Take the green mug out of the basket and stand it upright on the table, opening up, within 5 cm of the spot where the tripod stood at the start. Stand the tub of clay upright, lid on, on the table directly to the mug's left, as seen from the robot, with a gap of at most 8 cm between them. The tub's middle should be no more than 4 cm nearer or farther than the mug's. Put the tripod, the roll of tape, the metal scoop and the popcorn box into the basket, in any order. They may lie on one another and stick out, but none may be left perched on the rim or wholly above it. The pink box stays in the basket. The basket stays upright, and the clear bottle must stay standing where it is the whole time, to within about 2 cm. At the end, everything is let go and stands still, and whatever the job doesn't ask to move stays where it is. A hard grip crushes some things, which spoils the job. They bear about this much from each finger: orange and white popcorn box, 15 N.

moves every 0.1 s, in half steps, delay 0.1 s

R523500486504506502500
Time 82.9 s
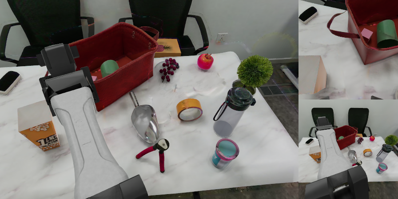C549 R443624355468569564590502543073

R546500474508514505500
R572506460509522507500
R582522451507526507500
R580536455503526508500
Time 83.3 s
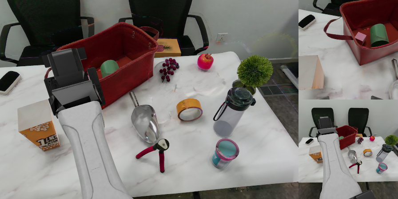C549 R450620351469563572592502538073

R578542456501526508500
R576542456501526510500
R572540456501524510500
R568540454503522512500
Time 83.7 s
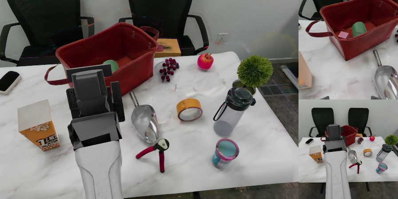C549 R464621344479556580597503523073

R564542453501522512500
R562546451499520512500
R559546449499518510494
R557552445497518510494
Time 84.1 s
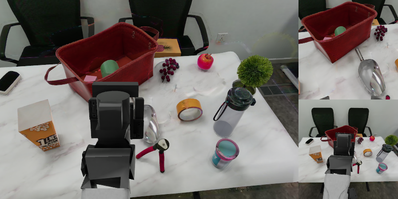C549 R478621338492547588600507505072

R545556446493514509500
R539562443491514509500
R537566441493516511500
R520566454489510513500
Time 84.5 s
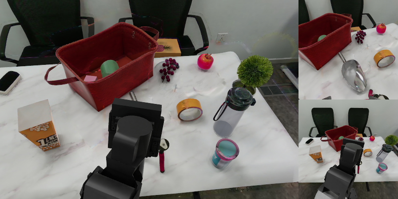C549 R491620330509537592599508487066

R517572461492510517500
R513572471496506520500
R514568475498508518500
R503566486500502518500
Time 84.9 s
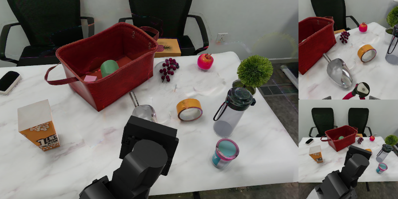C549 R500625323525534591595510470066

R494562496502494518500
R500562498502496518500
R506554499503498516500
R500544502503496512500
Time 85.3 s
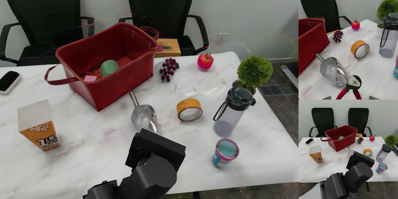C549 R502631321528534590592516465066

R500534504503496508500
R500532504503496508500
R504534504503498508500
R506538503503498510500
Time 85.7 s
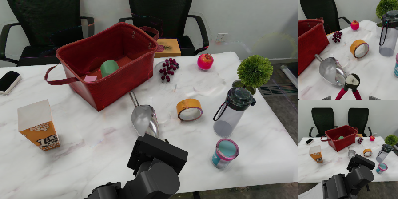C549 R503633321529532590592518465066

R504538502503498510500
R502534502503498510500
R498530504501496508500
R494526503499494508500
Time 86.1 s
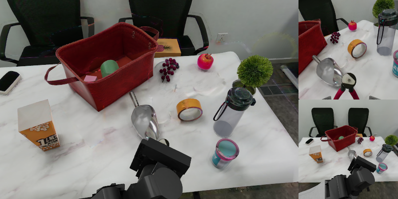C549 R505634320530530590591519463066

R494526503499494508500
R494526503499496508500
R496528504499496510500
R496528504499496510500
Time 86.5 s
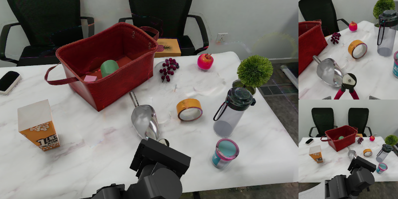C549 R505634321530530591591519464066

R496530504499496510500
R496530504499496512500
R494530501497496512500
R494530501497496512500
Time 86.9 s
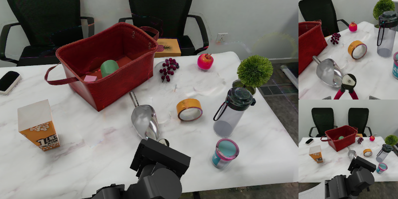C549 R505634321530529591591519464066

R494530501497496512500
R494530501497496512500
R494530501497496512500
R494530501497496512500
R496528502497496510500
R496520502499498510500
R498512500499500506500
R498506500
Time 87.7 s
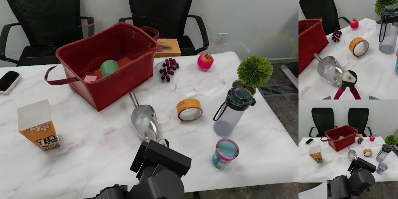C549 R505637321528531591591521465066

R498506500
R498506500
R498506500
R498506500
R498506500
R498504500
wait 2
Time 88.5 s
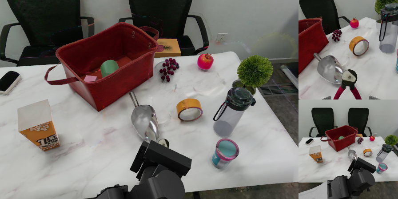C549 R505638321528531591591522465066

hold
R503498508501498506492
R509498517503498510492
R513500531503498512491
R517502540503498510500
R521500536
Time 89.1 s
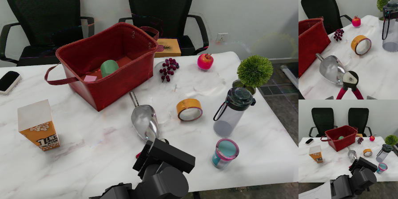C549 R504639323523532592591527468056

R528498530502508500500
R528496526502510496500
R524496524502510496500
R524498520502510496500
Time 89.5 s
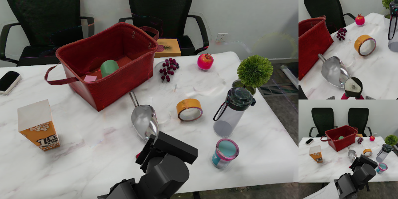C549 R505640328520533592591529470054

R522498520502510498500
R521500518502508498500
R517500517502506498500
R515498513502506498500
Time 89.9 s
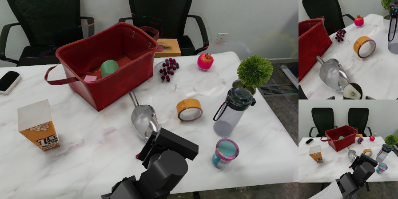C549 R506640331522532592590529469054

R513496509502506498500
R511496507502506498500
R510498505
R508500505
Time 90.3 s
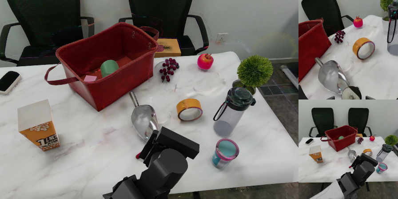C549 R507640332523531592590529468054

R508500505
R508498505
R508500505
R506500504
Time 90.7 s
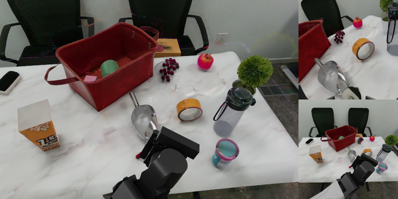C549 R508640332523531592590529468054

R506500504
R506500504
R506500503
R506500503
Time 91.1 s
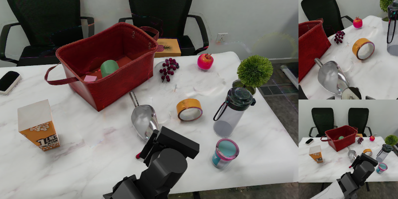C549 R508640332523531592590529468054

R506500503
R506500503
R506500503
R506500503
R504500502
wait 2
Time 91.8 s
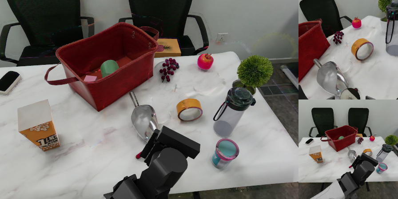C549 R508640332524531592590529467054

hold
R500500502500500500460
R500500502500500500460
R500500500500500500460
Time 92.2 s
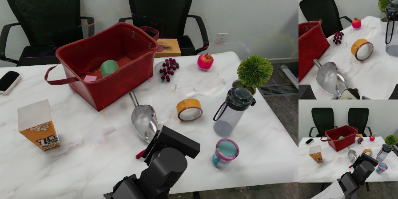C549 R508640332524531592590529467036

R502502500500500500470
R502500500500500500470
R502502500500500500470
R502478500
R502456500
R503416510500498498490
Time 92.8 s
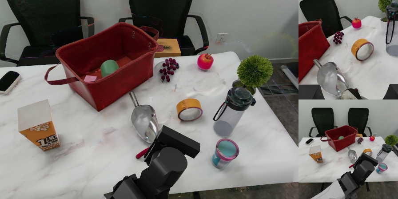C549 R508640333524531592590529467030

R504378518504496496490
R505350537506494495490
R506348547506494497490
R503362562504492500490
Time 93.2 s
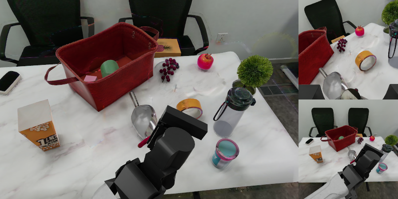C549 R510623337522529593591528470030

R504374571502494502490
R499388586500494504490
R496396596498496504490
R490418590496498504490
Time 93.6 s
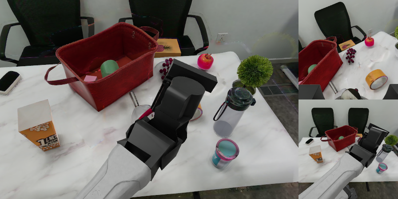C549 R510606352514530594593529477030

R489430577498500502490
R490444567
R494460544498504502490
R490464547498502502490
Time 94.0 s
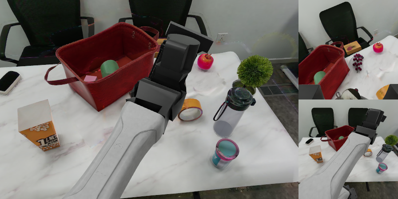C549 R508597367510531594594529480030

R485462553
R476456568500498500490
R481462553
R480464550
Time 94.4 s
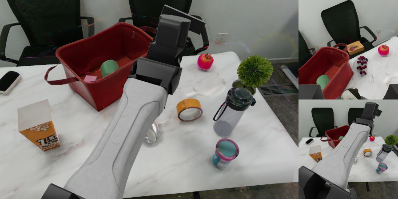C549 R504595378508533594594529482030

R475464554502502498490
R468460568504500498490
R476466552
R477468552504502498490
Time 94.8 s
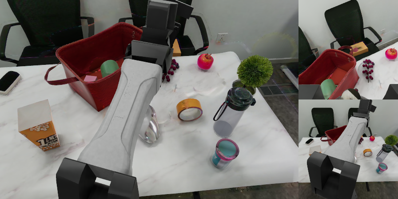C549 R499593388506534594594529484030

R475462556506502497490
R464456569510500497490
R469464554508500499490
R471466554510502499490
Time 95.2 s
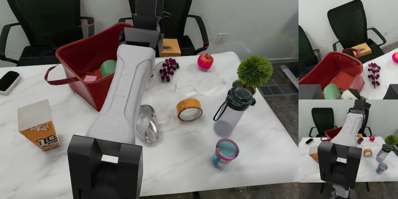C549 R493593398505534594595528485030

R473460562514502497490
R464452575516502497490
R471452562516500497490
R471456562518502498490
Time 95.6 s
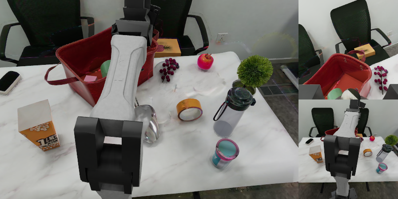C549 R486593408504533594595527487030

R474458564518504500490
R467458578520504500490
R472460566518502500490
R474472564518502500490
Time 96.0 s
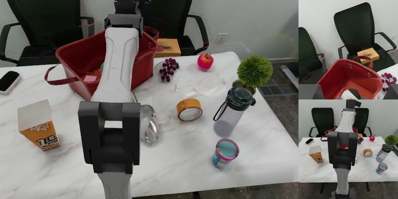C549 R481593418504530595596527488030

R478476566518504500490
R477476580520506502490
R480474565518504502490
R481486561516504501490
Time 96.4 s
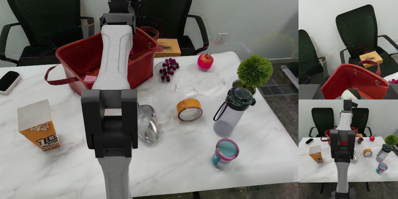C549 R476596428505526596596527488030

R485494561514504501490
R486498573516504501490
R487494559514504501490
R487508553510504501490
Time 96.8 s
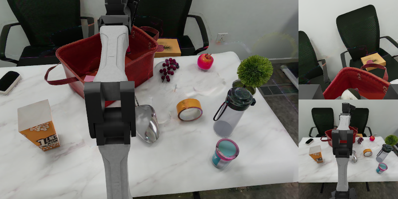C549 R473601438506525597595527487030

R490514551508504501490
R489518559510504501490
R492510547510502501490
R490522543508502501490
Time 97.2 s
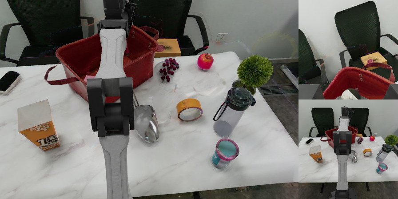C549 R471610446507525596595527486030

R490526543506504503490
R490526549508504503490
R490536549508504503490
R490548545504502500490
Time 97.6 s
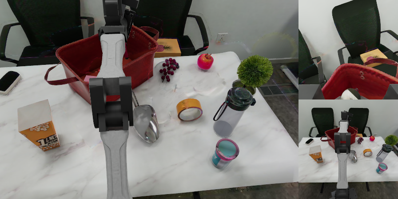C549 R470620452509527596595526484030

R493542538
R495536532506502501490
R496526526508502501490
R496518522510502501490
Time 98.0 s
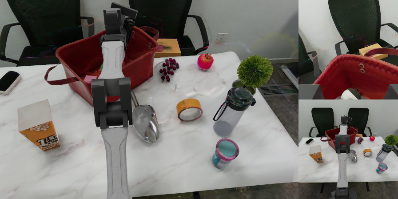C549 R468632456510531595595525482030

R496512518510502501490
R497524512
R499532510
R497540506
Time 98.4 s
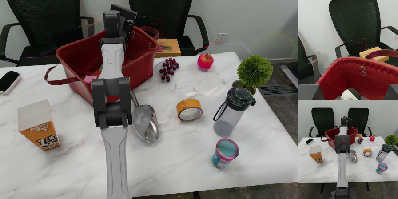C549 R468633458511526596595526482030

R498540504
R498532504
R499514506
R500514504
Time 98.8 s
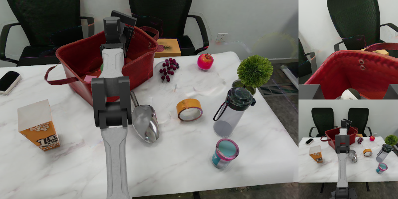C549 R468639458511527596595526482030

R500520502
R500522502
R500524498
R500524496494498499490
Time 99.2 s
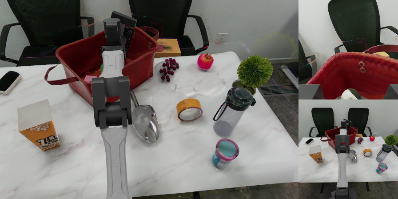C549 R468638459512523597595527482030

R500526496492498499490
R501528494492498499490
R499526494492498499490
R501526494492498499490
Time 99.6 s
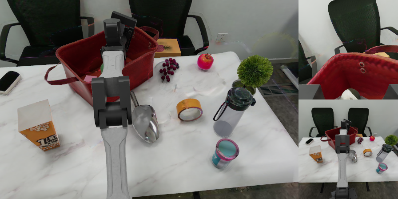C549 R468638459512522597595527482030

R501526494490498499490
R499528494490498499490
R499526494490498499490
R501528494490498499490
R501528494490498499490
R501528494490498499490
R499526494490498499490
R501528494490498499490
R499526494490498499490
R501526494490498499490
R499526494490498499490
R499526494490498499490
R501526494490498499490
R501526494490498499490
R499526494490498499490
R501526494490498499490
R501526494490498499490
R499526494490498499490
R499526494490498499490
R501526494490498499490
R501526494490498499490
R501526494490498499490
R499526494490498499490
R501526492490506501490
R501526492488512503490
R501526492488516503490
R501526490488518503490
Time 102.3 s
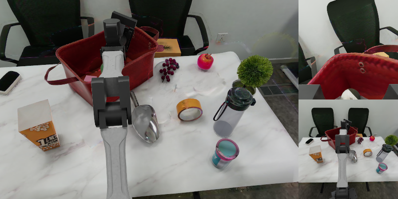C549 R468638459514523596594528480030

R501526492488514501490
R503526494488508499490
R504528496488506499490
R502526496490504499490
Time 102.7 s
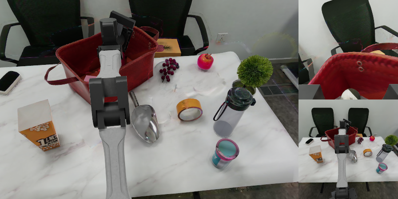C549 R468638458519524595592529475030

R502526496490502497490
R502526496490502497490
R502528496490502497490
R502526496490502497490
R502528496490502497490
R504528496490502497490
R502528496490502497490
R502528496490502497490
R502528496490502497490
R504528496490502497490
R502528496490502497490
R502526496490502497490
R502526496490502497490
R502526496490502497490
R502526496490502497490
R502526496490502497490
R504526496490502497490
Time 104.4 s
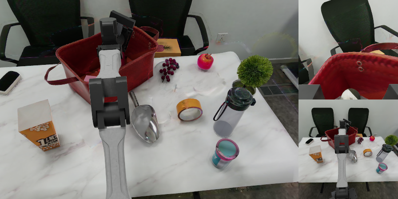C549 R468638458519524595592529474030

R504526496490502497490
R504526496492502497490
R504526494492502497490
R504528494492502497490
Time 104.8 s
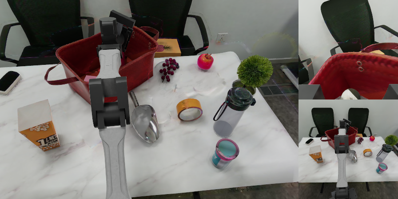C549 R468638458519524595592529474030

R502516496492502497521
R500506498492502497521
R500506498492502497521
hold
R493468489
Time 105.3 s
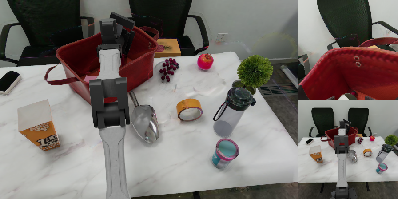C549 R468642457520530593592526471052

R488440479508500501500
R472414455508502505500
R457382436507504507500
R464358451515504507500
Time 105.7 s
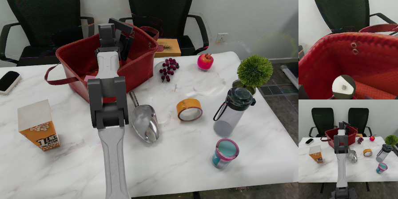C549 R466649453521538590592522469051

R476350474523504508500
R479370468519510512500
R474402452505516512500
R473418443499518512500
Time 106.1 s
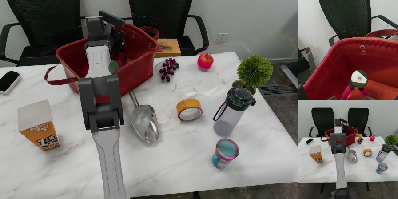C549 R460638448522537590591525468051

R459424434495520514508
R456418432497522516508
R465416435498526518521
R477424438498528518514
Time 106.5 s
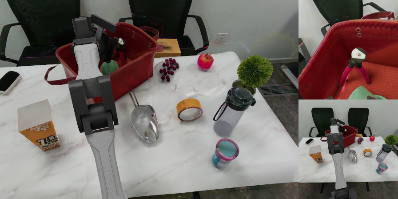C549 R452641438528548583587523457062

R491444437495530516509
R497462440493530513500
R500470452495526512500
R503480462495524510500
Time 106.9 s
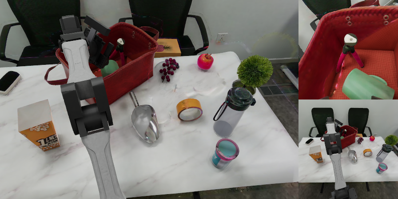C549 R449641429536556574580522445074

R504488474497520508500
R505498484497518508500
R505510488496514506500
R501512492496512504500
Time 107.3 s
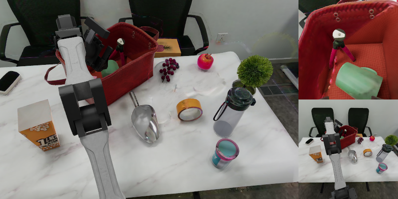C549 R449641424542561568574520436074

R501504494498508504500
R498494498502508504500
R498490500504506504500
R498490504506508504500
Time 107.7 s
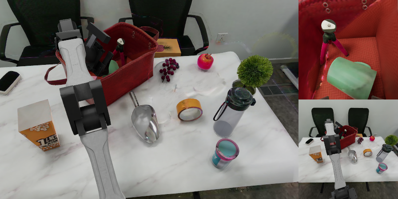C549 R450646421545565562571515432074

R497488506506506504500
R495486510508504505500
R495480510508502505500
R493476511510500505500
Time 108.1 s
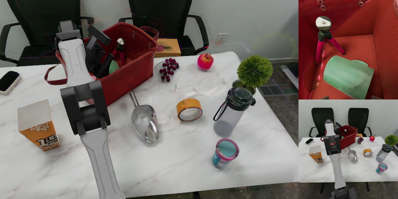C549 R451648420546566559570514430074

R493476513510500505500
R493478513512500505500
R493478513512500505500
R493478513512500505500
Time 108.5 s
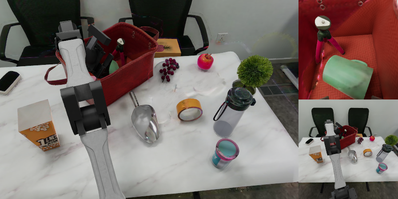C549 R451648420546566559570513430074

R493474515512500505500
R492470517514500505500
R492470517514500505500
R492472517514500505500
R492470517514500505500
R493472515514500505500
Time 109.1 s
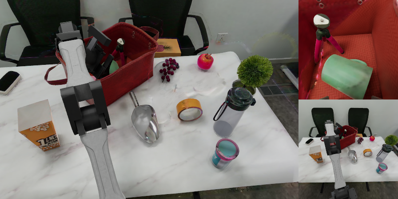C549 R451649420547567558570513430074

R493472515512500505500
R493472515512500505500
R493468515512500505500
R493468515512500505500
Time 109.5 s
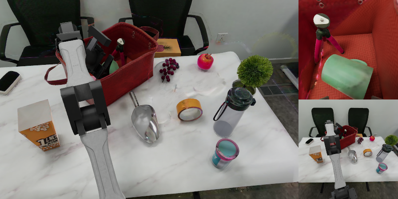C549 R451649420547567558570513430074

R493468515512500505500
R493472513512500505500
R493476511510500505500
R495478512510500505500
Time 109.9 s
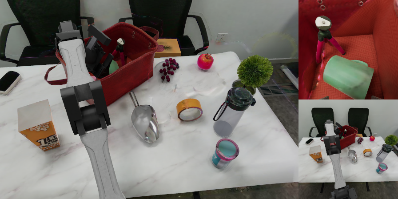C549 R451648420546566559570514430074

R495478512510500505500
R495478512510500505500
R493478511510500505500
R495478512510500505500
R495478510510500505500
R495478510508500503500
R495480508508500503500
R495480508508500503500
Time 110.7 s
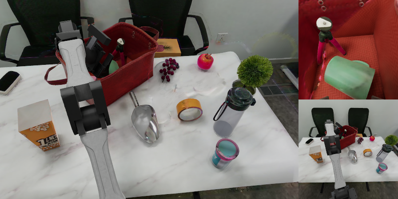C549 R450648421546566560570515430074

R495480508508500503500
R497480508508500503500
R500486502504500502500
R502494498500500500500
R504504494494502497500
R507514489490502497500
R507530489488502495500
R509546487486502495500
R509546491488500495500
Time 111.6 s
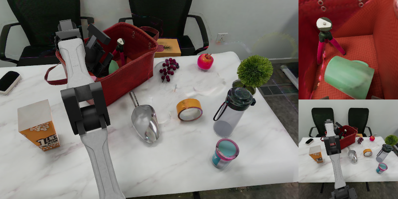C549 R450648420546566559569514429074

R507548493488500495500
R506548495490500497500
R504536502
R504538502
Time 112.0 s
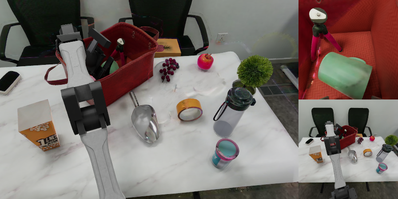C549 R451652419548568556569510429074

R501528506
R501526508
R499516510502500500500
R499512510
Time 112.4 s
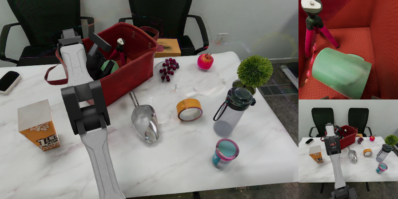C549 R451657418548569554570507429074

R501510510
R501510510
R501510508
R501512508
R501512508
R501512506
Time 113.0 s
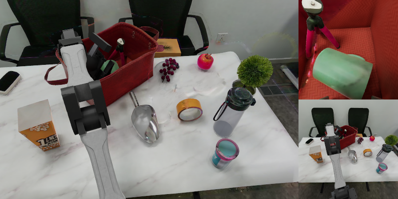C549 R451657419548569554570508429074

R501514506
R501514506
R501512506
R502512504
R502512504
R501512506
R501512506
R502512504
R502514504
R502512504
R502512504
R502512504
R502512504
R502512504
R502512504
R502512504
R501512506
R502512504
R502510504
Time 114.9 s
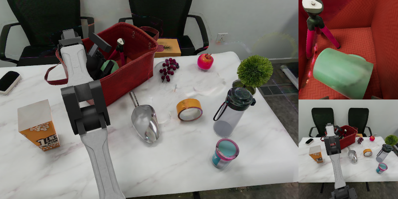C549 R451657419548569555570508429074

R502510504
R502510504
R502510504
R502510504
R502510504
R499520512501500506500
R496528520503500512500
R491528531506500521500
R485526537510500527500
R486520545516504529500
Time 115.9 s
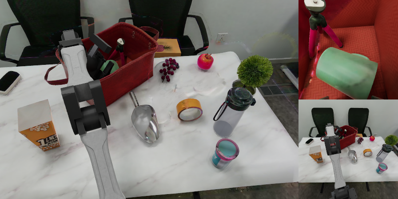C549 R449658421545569557570513429074

R492518549518510530500
R498514552522514528500
R498512552522516528500
R498508544520512524500
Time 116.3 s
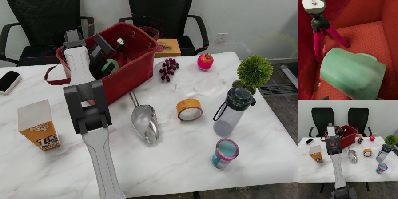C549 R448659426541569560564525428074

R501508540516512521500
R505508537514510519500
R509506535515510517500
R509502535515510517500
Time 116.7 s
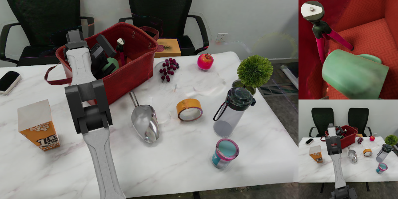C549 R447660430539567563558535426074

R511500531513510515500
R510500525511508513500
R510504521509506511500
R508504519507504509500
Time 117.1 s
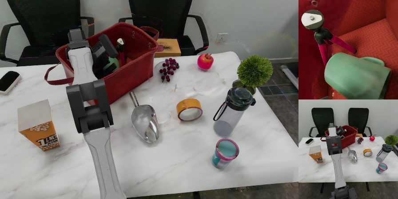C549 R448658432539565565553541426074

R509506515503502506500
R511502513503502506500
R511502513503502506500
R511502513503502506500
R511502513503500506500
R511502513503500506500
R509504513501500506500
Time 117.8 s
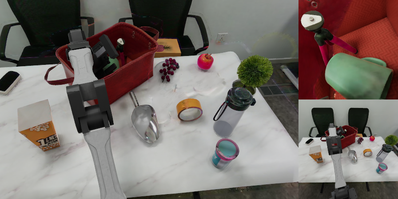C549 R447659433539565565552543426074

R509502511
R509500511
R509500511
R509500511
R509502511
R509500511
R507500509
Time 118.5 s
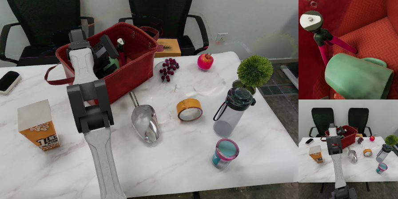C549 R448659433538565565552543426074

R505500508
R503498508
R503498508
R503498508
R503498508
R503498508
R503498508
R501498508
R503498508
R503498508
R503498508
R503498508
R503498508
R503498508
R501498508
R489482517509494507500
R476466524517488509500
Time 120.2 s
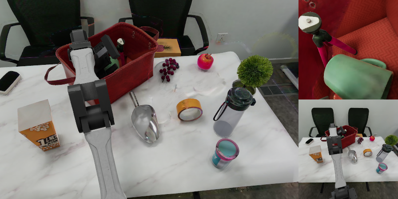C549 R448659433538565565552543426074

R463458531525482512494
R455452530529478514494
R457432529529478513488
R461404533533480513488
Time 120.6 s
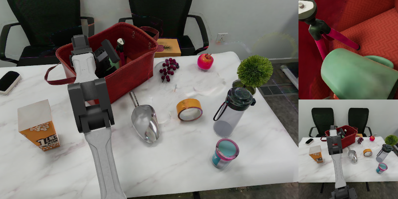C549 R446665435533565569553547430065

R469392530533486511494
R476400522527488510488
R481416512520490506488
R485430507516492503488
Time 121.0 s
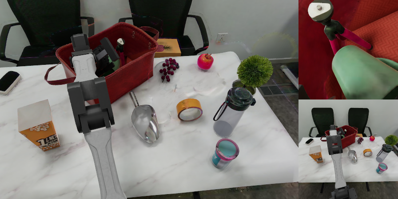C549 R443660439528560575554555436041

R488436503512492503488
R488436501512492503488
R488436499512492503488
R492438495510494501488
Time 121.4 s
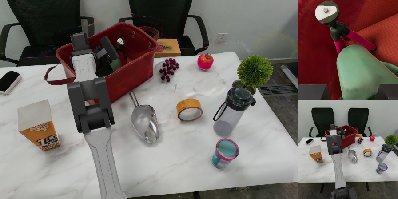C549 R442659440527558577554557438025

R491428493510494501488
R491424485506494501490
R490418479504494500491
R490406475504494500494
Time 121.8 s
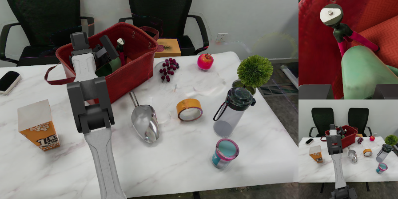C549 R442657441526557578553559439016

R490410477504494500491
R488414481506494501495
R487420487508494501492
R487422489508494501495
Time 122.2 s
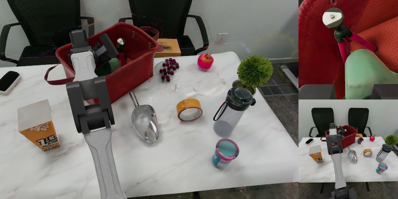C549 R442655439526558577554558438013

R487422489510494501495
R487422489510494501504
R487422489508494501500
R487424489508494501500
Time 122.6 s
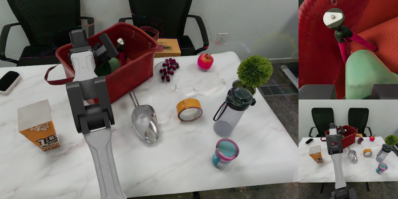C549 R442655439526558577554558439012

R489426491508494501500
R489426491508494501500
R489426491508494501500
R489426491508494501500
R487426491508494501500
R489428493510494503500
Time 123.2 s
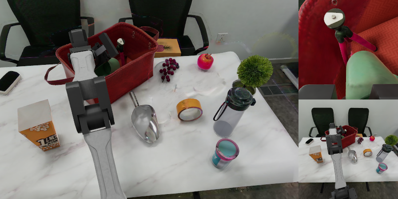C549 R442654438526559577554557438012

R490436499510496503504
R494452501510498503500
R496464502508498501500
R498470502506498501500
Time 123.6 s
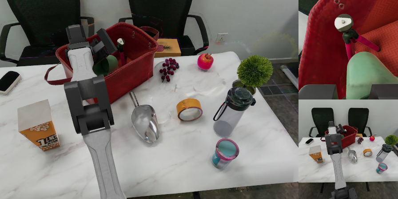C549 R441649437524557578555558440011

R498470502506498501500
R498470502506498501500
R498470502506498501500
R498470502506498501500
R498470502506500503500
R498472502506500503500
R498480502
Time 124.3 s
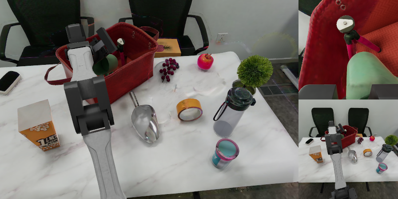C549 R441648437524557579555559441011

R498488502
R498494502
R498494502
R498494502
R498494502
R498494502
R489468493504496498500
R481442484506492495500
R474404470507488491500
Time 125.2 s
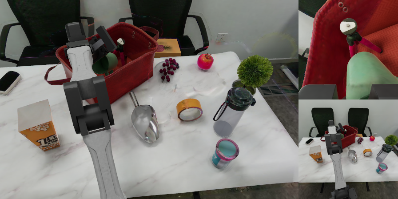C549 R440645437523556580556559442011

R470374457509484487500
R478362446508482483500
R491364437506482480500
R512382427498480478500
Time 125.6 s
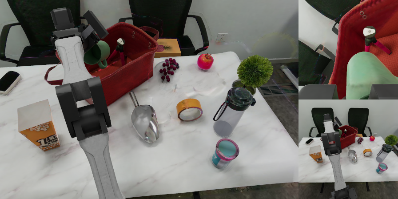C549 R434626431518550585564560451011

R529400420492480475500
R548430412480478474500
R558448405474476474500
R566482407468476475500
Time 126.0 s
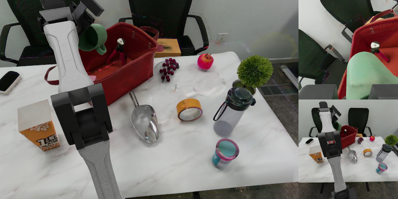C549 R436604419513548587573554459011

R575506416464478477500
R581524425462482479500
R578540430460482481500
R572550428457482484500
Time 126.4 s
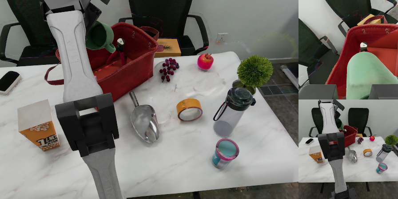C549 R446598406509557582582543462011

R568548428457482486500
R566550427457482488500
R566554427457482488500
R564554427459484490500
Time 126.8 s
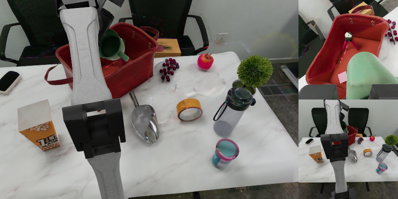C549 R456601395506570571587531462011

R562556427458484492500
R563566423456484492500
R563574425455484492500
R561582425453484492500
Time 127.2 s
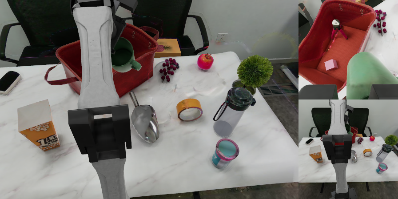C549 R466604385504579561590523464011

R558580427455484492500
R558578427456484494500
R541560445466488497500
R541558445468488497500
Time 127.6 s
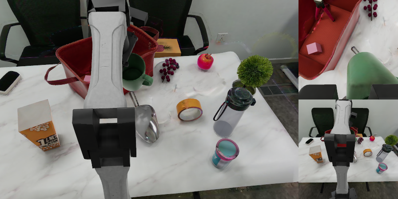C549 R474612374503589546593514467011

R541562441468486495500
R550572430464486495500
R543558447470490495500
R543558447470490495500
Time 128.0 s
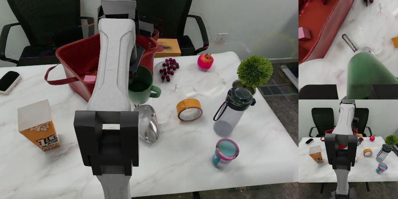C549 R480617365502593536595509472011

R541562443470488495500
R548572430466486495500
R541558447474490496500
R538558449476490496500
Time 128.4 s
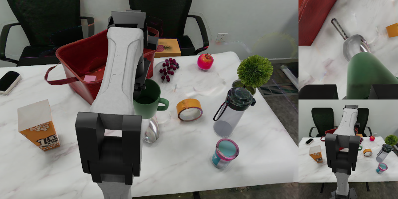C549 R485623357503597525597503476011

R539560445476488496500
R544570433474488496500
R538556453480492496500
R538558457482492494500
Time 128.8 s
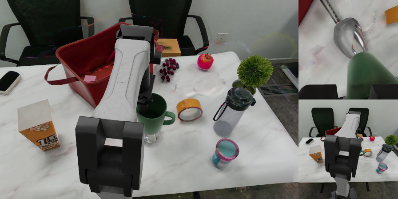C549 R490629346502599515598500482011

R538560455482492494500
R545572438479490492500
R543580437478492494500
R541586445480492494500
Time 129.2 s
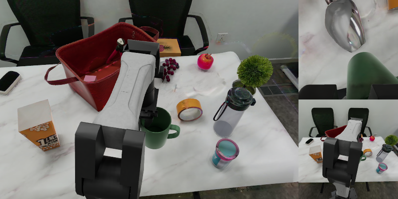C549 R493636338502600508599499487011

R533570469487494493500
R527570486489496493500
R522568500492498495500
R520568500492500495500
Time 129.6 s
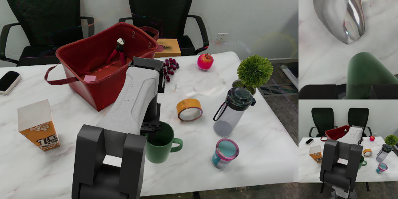C549 R495644332502600502600498491011

R518564498490502495500
R518560498490504497500
R518558496488504497500
R517558493486504497500
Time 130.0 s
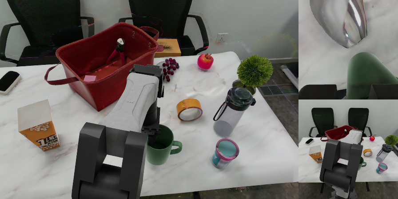C549 R496649333502600504600498491011

R515558491486504497500
R515554489484504499500
R515556487484504499500
R513556487482504498500
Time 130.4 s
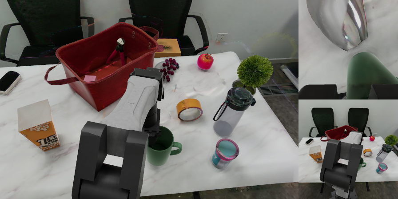C549 R496651333503600504600498491011

R513554485482504498500
R513548485482504498500
R513544485484504499500
R513542485484504499500
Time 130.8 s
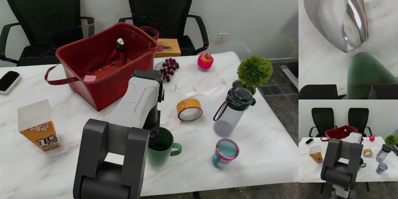C549 R496653334502600504600498491011

R511542483484504499500
R511542483482504498500
R512542481482504498500
R512542481482504498500
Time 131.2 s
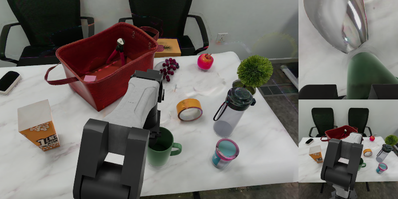C549 R496654334503600504600498491011

R512540481482504498500
R511540483482504498500
R512540481482504498500
R511540483482504498500
R511540483482504498500
R512540481482504498500
R512540481482504498500
R511540483482504498500
R511540483482504498500
R511540483482504498500
R511540483482504498500
R511540483484504499500
R511534483486502499500
R509520489490502497500
R508510497
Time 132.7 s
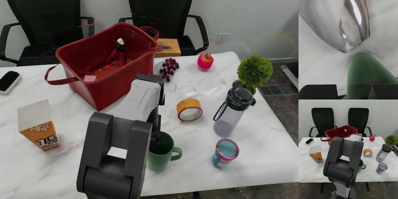C549 R497657332502600499600498490011

R506510497
R504510496
R504510496
R504510496
R504510496
R504510496
R504508496
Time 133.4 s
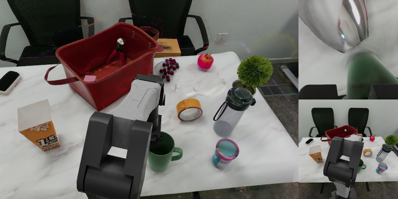C549 R497658332503600498599497490011

R502506496
R502504496
R500504496
R500502496
R500506496500500502490
R500510496
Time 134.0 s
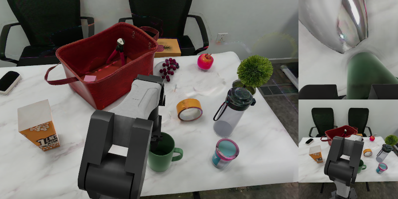C549 R497658332504600497599496490011

R500510498500500502532
R500506498500500502532
R500506498500500502529
R498504498500500502507
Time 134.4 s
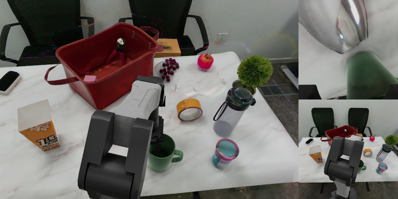C549 R498659332504600497599496490040

R498504498
R498504498
R496482500
R496462502
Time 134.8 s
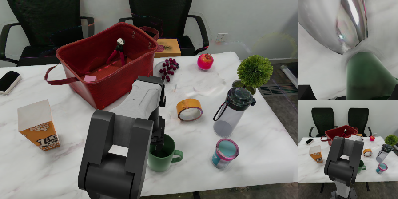C549 R498659332504600498599496490042

R496428502
R496398504502502500500
R507386491510506499500
R515384469514510499500
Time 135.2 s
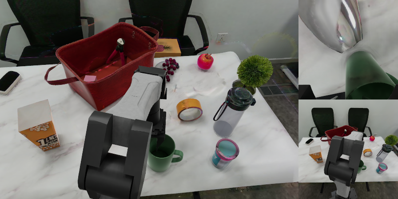C549 R499651335504600500599496490042

R534394453524516498500
R546402452532518497500
R555428465541518495500
R558448479543516494500
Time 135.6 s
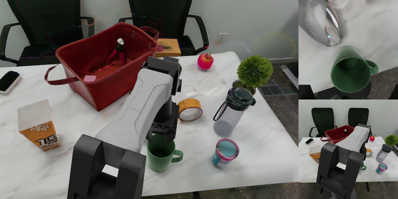C549 R506637330509599511597494478042

R559472495547514494500
R562492505549512492500
R563504509551510490500
R567504514553508486500
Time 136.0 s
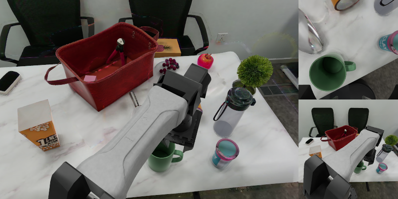C549 R518635325517595528593494464042

R567502516556508481532
R569500516556506477532
R567502514555506473521
R567502512555506469500
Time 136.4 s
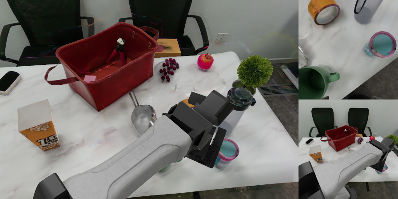C549 R528640322527586544588497452075

R567508512553506466500
R569510510553506462500
R571518518549502464500
R570522526547500466500
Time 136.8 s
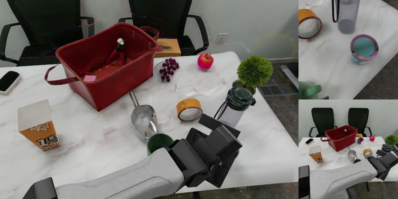C549 R538648318542572556581498442074

R562510531541496469500
R551508536534494475500
R543510538530494480500
R531512537525494488500
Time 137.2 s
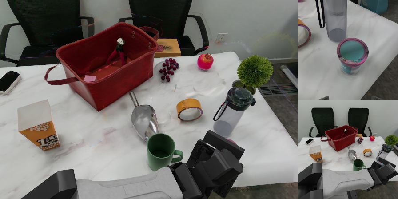C549 R546656319551558564579497439074

R524512530521496492500
R520504526519496494500
R514500521517496493500
R508502519514496497500
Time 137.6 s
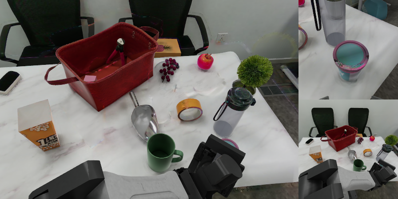C549 R549660322552553567580498440074

R502504518514496499500
R500508518512496501500
R499510516512496503500
R497508514510496503500
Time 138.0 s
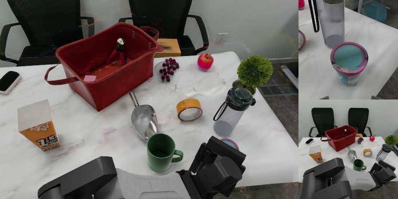C549 R551662323553550568580498440074

R495502514510496503500
R493498511510496503500
R493498511508496503500
R491500509508496505500
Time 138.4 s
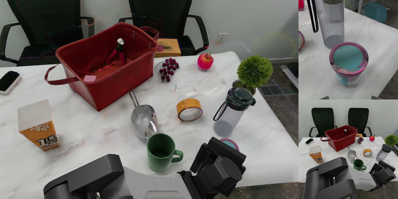C549 R552663323553549569580498440074

R489502509506496504500
R489502509506496504500
R489502509506496504500
R489504507505496506500
R489504507505496506500
R489504507505496506500
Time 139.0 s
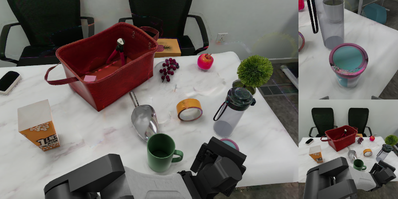C549 R552663324554548569580498440074

R489502507506496504500
R489500507506496504500
R489500507506496504500
R489500509506496504500
R489500509506496504500
R489500507506496504500
R489500507506496504500
R489500507506496504500
R489500507506496504500
R489500509506496504500
R489502507506496504500
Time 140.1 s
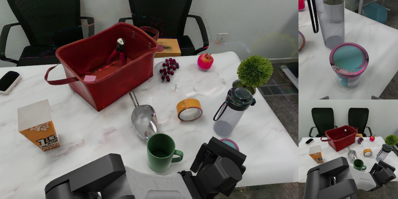C549 R552663324553548570580499440074

R492500505506498504500
R494500503
R496500504
hold
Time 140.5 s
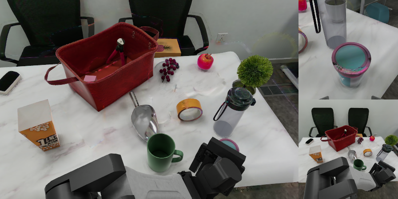C549 R551663324552548571580501441074

hold
hold
hold
R503504508
R511508515
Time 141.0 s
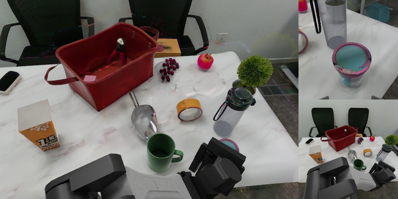C549 R551663325552548571580502441074

R520514524500498500500
R527512532
R537506539501496494500
R543492542503498490500
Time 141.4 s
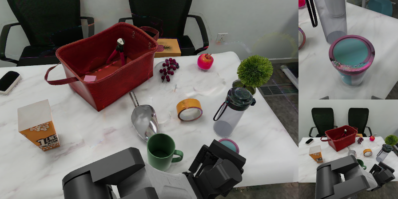C549 R551669326548551571581506441074

R549480538503500486500
R547474534503500484500
R544476530503502486500
R540480527501502488500
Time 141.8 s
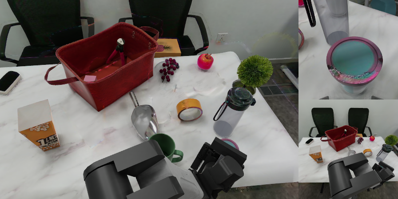C549 R554671330547550572582506443074

R536484527501502488500
R534482525501502488500
R532482523501502490500
R532480521501502490500
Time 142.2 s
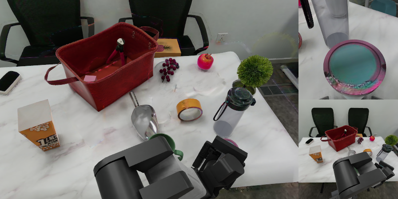C549 R555673332547550573582505443074

R533478519501502490500
R529478516501502490500
R525478516501502492500
R523480516501502492500
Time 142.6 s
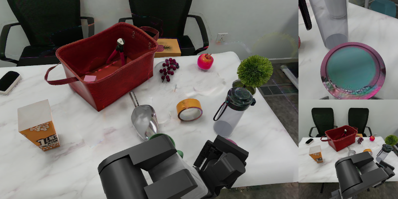C549 R556673332548549573582505443074

R523480514501502492500
R523480514499502492500
R523480514499502492500
R523480514499502492500
R521482514499502492500
R521482514499502492500
R521482514499502492500
R521482512501502492500
R521482512501502492500
R521482512501502492500
R521484512499502494500
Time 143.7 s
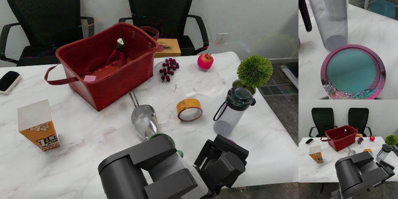C549 R557672333548549573582504443074

R519484512499502494500
R517486509
R513490507
R511490507
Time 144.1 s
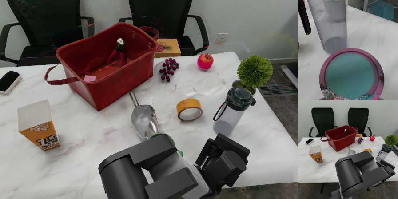C549 R558671333549548573582504443074

R511490507
R511490507
R511490507
R511490507
R509492507
R506496503
hold
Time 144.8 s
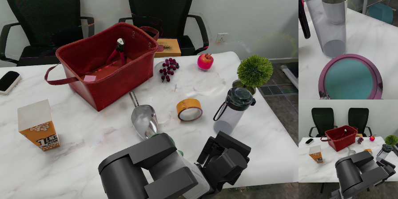C549 R560670335550547573582502442074

R498504498
R498504500
R498504500
R498504500
hold
R498504500500500502460
R498504500500500502460
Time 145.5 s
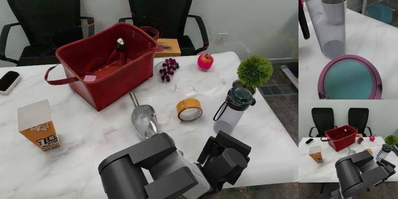C549 R560670335550547572582502442068

R498502500500500502460
R500502498500500502460
R500502498500500502460
R500502500500500502460
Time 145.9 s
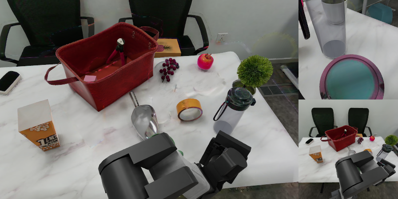C549 R560670335550547572582502442058

R498482500
R498460500
R482428500
R464394501
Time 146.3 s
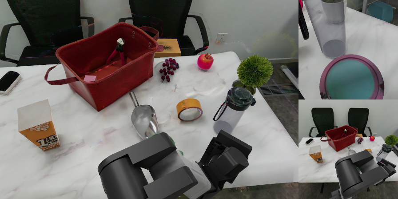C549 R559669334549549572581503442058

R439372509502500496490
R421370511
R401390510500504500490
R391410505496508504490
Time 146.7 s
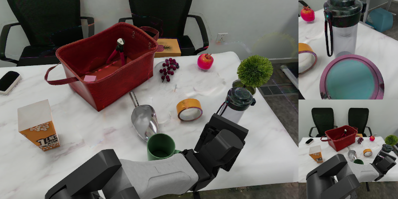C549 R551650338550546573583500444058

R398434497494512505490
R412446491494514505490
R425454486494516503490
R453468482496516502490
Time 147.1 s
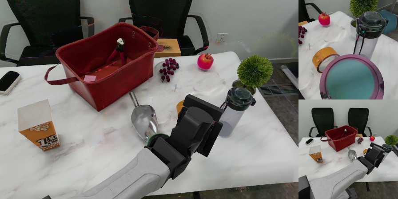C549 R533639341548548573584499445058

R451466482500514502490
R447462481502514500490
R431452486502512500490
R449452492506510499490
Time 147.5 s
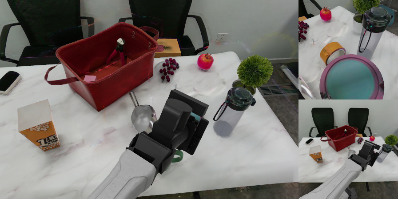C549 R523637341549552570582498443058

R453458484506512501490
R448468477504516502490
R428470476504512504490
R448470479506512503490
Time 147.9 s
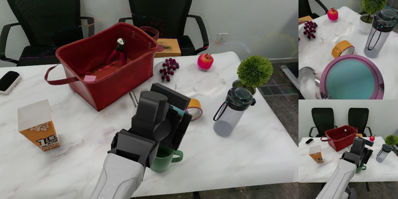C549 R512633341549553570583498444058

R456476472508516503490
R452484470506516503490
R432488470506512504490
R454484476508512505490
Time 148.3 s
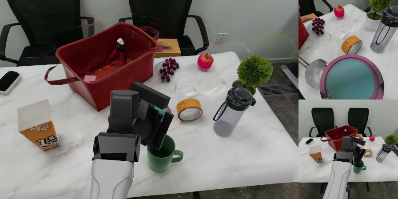C549 R500632340547554570584498445058

R466494471510516503490
R465506469510518501490
R444516469508512499490
R451538468508510499490
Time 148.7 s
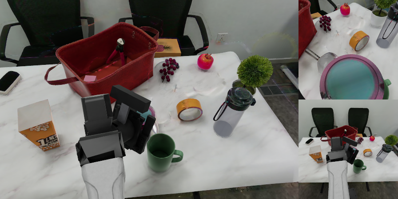C549 R489633337546553571584499446058

R471560467508514497490
R485572467508516495490
R501584466505516492490
R513586469506516495490
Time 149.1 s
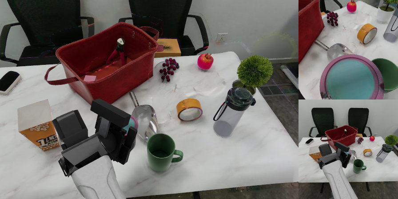C549 R479640334545551573585500447058

R522586472508516495490
R524584476508514497490
R521572486512512501490
R517560493514512503490
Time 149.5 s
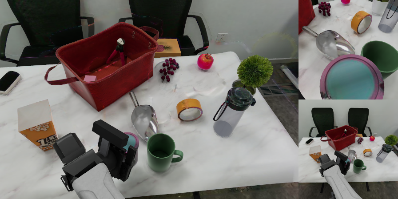C549 R482655328551550570582494444058

R512542501514508503490
R506534504514506503490
R503530506512504503490
R506532504510504503490
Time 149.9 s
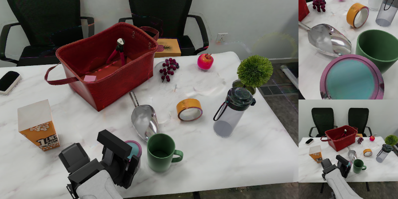C549 R483662327553549569581496441058

R506530503508504501490
R506526503508504501490
R506520503506504501490
R506520503508502501490
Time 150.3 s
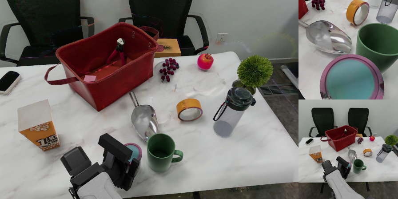C549 R483666327553548569580497441058

R506520501506502501490
R508520501506502501490
R508514501
R508510501
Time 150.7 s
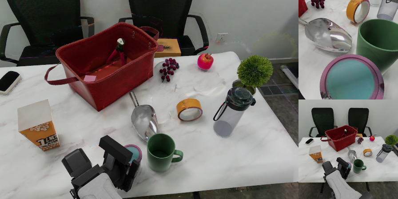C549 R483668327553548570580498440058

R508508499
R510508497
R510510495
R510510495
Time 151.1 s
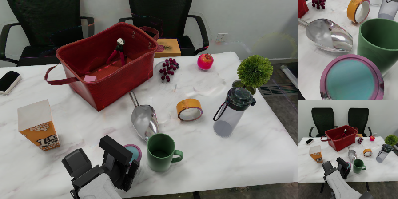C549 R483668327553548570580499440058

R510510495
R510510495
R510510495
R510508497
R506500501
R502498502
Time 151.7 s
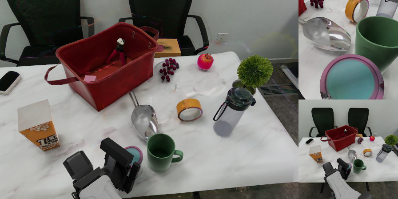C549 R484670327554547570580498440058

hold
hold
R502502500
R502506500
R502504500500502500517
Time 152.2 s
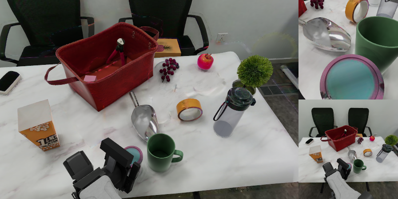C549 R484670327554547570580498440058

R502504500500500500517
R502504498498500500516
R500504498
R503504490
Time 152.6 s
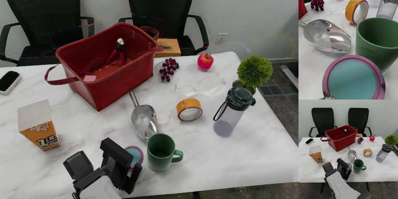C549 R484669327554545571580499440075

R503500484
R500494478
R497488470
R493478465494500499500
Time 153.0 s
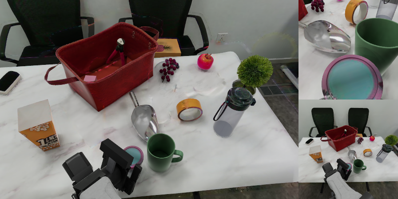C549 R484669326554545572580500440074

R491466467
R491452469496504500500
R493446465494506499500
R499434468494508497500
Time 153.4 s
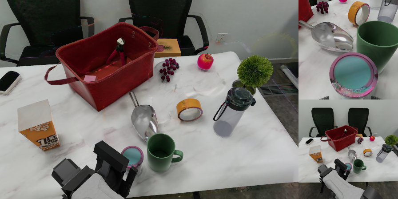C549 R480664323551545574582502442074

R502422472494508497500
R508418483494510496500
R509420493492508495500
R513418511488516495500
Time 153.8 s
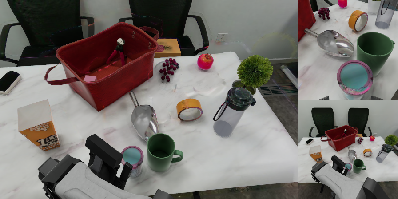C549 R477653322552545573580503441074

R516416525486524495500
R527426542482532496500
R530442551478534500500
R525468536478524500500
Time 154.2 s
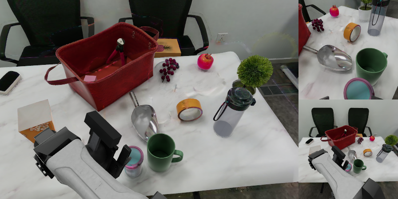C549 R479640329563545564570504428074

R518480544481522508500
R518488554483522513500
R519490560483524515500
R522496568487522517500
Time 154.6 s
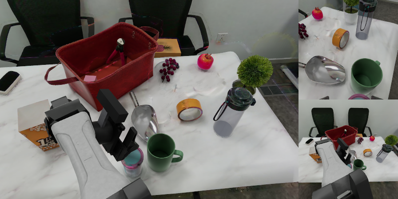C549 R486636337573549548556498417074

R522502570488518519500
R530506573488520521500
R534508577490518521500
R536510577492516523500
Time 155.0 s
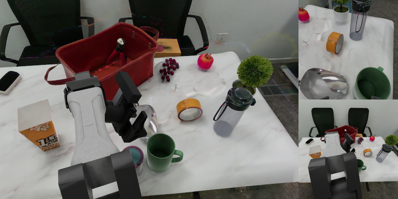C549 R493636347577554534542497409074

R540512576494516524500
R523510556494508520500
R525512554496506520500
R531516555494506520500
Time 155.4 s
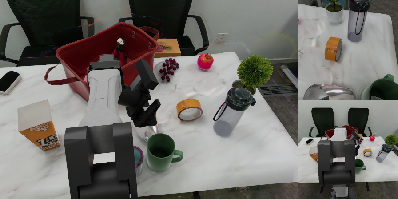C549 R501637357577559524531497405074

R545518566496512520500
R534514553496508518500
R534518551498506518500
R538518551498506520500
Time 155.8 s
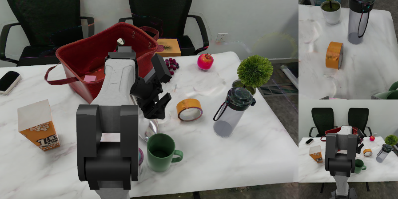C549 R508640365576563517524497403074

R551522561498510520500
R540520550498506518500
R531522541498504518500
R525520536498502518500
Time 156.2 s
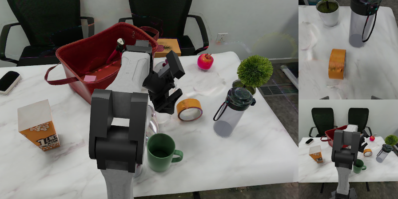C549 R517643371574566511516498401074

R527520538498502518500
R530522531497502516500
R522520524497502516500
R512516521497500514500
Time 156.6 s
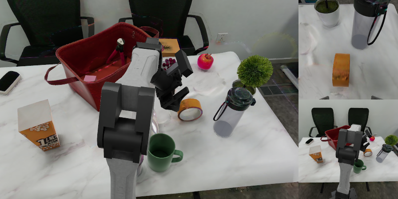C549 R522645376572569508512499401074

R508514519499498514500
R507514513497498514500
R509516513497500514500
R511516515497500514500
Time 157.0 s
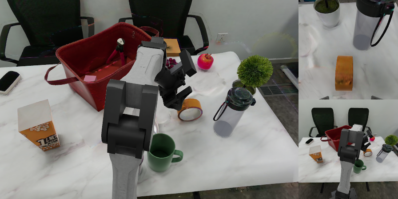C549 R524646379571570508511500401074

R507516511497500514500
R502514504495498512500
R498510502495498512500
R498508502495496512500
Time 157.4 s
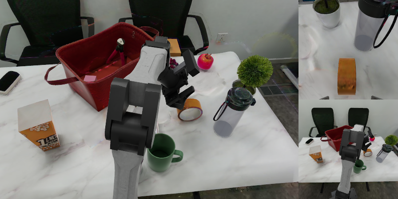C549 R526647380570571507509500400074

R498508502495496512500
R496510500495496512500
R496510500495498512500
R496510500495498510500
R496510500495496510500
R496510498495496510500
R496510498495498510500
R496510498495498510500
R496510498495498510500
R496510498495498510500
R496510498495498510500
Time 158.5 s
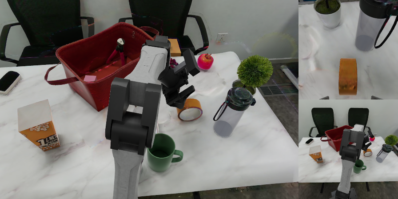C549 R526647381570571507510501400074

R496510498495498510500
R498508496495498508500
R496504496496498506500
R496502498
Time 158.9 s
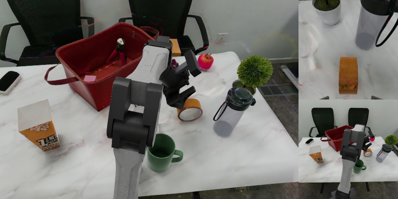C549 R526648381568573507510500400074

hold
hold
R498502496
hold
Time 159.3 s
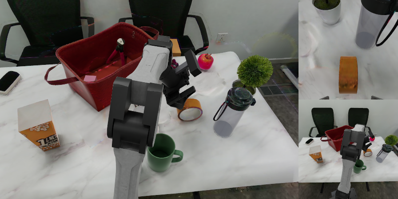C549 R526648381567574507510500400074

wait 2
R508508503498500500495
R517514508498504500495
R529526513
R535530511
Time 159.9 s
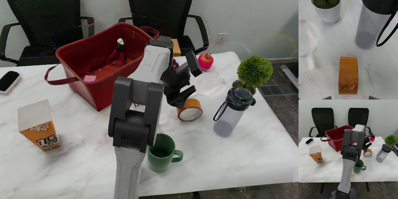C549 R527650381567574505509499400066

R529526509502504500500
R525522514506502499500
R521518518506500499500
R517520517506498499500
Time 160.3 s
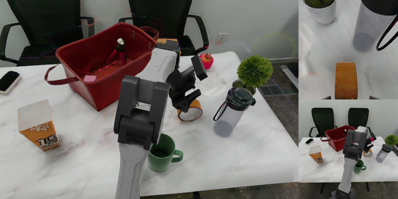C549 R532653381566575502507497400067

R515524513
R515524511
R509522509
R508526505
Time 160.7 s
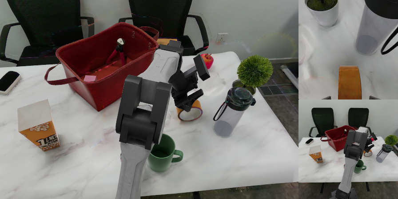C549 R534654382567574504507499400067

R508530503
R506528501
R504526500
R502522500
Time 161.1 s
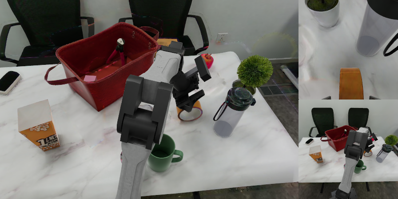C549 R535656383567574504507499400067

R502522500
R500522500
R500518498
R502512500
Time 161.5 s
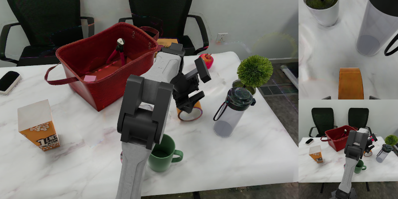C549 R535657383567574504508499400067

R502510500
R502510500
R500510500
R500510500
R500510500
R500510500
R500510500
R500508498
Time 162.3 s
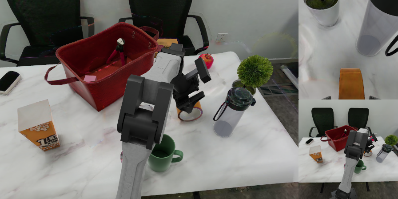C549 R536657383567574504508499400067

R500506498
hold
hold
hold
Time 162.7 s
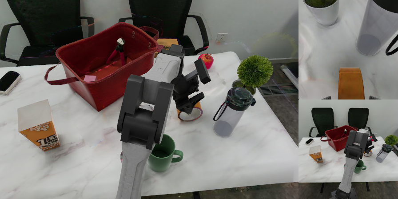C549 R536658383567574504508499400067

R500500500500500500460
R500500500500500500460
R500500500500500500460
R500500500500500500462
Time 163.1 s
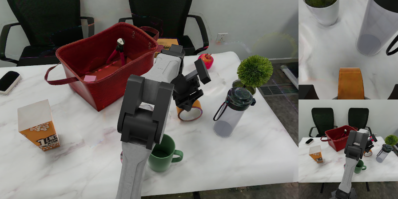C549 R536658383567574505508499400038

R500500500500500500463
R500500498500500500463
R500500500
R502502500
R498480500
R498458502
R477430508502492498490
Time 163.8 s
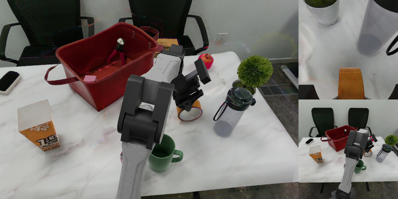C549 R536658383567575504508499400038

R458400519504486496490
R429384532508474495490
R404368544513464493490
R419390533512470495490
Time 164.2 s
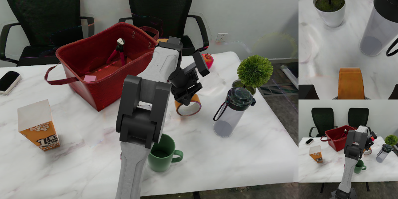C549 R532652386566574508514499401038

R421372533518470496490
R425356536523470494490
R446368525521478494490
R433356532525472492490
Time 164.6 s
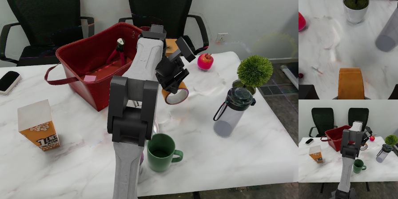C549 R520643393565573521529502404038

R417354533525466492490
R434374522521472494490
R424366526525468494490
R416364525525466494490
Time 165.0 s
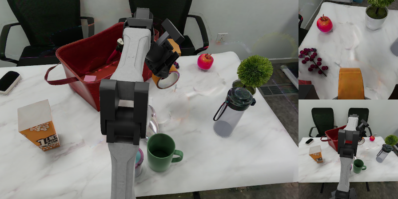C549 R510631401562570536543509410038

R401354532529458492490
R418376523525468494490
R412390525523464494490
R418404525521466494490
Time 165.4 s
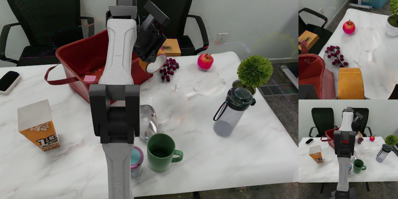C549 R498619407555564553558515420038

R413410529523464494490
R411426533521464494490
R404452538517462493490
R404460544518462496490
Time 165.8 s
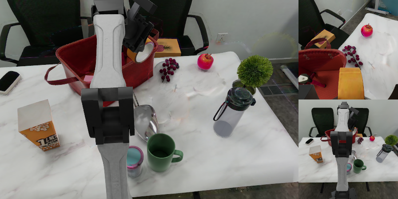C549 R487611411547560565571518432038

R405466550518464496490
R407486550516466495490
R409502551512466495490
R410510549510466495490
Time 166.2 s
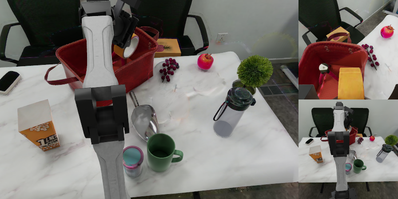C549 R474611417536556574582519446038

R433504536508476497490
R437520535506478497490
R437530533504478498490
R429538536504476498490
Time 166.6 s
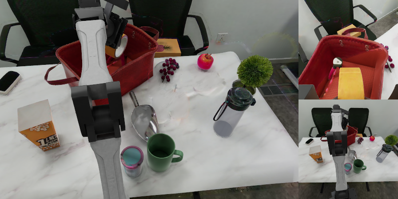C549 R466616422528555578588517456038

R437528529504480498490
R437536529502480498490
R438540527500480498490
R435546533500478498490
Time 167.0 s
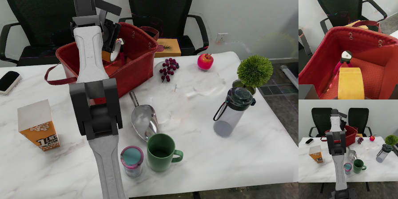C549 R459625426522557579592515464038

R446534525502482498490
R444534525502480498490
R441528529504480498490
R437536535504480498490
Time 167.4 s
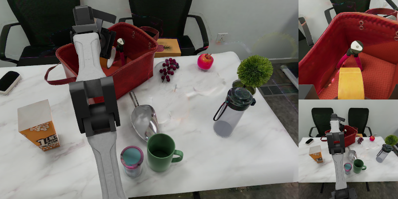C549 R453636430517560578595512471038

R435550535502478498490
R437542531502480500490
R443522529504482502490
R453488528510486503490
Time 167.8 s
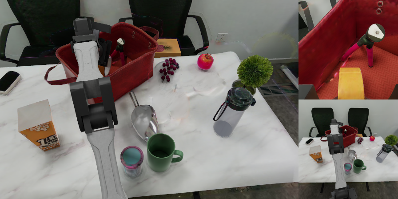C549 R448651433511565575597508478038

R462480521510488503490
R467480511508490501490
R467486511508492501490
R469492511508494503490
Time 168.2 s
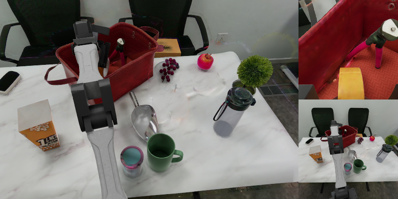C549 R446654435508566575598508482038

R469490511508494503490
R469486511508494503490
R471490512506494503490
R471494510506496501490
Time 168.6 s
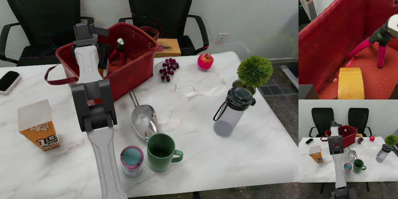C549 R445657435507566575598508483038

R473490508506496501490
R476490504
R476490504
R476490504
R476492504
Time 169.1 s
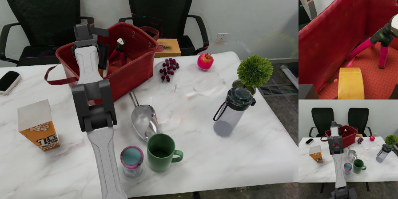C549 R445657436507566575598508484038

R476492504
R480492504
R484492505
R486492505
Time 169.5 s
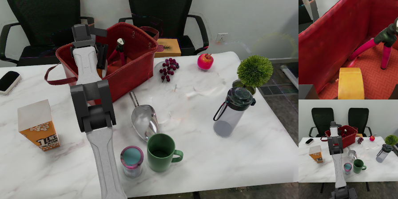C549 R443657436507565575599507485038

R488492503
R488492503
R490492503
R490492503
R490492503
R490492503
R490492503
R490492503
R490492503
R490492503
R490492503
R490492503
R490492503
R490492503
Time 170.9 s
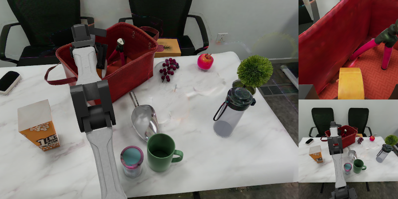C549 R443657436507565576599507485038

R490492501
R490492501
R490492501
R490492501
R490492501
R490492501
R490492501
R490492501
R492492501
R492492501502500504521
R492492501502500504521
R494492501502500504520
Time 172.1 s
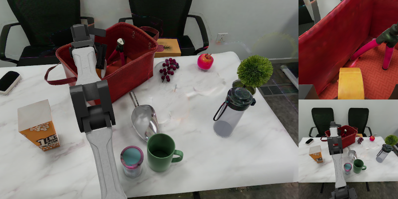C549 R442657436506565576599507486046

R498492502
R503474492
R506456482
R515422469502498502500
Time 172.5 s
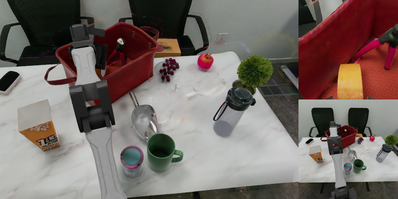C549 R441657436505565576599508486058

R526390456502494500500
R545356442504488500500
R544362452506490499500
R559358445506486497500
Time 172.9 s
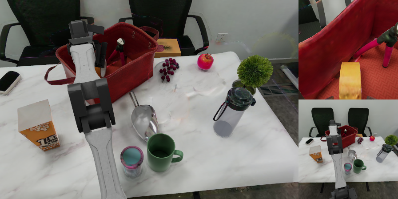C549 R441650432502565576599509490058

R584376437502484496500
R605396417495482494500
R610412411493482491500
R600422410495482492500
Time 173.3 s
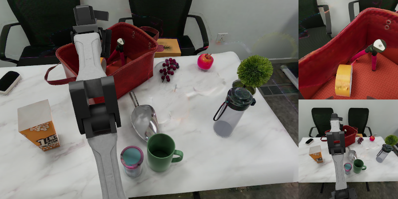C549 R450633426496563578600510498058

R582434411495480494500
R572456406493478493500
R572470404493478493500
R575478402493480493500
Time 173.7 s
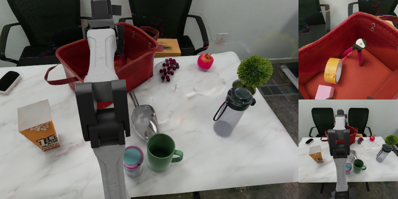C549 R461626416490564576600508506058

R574486406497480494494
R572494410499478494494
R565502415503478494500
R558514429506478495500
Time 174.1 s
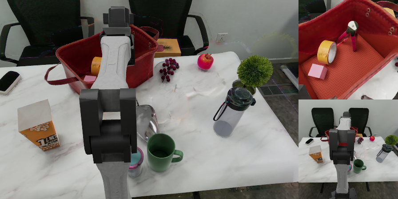C549 R472629404485569571599507514050

R551524438508478495500
R547530446508480495500
R544536456510480495500
R541540461513482493500
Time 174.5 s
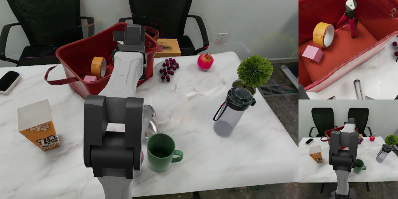C549 R479638394479571567597508522051

R539538465515482493500
R530514476515486493500
R526506482517488493500
R523500488517490493500
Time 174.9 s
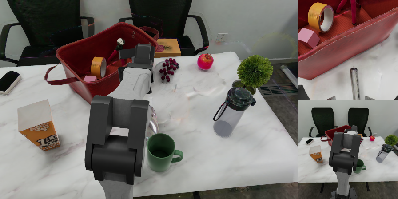C549 R483649389474572565595507529051

R522510482514492495500
R524510480510494495500
R524506482510494495500
R521498486510496495500
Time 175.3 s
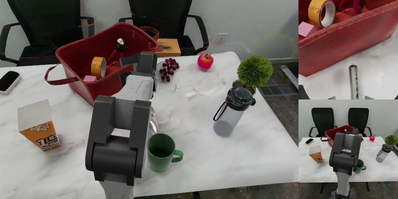C549 R484655388472570566594506534051

R519492488508496497500
R517494485506498497500
R517498483506498497500
R518504479504498496500
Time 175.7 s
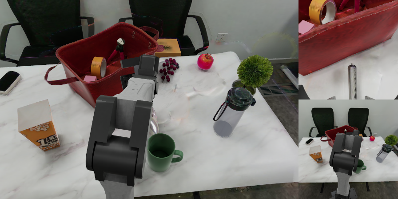C549 R485656389471568567593504536051

R518508477
R518502479
R517498483
R515496483
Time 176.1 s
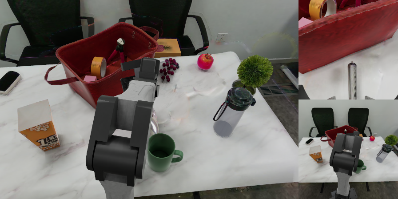C549 R485657388470568567593504537051

R516496481
R516498481
R516498479
R516496481
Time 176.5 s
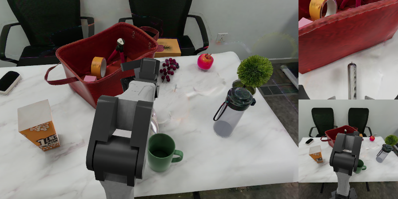C549 R485657388470568567593504537051

R516496481
R516496481
R516496481
R516496481
R513494483
R507486491
R502484496
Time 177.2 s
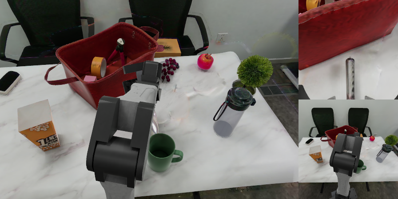C549 R487659386471569567593504536051

R498488498
R498490496
R498490496
R498490496
R498490496
R498492496
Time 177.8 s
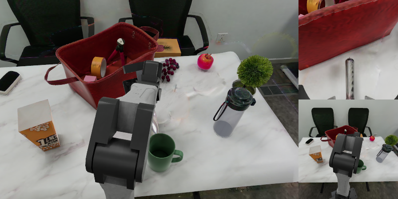C549 R487658386471568567593503537051

R500492498
R500496498
hold
hold
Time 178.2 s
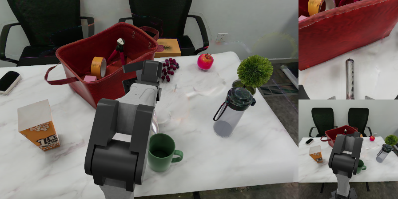C549 R487657386471567568593502537051

R497512506
R495522514
R490536523500500500495
R488550527498500500495
R488560525
R484564523494502501500
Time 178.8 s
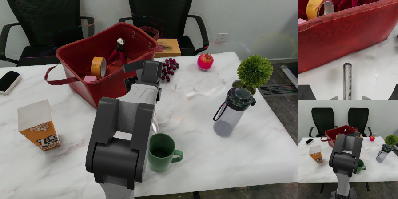C549 R488658389472565570593501537044

R484556521494502501500
R486548521494504501500
R488546519494504501500
R491542517494504501500
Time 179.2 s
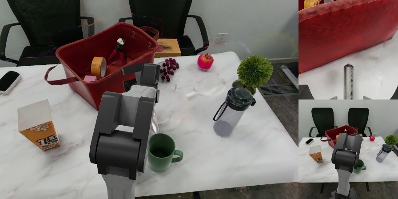C549 R486663391471566569592501538045

R493536515494504499500
R491536515494506499500
R490536519494506499500
R491534517494506499500
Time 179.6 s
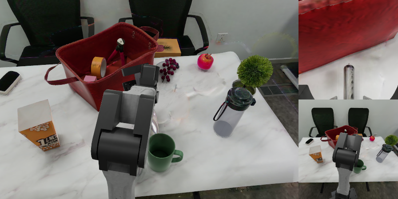C549 R485665392470566569592501538045

R495532514494506499500
R497524514496506500500
R497522514496506500500
R497522514496506500500
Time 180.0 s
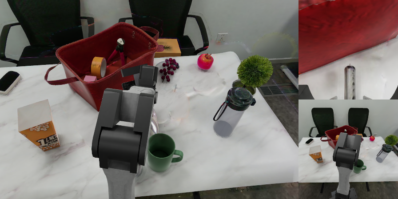C549 R485666392471566569592501538045

R497524512494506499500
R495524512494506501500
R495524512494504501500
R495524512494504501500
R495524512494504499500
R495522512496504500500
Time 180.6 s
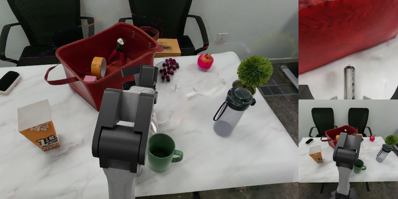C549 R485666392471566569593501538045

R495522512496504500500
R495522512496504500500
R495522510494504501500
R495522510494504501500
R495520510496504500500
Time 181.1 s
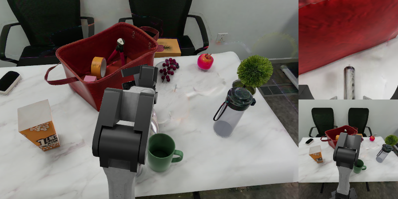C549 R485667393471566569593502538045

R497512510
R497510510
R497510508
R497510508
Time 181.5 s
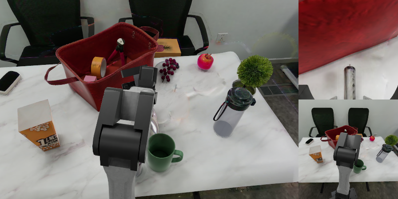C549 R485668393471566569593501538045

R497512508
R497510508
R497510508
R497512508
R497510508
R497510508
R497512508
R497512508
R497510508
R497510508
R497512508
R497516510496504500488
R497522510496504500488
R497522510496504502460
R497520510496504502474
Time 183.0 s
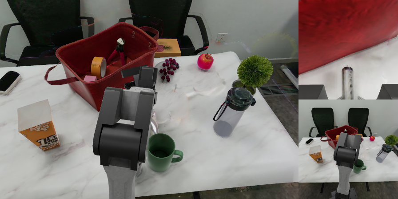C549 R485668393471566569593501538023

R497516508496504502480
R497514506496504500486
R497512506496504500486
R497510506496504500486
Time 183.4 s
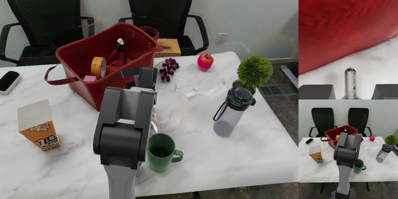C549 R485669393471566569593501537015

R497498506
R497486506
R498468504
R498450504
R497434506
R497424506
R498428504
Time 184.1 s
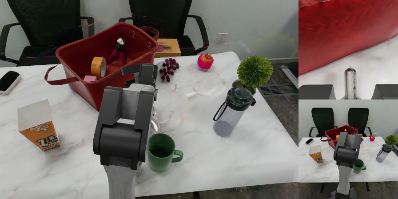C549 R485666393471568567593503537015

R498438504
R496454502
R496466500
R496470502
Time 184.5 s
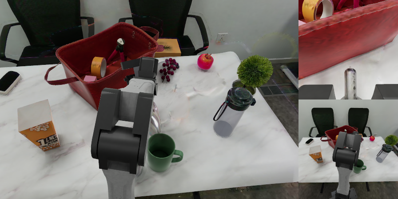C549 R485661394471568568593503537015

R498468504
R497466506
R497466508
R497466508
R497466508
R497466508
R497466508
R497466508
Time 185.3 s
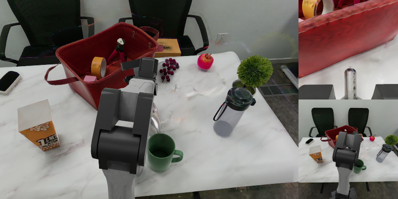C549 R485661393471569567593503537015

R497468508
R499474506
R500488502
hold
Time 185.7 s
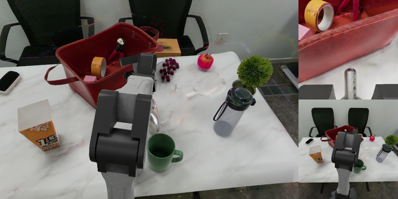C549 R484656394472567569593502536015

R500508496
R500508498
R500508498
R500508498
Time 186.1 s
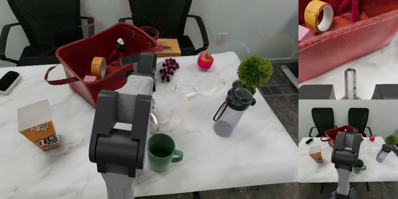C549 R485656394473567569593502536015

R500506500
R500506500
R500506500
R500506500
R500506500
R500506500
R500484500
R500462502
R502426498502502500490
R503400494504506502490
R505386488510516503490
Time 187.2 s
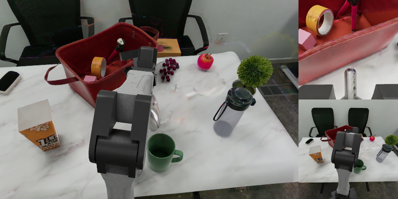C549 R485650395473567569594502535015

R507384489514528505490
R501400508515538507490
R493416530513546511490
R483430563515550511490
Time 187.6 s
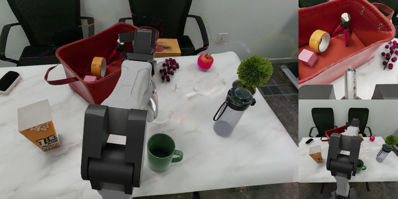C549 R485631396481560578597500523015

R477438582515552513490
R472450596517554515490
R471470604515556515490
R474478594515556517490
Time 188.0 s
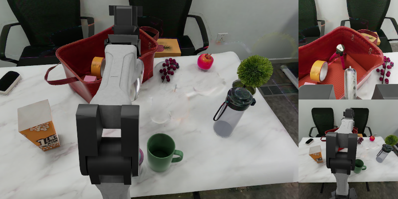C549 R478614408496548588600504503015

R476470588519556516490
R482462573521556516490
R486460565523556516490
R493486562519558512490
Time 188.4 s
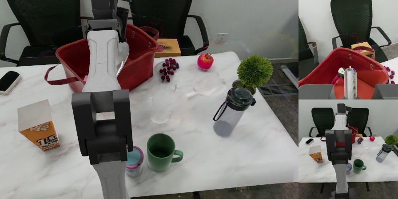C549 R471604421514536592597512481015

R497516564515558509490
R500568566506554504490
R502606566498548500490
R505614557492540495490
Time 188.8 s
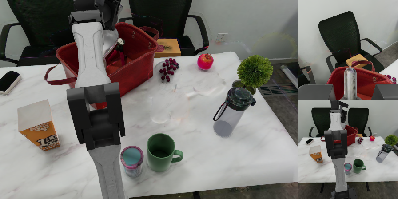C549 R467598431534525590589521460015

R508616547488532495490
R509610539489524493490
R507600531488518495490
R510608527484512495490
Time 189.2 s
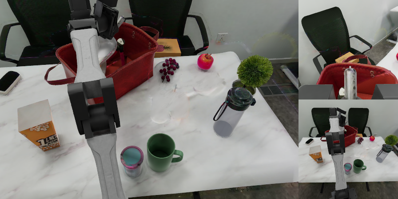C549 R467612437548527584583517447015

R508618527478508494490
R508614521478504494490
R511622517474504496490
R515630513472502496490
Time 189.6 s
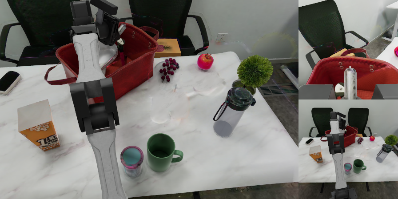C549 R467622440551531580582513444015

R515618513474502496490
R515626511474502496490
R517630511474502498490
R519606510480502498490
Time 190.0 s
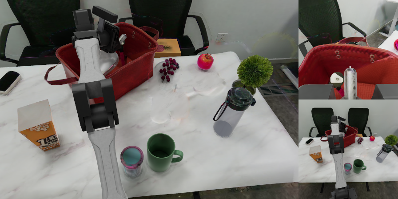C549 R467634441552537577582506442015

R521606510480500498490
R523602508482500500490
R523598510484500501490
R521606510482500500490
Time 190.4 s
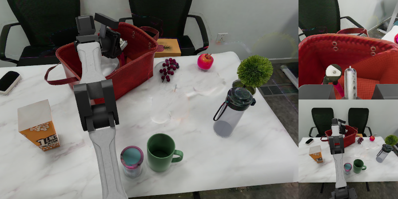C549 R468641441552541575581502442015

R517608509482500500490
R515604509484498501490
R513590507486498501490
R515576507488498501490
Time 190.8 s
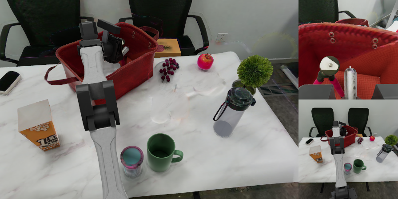C549 R468648441553544573581500441015

R517574508488500501490
R517580508488500501490
R517582508486500501490
R516578503486500501490
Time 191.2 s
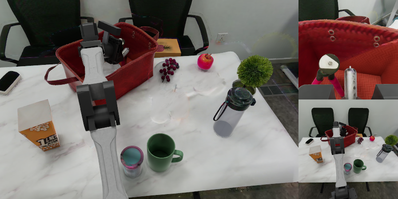C549 R469650442553544572581499441015

R516570503488498501490
R514564501488498501490
R514564503490498501490
R514562501490498501490
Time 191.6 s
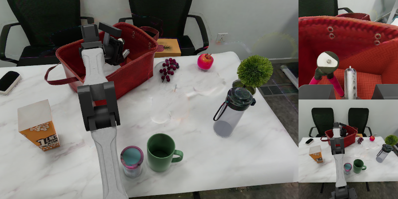C549 R469652442553545572581498441015

R514564501490498501490
R514564501490498501490
R514560503490498501490
R514554505492500501490
R514554505492500501490
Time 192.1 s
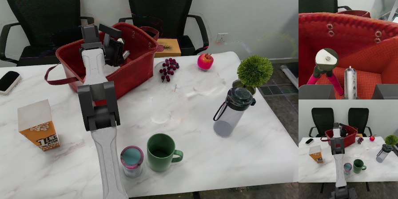C549 R469653442553546571581497441015

R514552505492500501490
R514554505492500501490
R514556503492500501490
R514560503490500501490
R514560503490500501490
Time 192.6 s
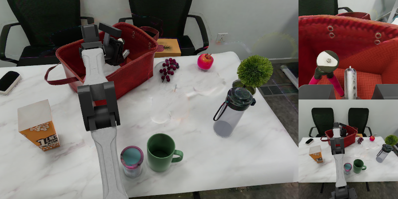C549 R469652442553545572581498441015

R514560503490498501490
R514560501490498501490
R514560501490498501490
R514562501490500501490
R514560501490500501490
R514560501490500501490
R516560501490500501490
R514560501490500501490
R514560501490500501490
R514560501490500501490
R514560501490500501490
R516560501490500501490
R514558501490500499490
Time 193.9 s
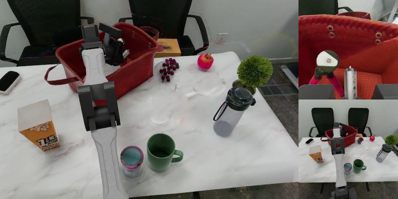C549 R469653442553546572581498441015

R510548501492500499490
R504532500
R500524500
R500522500
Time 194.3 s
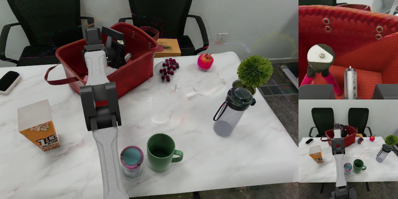C549 R471657442553547570581497441015

R500522500
R500530500
R500536500
R500536500496498500522
R500532502498498500522
R500522504500498502521
R500518504
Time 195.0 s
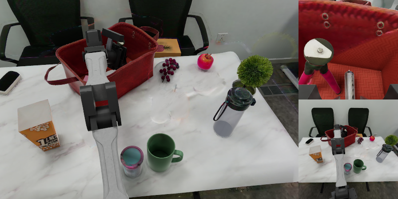C549 R471659442553548570581496441036

R494496497
R489476491
R478444478
R469412467500496500500
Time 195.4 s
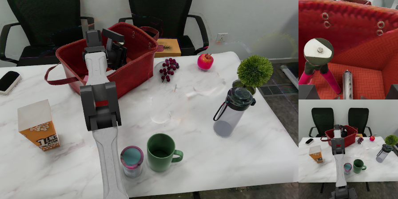C549 R471660441553549569581496441037

R456380454502494500500
R441354443506490499500
R450368454510492499500
R451368442510490499500
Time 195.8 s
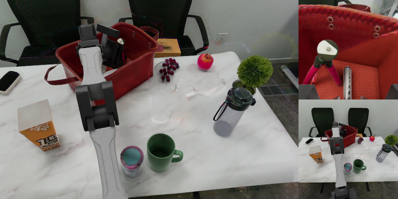C549 R465650437551550570582495444037

R456388428506490497500
R454402408502488496500
R445398397504486498500
R444402399510484501500
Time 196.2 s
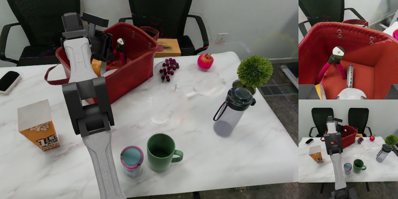C549 R458635426547549574586496449037

R452410408512484501500
R463426415514486503500
R476446446512492503500
R475458444512490503500
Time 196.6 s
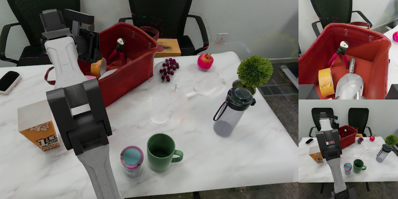C549 R450624412539548579590497456037

R469462437514488503500
R465464419514484503500
R467454437516486503500
R465448441520486504500
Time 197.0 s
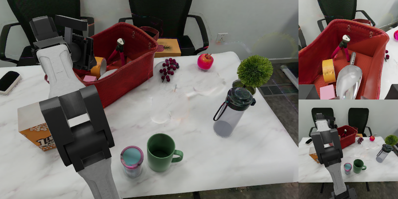C549 R446623401534547581593498462037

R467454437522486504500
R469466419518484502500
R473468436516486501500
R475464438520486502505
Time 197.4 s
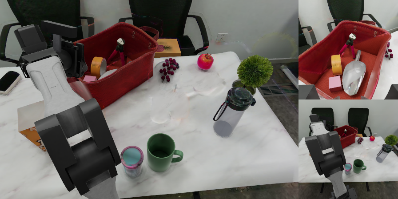C549 R440619391526543586595503470037

R480468434522486500505
R477476416520484498505
R480474434518486498500
R483472436520486500517
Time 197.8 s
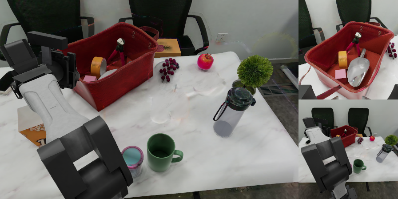C549 R436618380518538591598505478041

R488478433522486500517
R489488417522484498509
R488486433518488500500
R491486437520488502515
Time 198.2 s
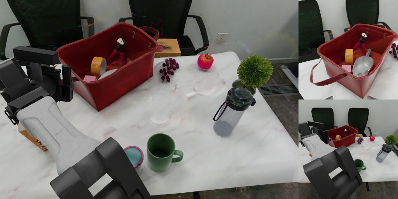C549 R432617368509531595599506488059

R496494433522488502516
R497506415522484500510
R497500436518488500500
R499502444518488502500
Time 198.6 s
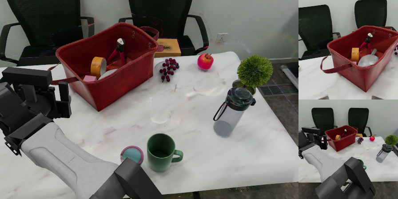C549 R430619357500524597600507498075

R499512444518488504500
R498532426518484502500
R499522444516488501500
R498526454514488501500
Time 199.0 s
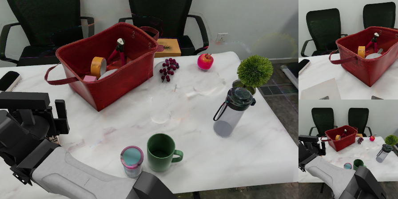C549 R428623346491519598599508508074

R496532457514486503500
R492552447514480501500
R493538459510484501500
R490540473508486499500
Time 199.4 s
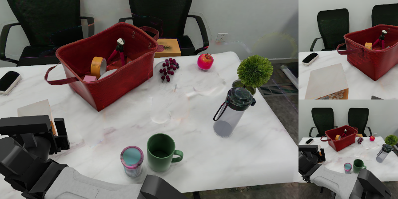C549 R426631339481515597598507518074

R484542481508484501500
R478566476506480497500
R480560480503482494500
R475560488499480492500
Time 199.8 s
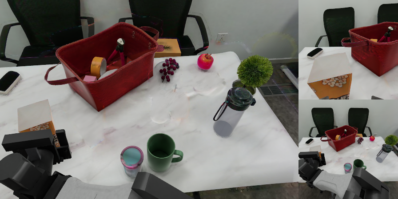C549 R425640336476514596597505524074

R468558495498478496500
R466578497495476492500
R476568496495480490500
R484558503495482494500
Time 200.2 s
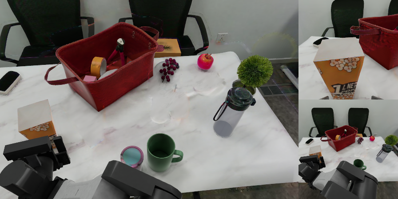C549 R421651335468519593595501532074

R485544507496484498500
R487550509494486496500
R492550503495486494500
R492540501494488496500
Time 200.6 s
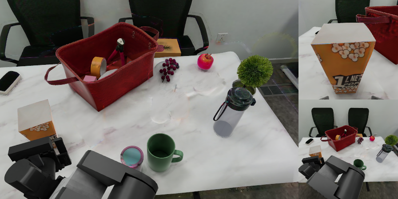C549 R418659336465525590593500537074

R496530500496490498500
R498526500498490498500
R500524500498492498500
R504526500498492496500
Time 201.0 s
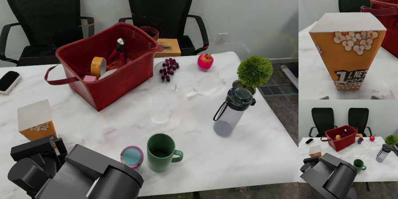C549 R417663337462528588592500540074

R506526499496492496500
R506526499496494496500
R506520497498494496500
R506516495500494496500
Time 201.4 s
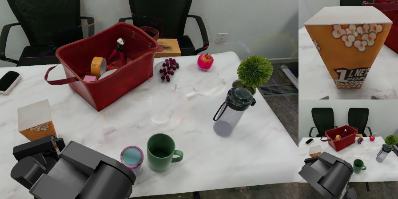C549 R416666338461530587591501541074

R508510497
R510510497
R512512497
R512514495501498494500
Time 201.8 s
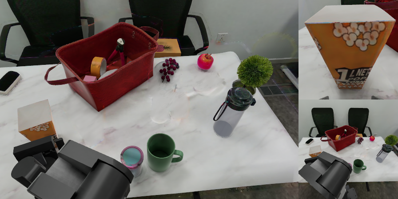C549 R416666338460529587591502542074

R512514495501498494500
R512514495501498494500
R512512495501498494500
R512512495501498494500
R512512495501498494500
R512512495501498494500
R512512495501498494500
R510512495501498494500
R510510497
R506506499
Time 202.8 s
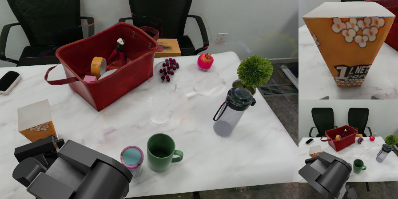C549 R417667337460530586591500542074

R504502498
hold
R504502498
R504502498
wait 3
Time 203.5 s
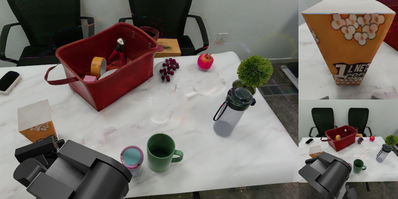C549 R417668337460531586591499542074

hold
R496502506502498500500
R489504513504498502500
R480510522508500505500
R475512530510500505500
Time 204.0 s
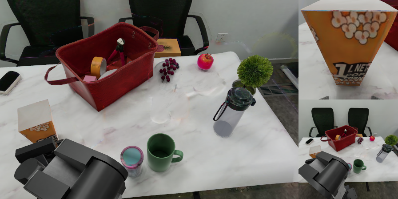C549 R417669338460530586590498543074

R471504534511500509500
R465490537513500513500
R465480535513498515500
R469484530511498513500
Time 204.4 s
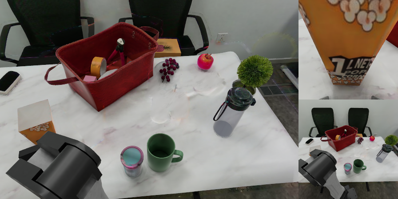C549 R416674341461529587591496542074

R476486522509498511500
R476486518507498509500
R479486516505500506500
R481488516503500506500
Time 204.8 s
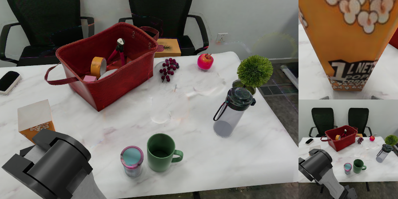C549 R415674343459525588590498543074

R481488516
R481488516
R478490518
R478490518
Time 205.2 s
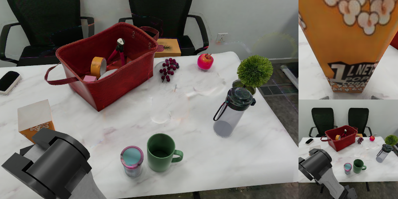C549 R415674344459525588590498543074

R478492522
R478492522
R478494526
R478496528
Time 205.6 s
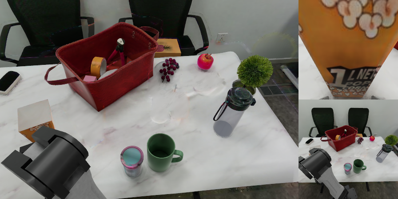C549 R414674346459524588591499542074

R480494524
R480496522
R480496522
R480496520
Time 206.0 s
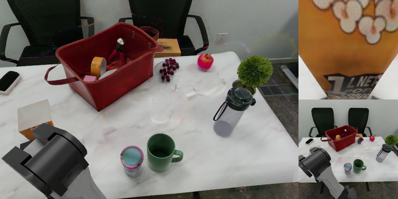C549 R412674348459524588591499542074

R482496521
R482496519
R485498517
R485498515
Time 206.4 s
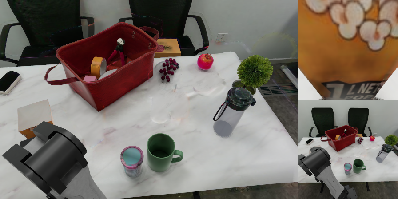C549 R412674350459523588591500542074

R487500511
R487500511
R487498511
R487498511
R489498509
R489500509
R489500509
R489500509
R489500509
R489500509
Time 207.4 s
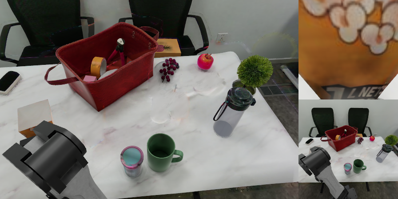C549 R411674351459523588590500543074

R491500507
R496504504
R500506500
R502508498
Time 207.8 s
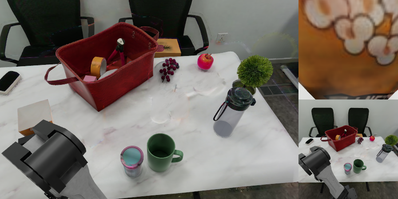C549 R409673352458522588590501543074

R502506500
R502506500
R502506500
R500506500
R500504498
R500504498
R500504500
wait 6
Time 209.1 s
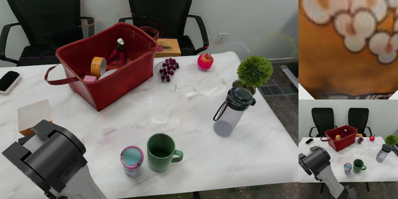C549 R410674352459523588590500543074

hold
hold
hold
hold
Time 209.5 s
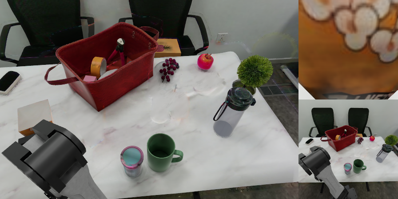C549 R410674352459523588590500543074

R500500500500500500495
R500500500500500500495
R500500500500500500495
hold
R500500500500500500495
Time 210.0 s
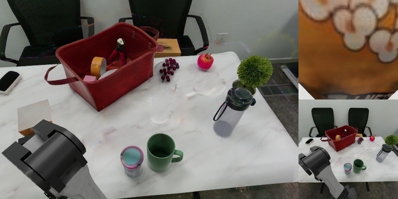C549 R410674352459523588590500543067

R500500500500500500495
R500500500500500500495
R500500500500500500495
R500500500500500500495
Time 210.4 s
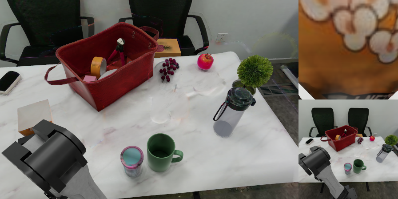C549 R410674352459523588590500543062

R500500500500500500495
R500500500500500500507
hold
hold
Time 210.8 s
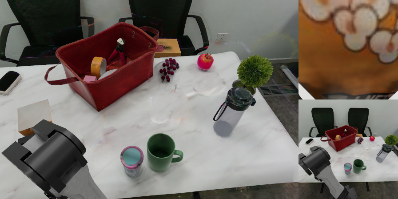C549 R410674352459523588590500543062

R500500502
R500486502
R500472502
R500458500
R502444498
R500442500
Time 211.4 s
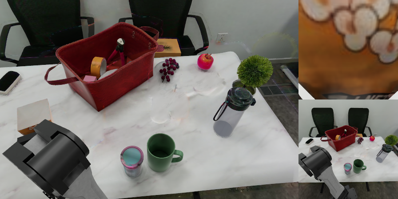C549 R410673352459525588590498543062

R498448500
R498466500
R498476500
R498476502
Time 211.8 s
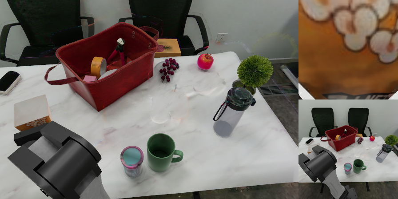C549 R410669351459526588590498543062

R496472502503500506500
R494470503505500506500
R494468503505500508500
R492466505507500509500
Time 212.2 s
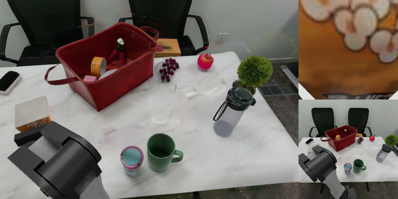C549 R411670351460527587590497543062

R492466505507500509500
R492466505507500509500
R492466505507500509500
R492466503507500511500
R492466503505500508500
R492468503505500508500
R494468503505500508500
R494474503505500508500
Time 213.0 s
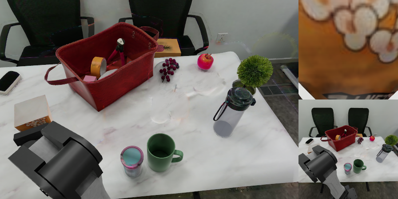C549 R410669351459527587590497543062

R496476502505500508500
R496476502505500508500
R496476502505500508500
R496476502505500508500
R496476502505500506500
R496476502503500506500
R496480502503500506500
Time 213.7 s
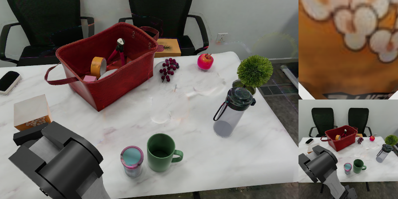C549 R410668351459526588590498543062

R496486502
R498490500
R498490500
R498462504506500501500
R497434508510502499500
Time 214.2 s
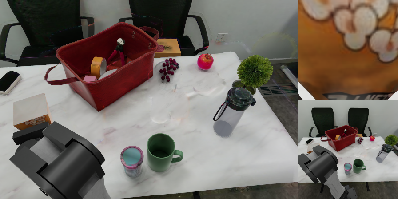C549 R410666352459525588590498543062

R501394516515504493500
R506374523517506487500
R515372533516510477500
R529386541511516467500
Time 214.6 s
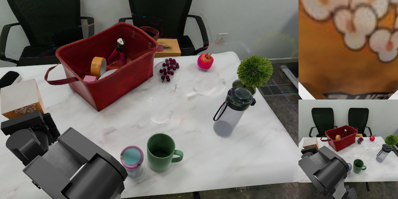C549 R408647355458515589590497543062

R539410558506522456500
R546424568502526450500
R553440583497530444500
R555450591493532441500
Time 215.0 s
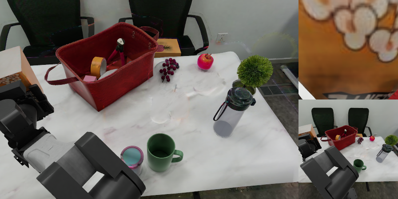C549 R409625365467510594592483535062

R555480591487530443500
R553514585481528442500
R550538571479524444500
R552542569476524448500
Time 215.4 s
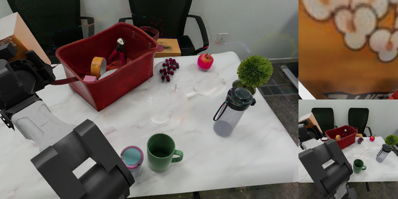C549 R415613381482514597591466522062

R556534569478524452500
R557526567479522458500
R565526564479522458500
R567530560477522458500
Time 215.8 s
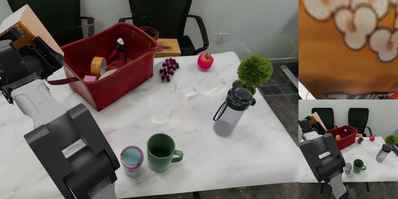C549 R422613392495523597586451515062

R564534556475522460500
R570540552473522460500
R576542549471522459500
R575542542471520463500
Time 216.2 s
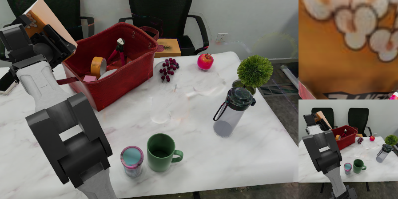C549 R431612402508529595579440511062

R581542541469520463500
R583544539467520463500
R578546533467518465500
R580554531465518465500
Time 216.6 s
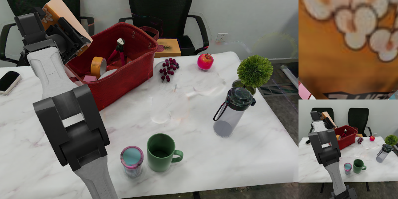C549 R443612411521536591572431511062

R580562529461518465500
R574564528463516467500
R574574528460516471500
R574584526458514470500
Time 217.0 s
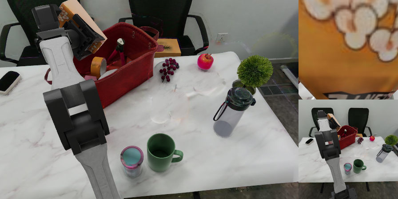C549 R454616417532543584565425514062

R570586526460512473500
R566598522460512475500
R559604517462510477500
R545594512467508481500
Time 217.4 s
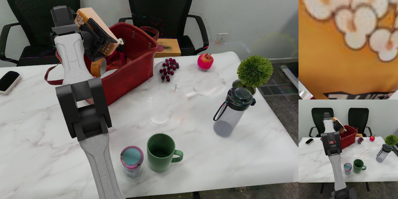C549 R464624423541551576559422521062

R536594505471506486500
R526588502477504488500
R520578504481502490500
R516576503483502492500
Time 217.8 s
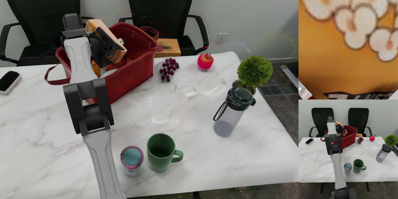C549 R469633425545556570556422527062

R512580503485502493500
R510584503484502495500
R508580503486500495500
R508576505488500495500
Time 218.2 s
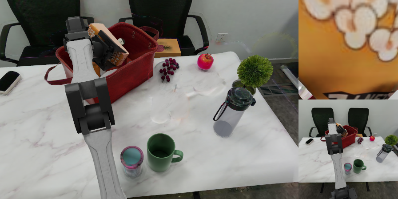C549 R471637425546558568555422530062

R506570504488500497500
R506564504490500497500
R505564506492500497500
R503564506492500497500
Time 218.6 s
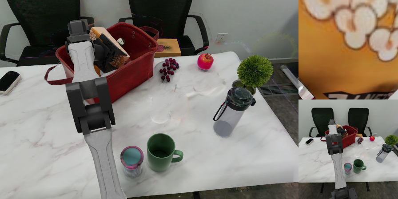C549 R471640425546558567554422531062

R504562502490500497500
R504554502492500497500
R504554502492502497500
R504554502490502497500
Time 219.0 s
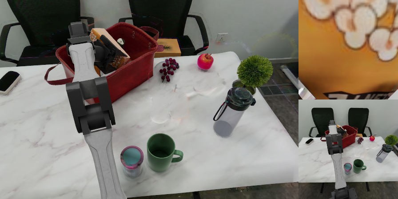C549 R471642425546558567554422531062

R504552502490502497500
R504550502492502497500
R504546500492502499500
R504538500494502499500
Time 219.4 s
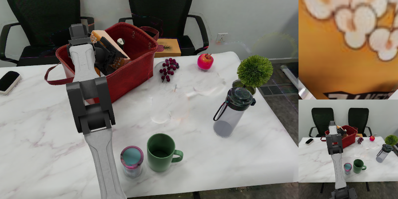C549 R471644425547559566553422532062

R504538500494502499500
R504538500494502499500
R504538500494502499500
R502538500494502499500
R502538500494500499500
R502534500494500499500
R500528500
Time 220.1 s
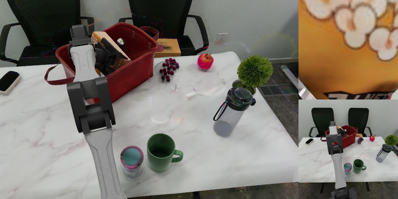C549 R472645425547560565553422533062

R500524500
R500524500
R500524500
R500524500
R500524500
R500522500
R500520500
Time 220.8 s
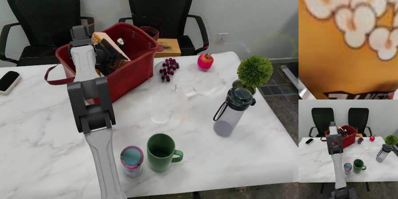C549 R472646426547560565553422534062

R500514500
R500510498
R500510498
R500510498
R500510498
R500508500
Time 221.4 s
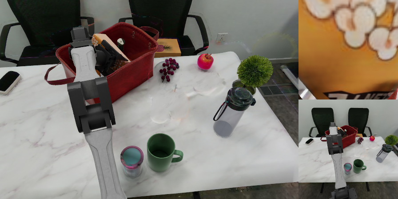C549 R472648425547561564553423534062

R500508500
R500506500
R500506500
R500508500
R500510500
R500512500500500500514
R500512500500500500512
R500510498498500500509
R500506498
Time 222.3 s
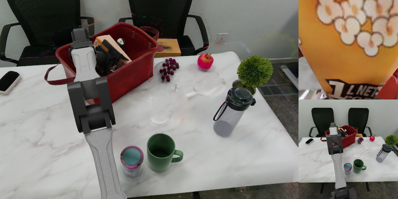C549 R472649426547561564553423534075

R495496490
R490486481
R481470468
R469448459502500502500
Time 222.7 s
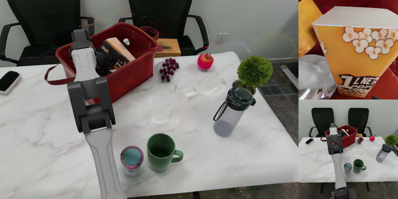C549 R472650425547561563553423535074

R459410460507498507500
R447376461511494511500
R441342461517490517500
R456356470517492517500
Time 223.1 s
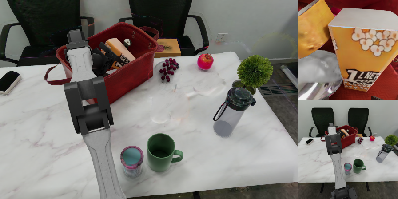C549 R468648422545563563553424538074

R459346466516490521500
R469352445508486527500
R470354423499480530500
R478384426498484524500
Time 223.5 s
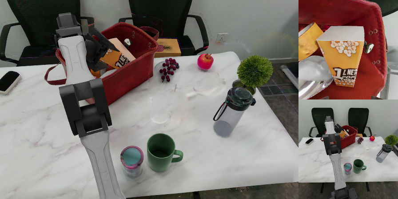C549 R463632420536564568559428536074

R484402426498486522500
R490426431496488518500
R494448431493488515500
R498460434493490513500
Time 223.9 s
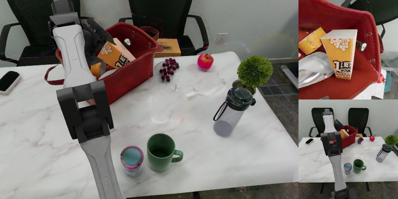C549 R461620413525567570563434541074

R497464442493492511500
R498464450495494510500
R500462454497494510500
R504464452499496510500
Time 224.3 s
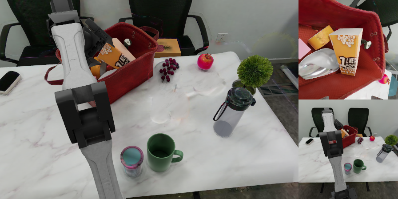C549 R460619408519570568564438546074

R508464451499496508500
R508460455501496508500
R507460464503498508500
R506460472503500506500
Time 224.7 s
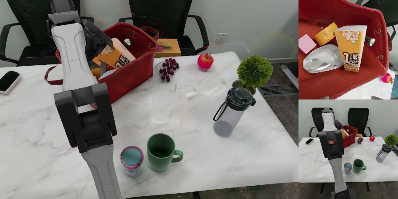C549 R461619404517573567564441549074

R506464476506500504500
R504466478504500504500
R506466476
R506462478506500504500
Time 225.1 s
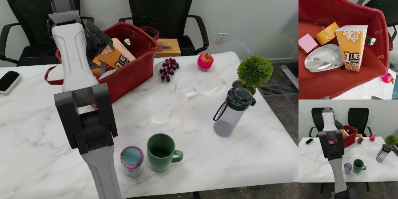C549 R461619403516573566564442549074

R506462478506500504500
R506462478506502503500
R506462478506502503500
R506462478506502503500
R506462478506500504500
R504462478506500504500
R506462478506500504500
R506462478506502503500
R506462478506502503500
R506462478506502503500
R506462478506500503500
R506462478506500504500
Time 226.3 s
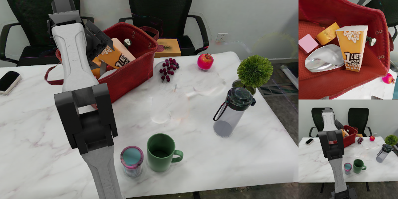C549 R461619403515573566565442550074

R504466480506500504500
R503474484
R503480486
R503484486
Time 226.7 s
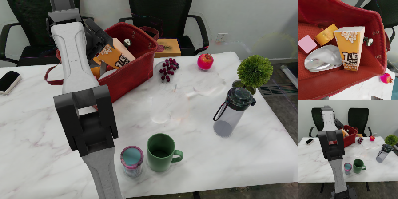C549 R461616402515572568565441548074

R503484486
R503484486
R503480486
R503480488
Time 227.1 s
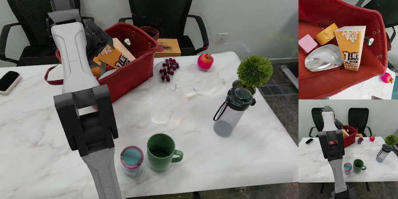C549 R461617402515572567565442549074

R503478488
R503478488
R503478488
R503478488
R503478488
R503480488
R503482488
R503484488
R503484490
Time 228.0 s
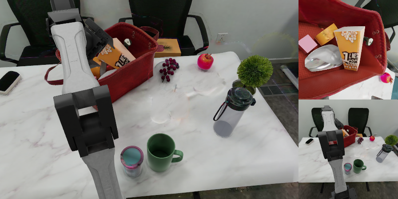C549 R461616402514572568565441548074

R503486490
R503488490
R503486490
R503488490
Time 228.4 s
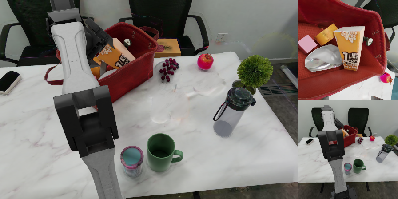C549 R461616402514572568565441548074

R503486490
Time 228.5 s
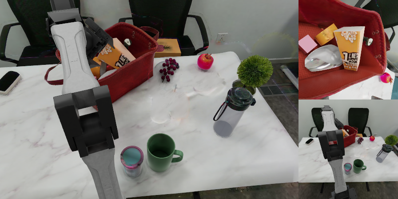C549 R461616402514572568565441548074

done
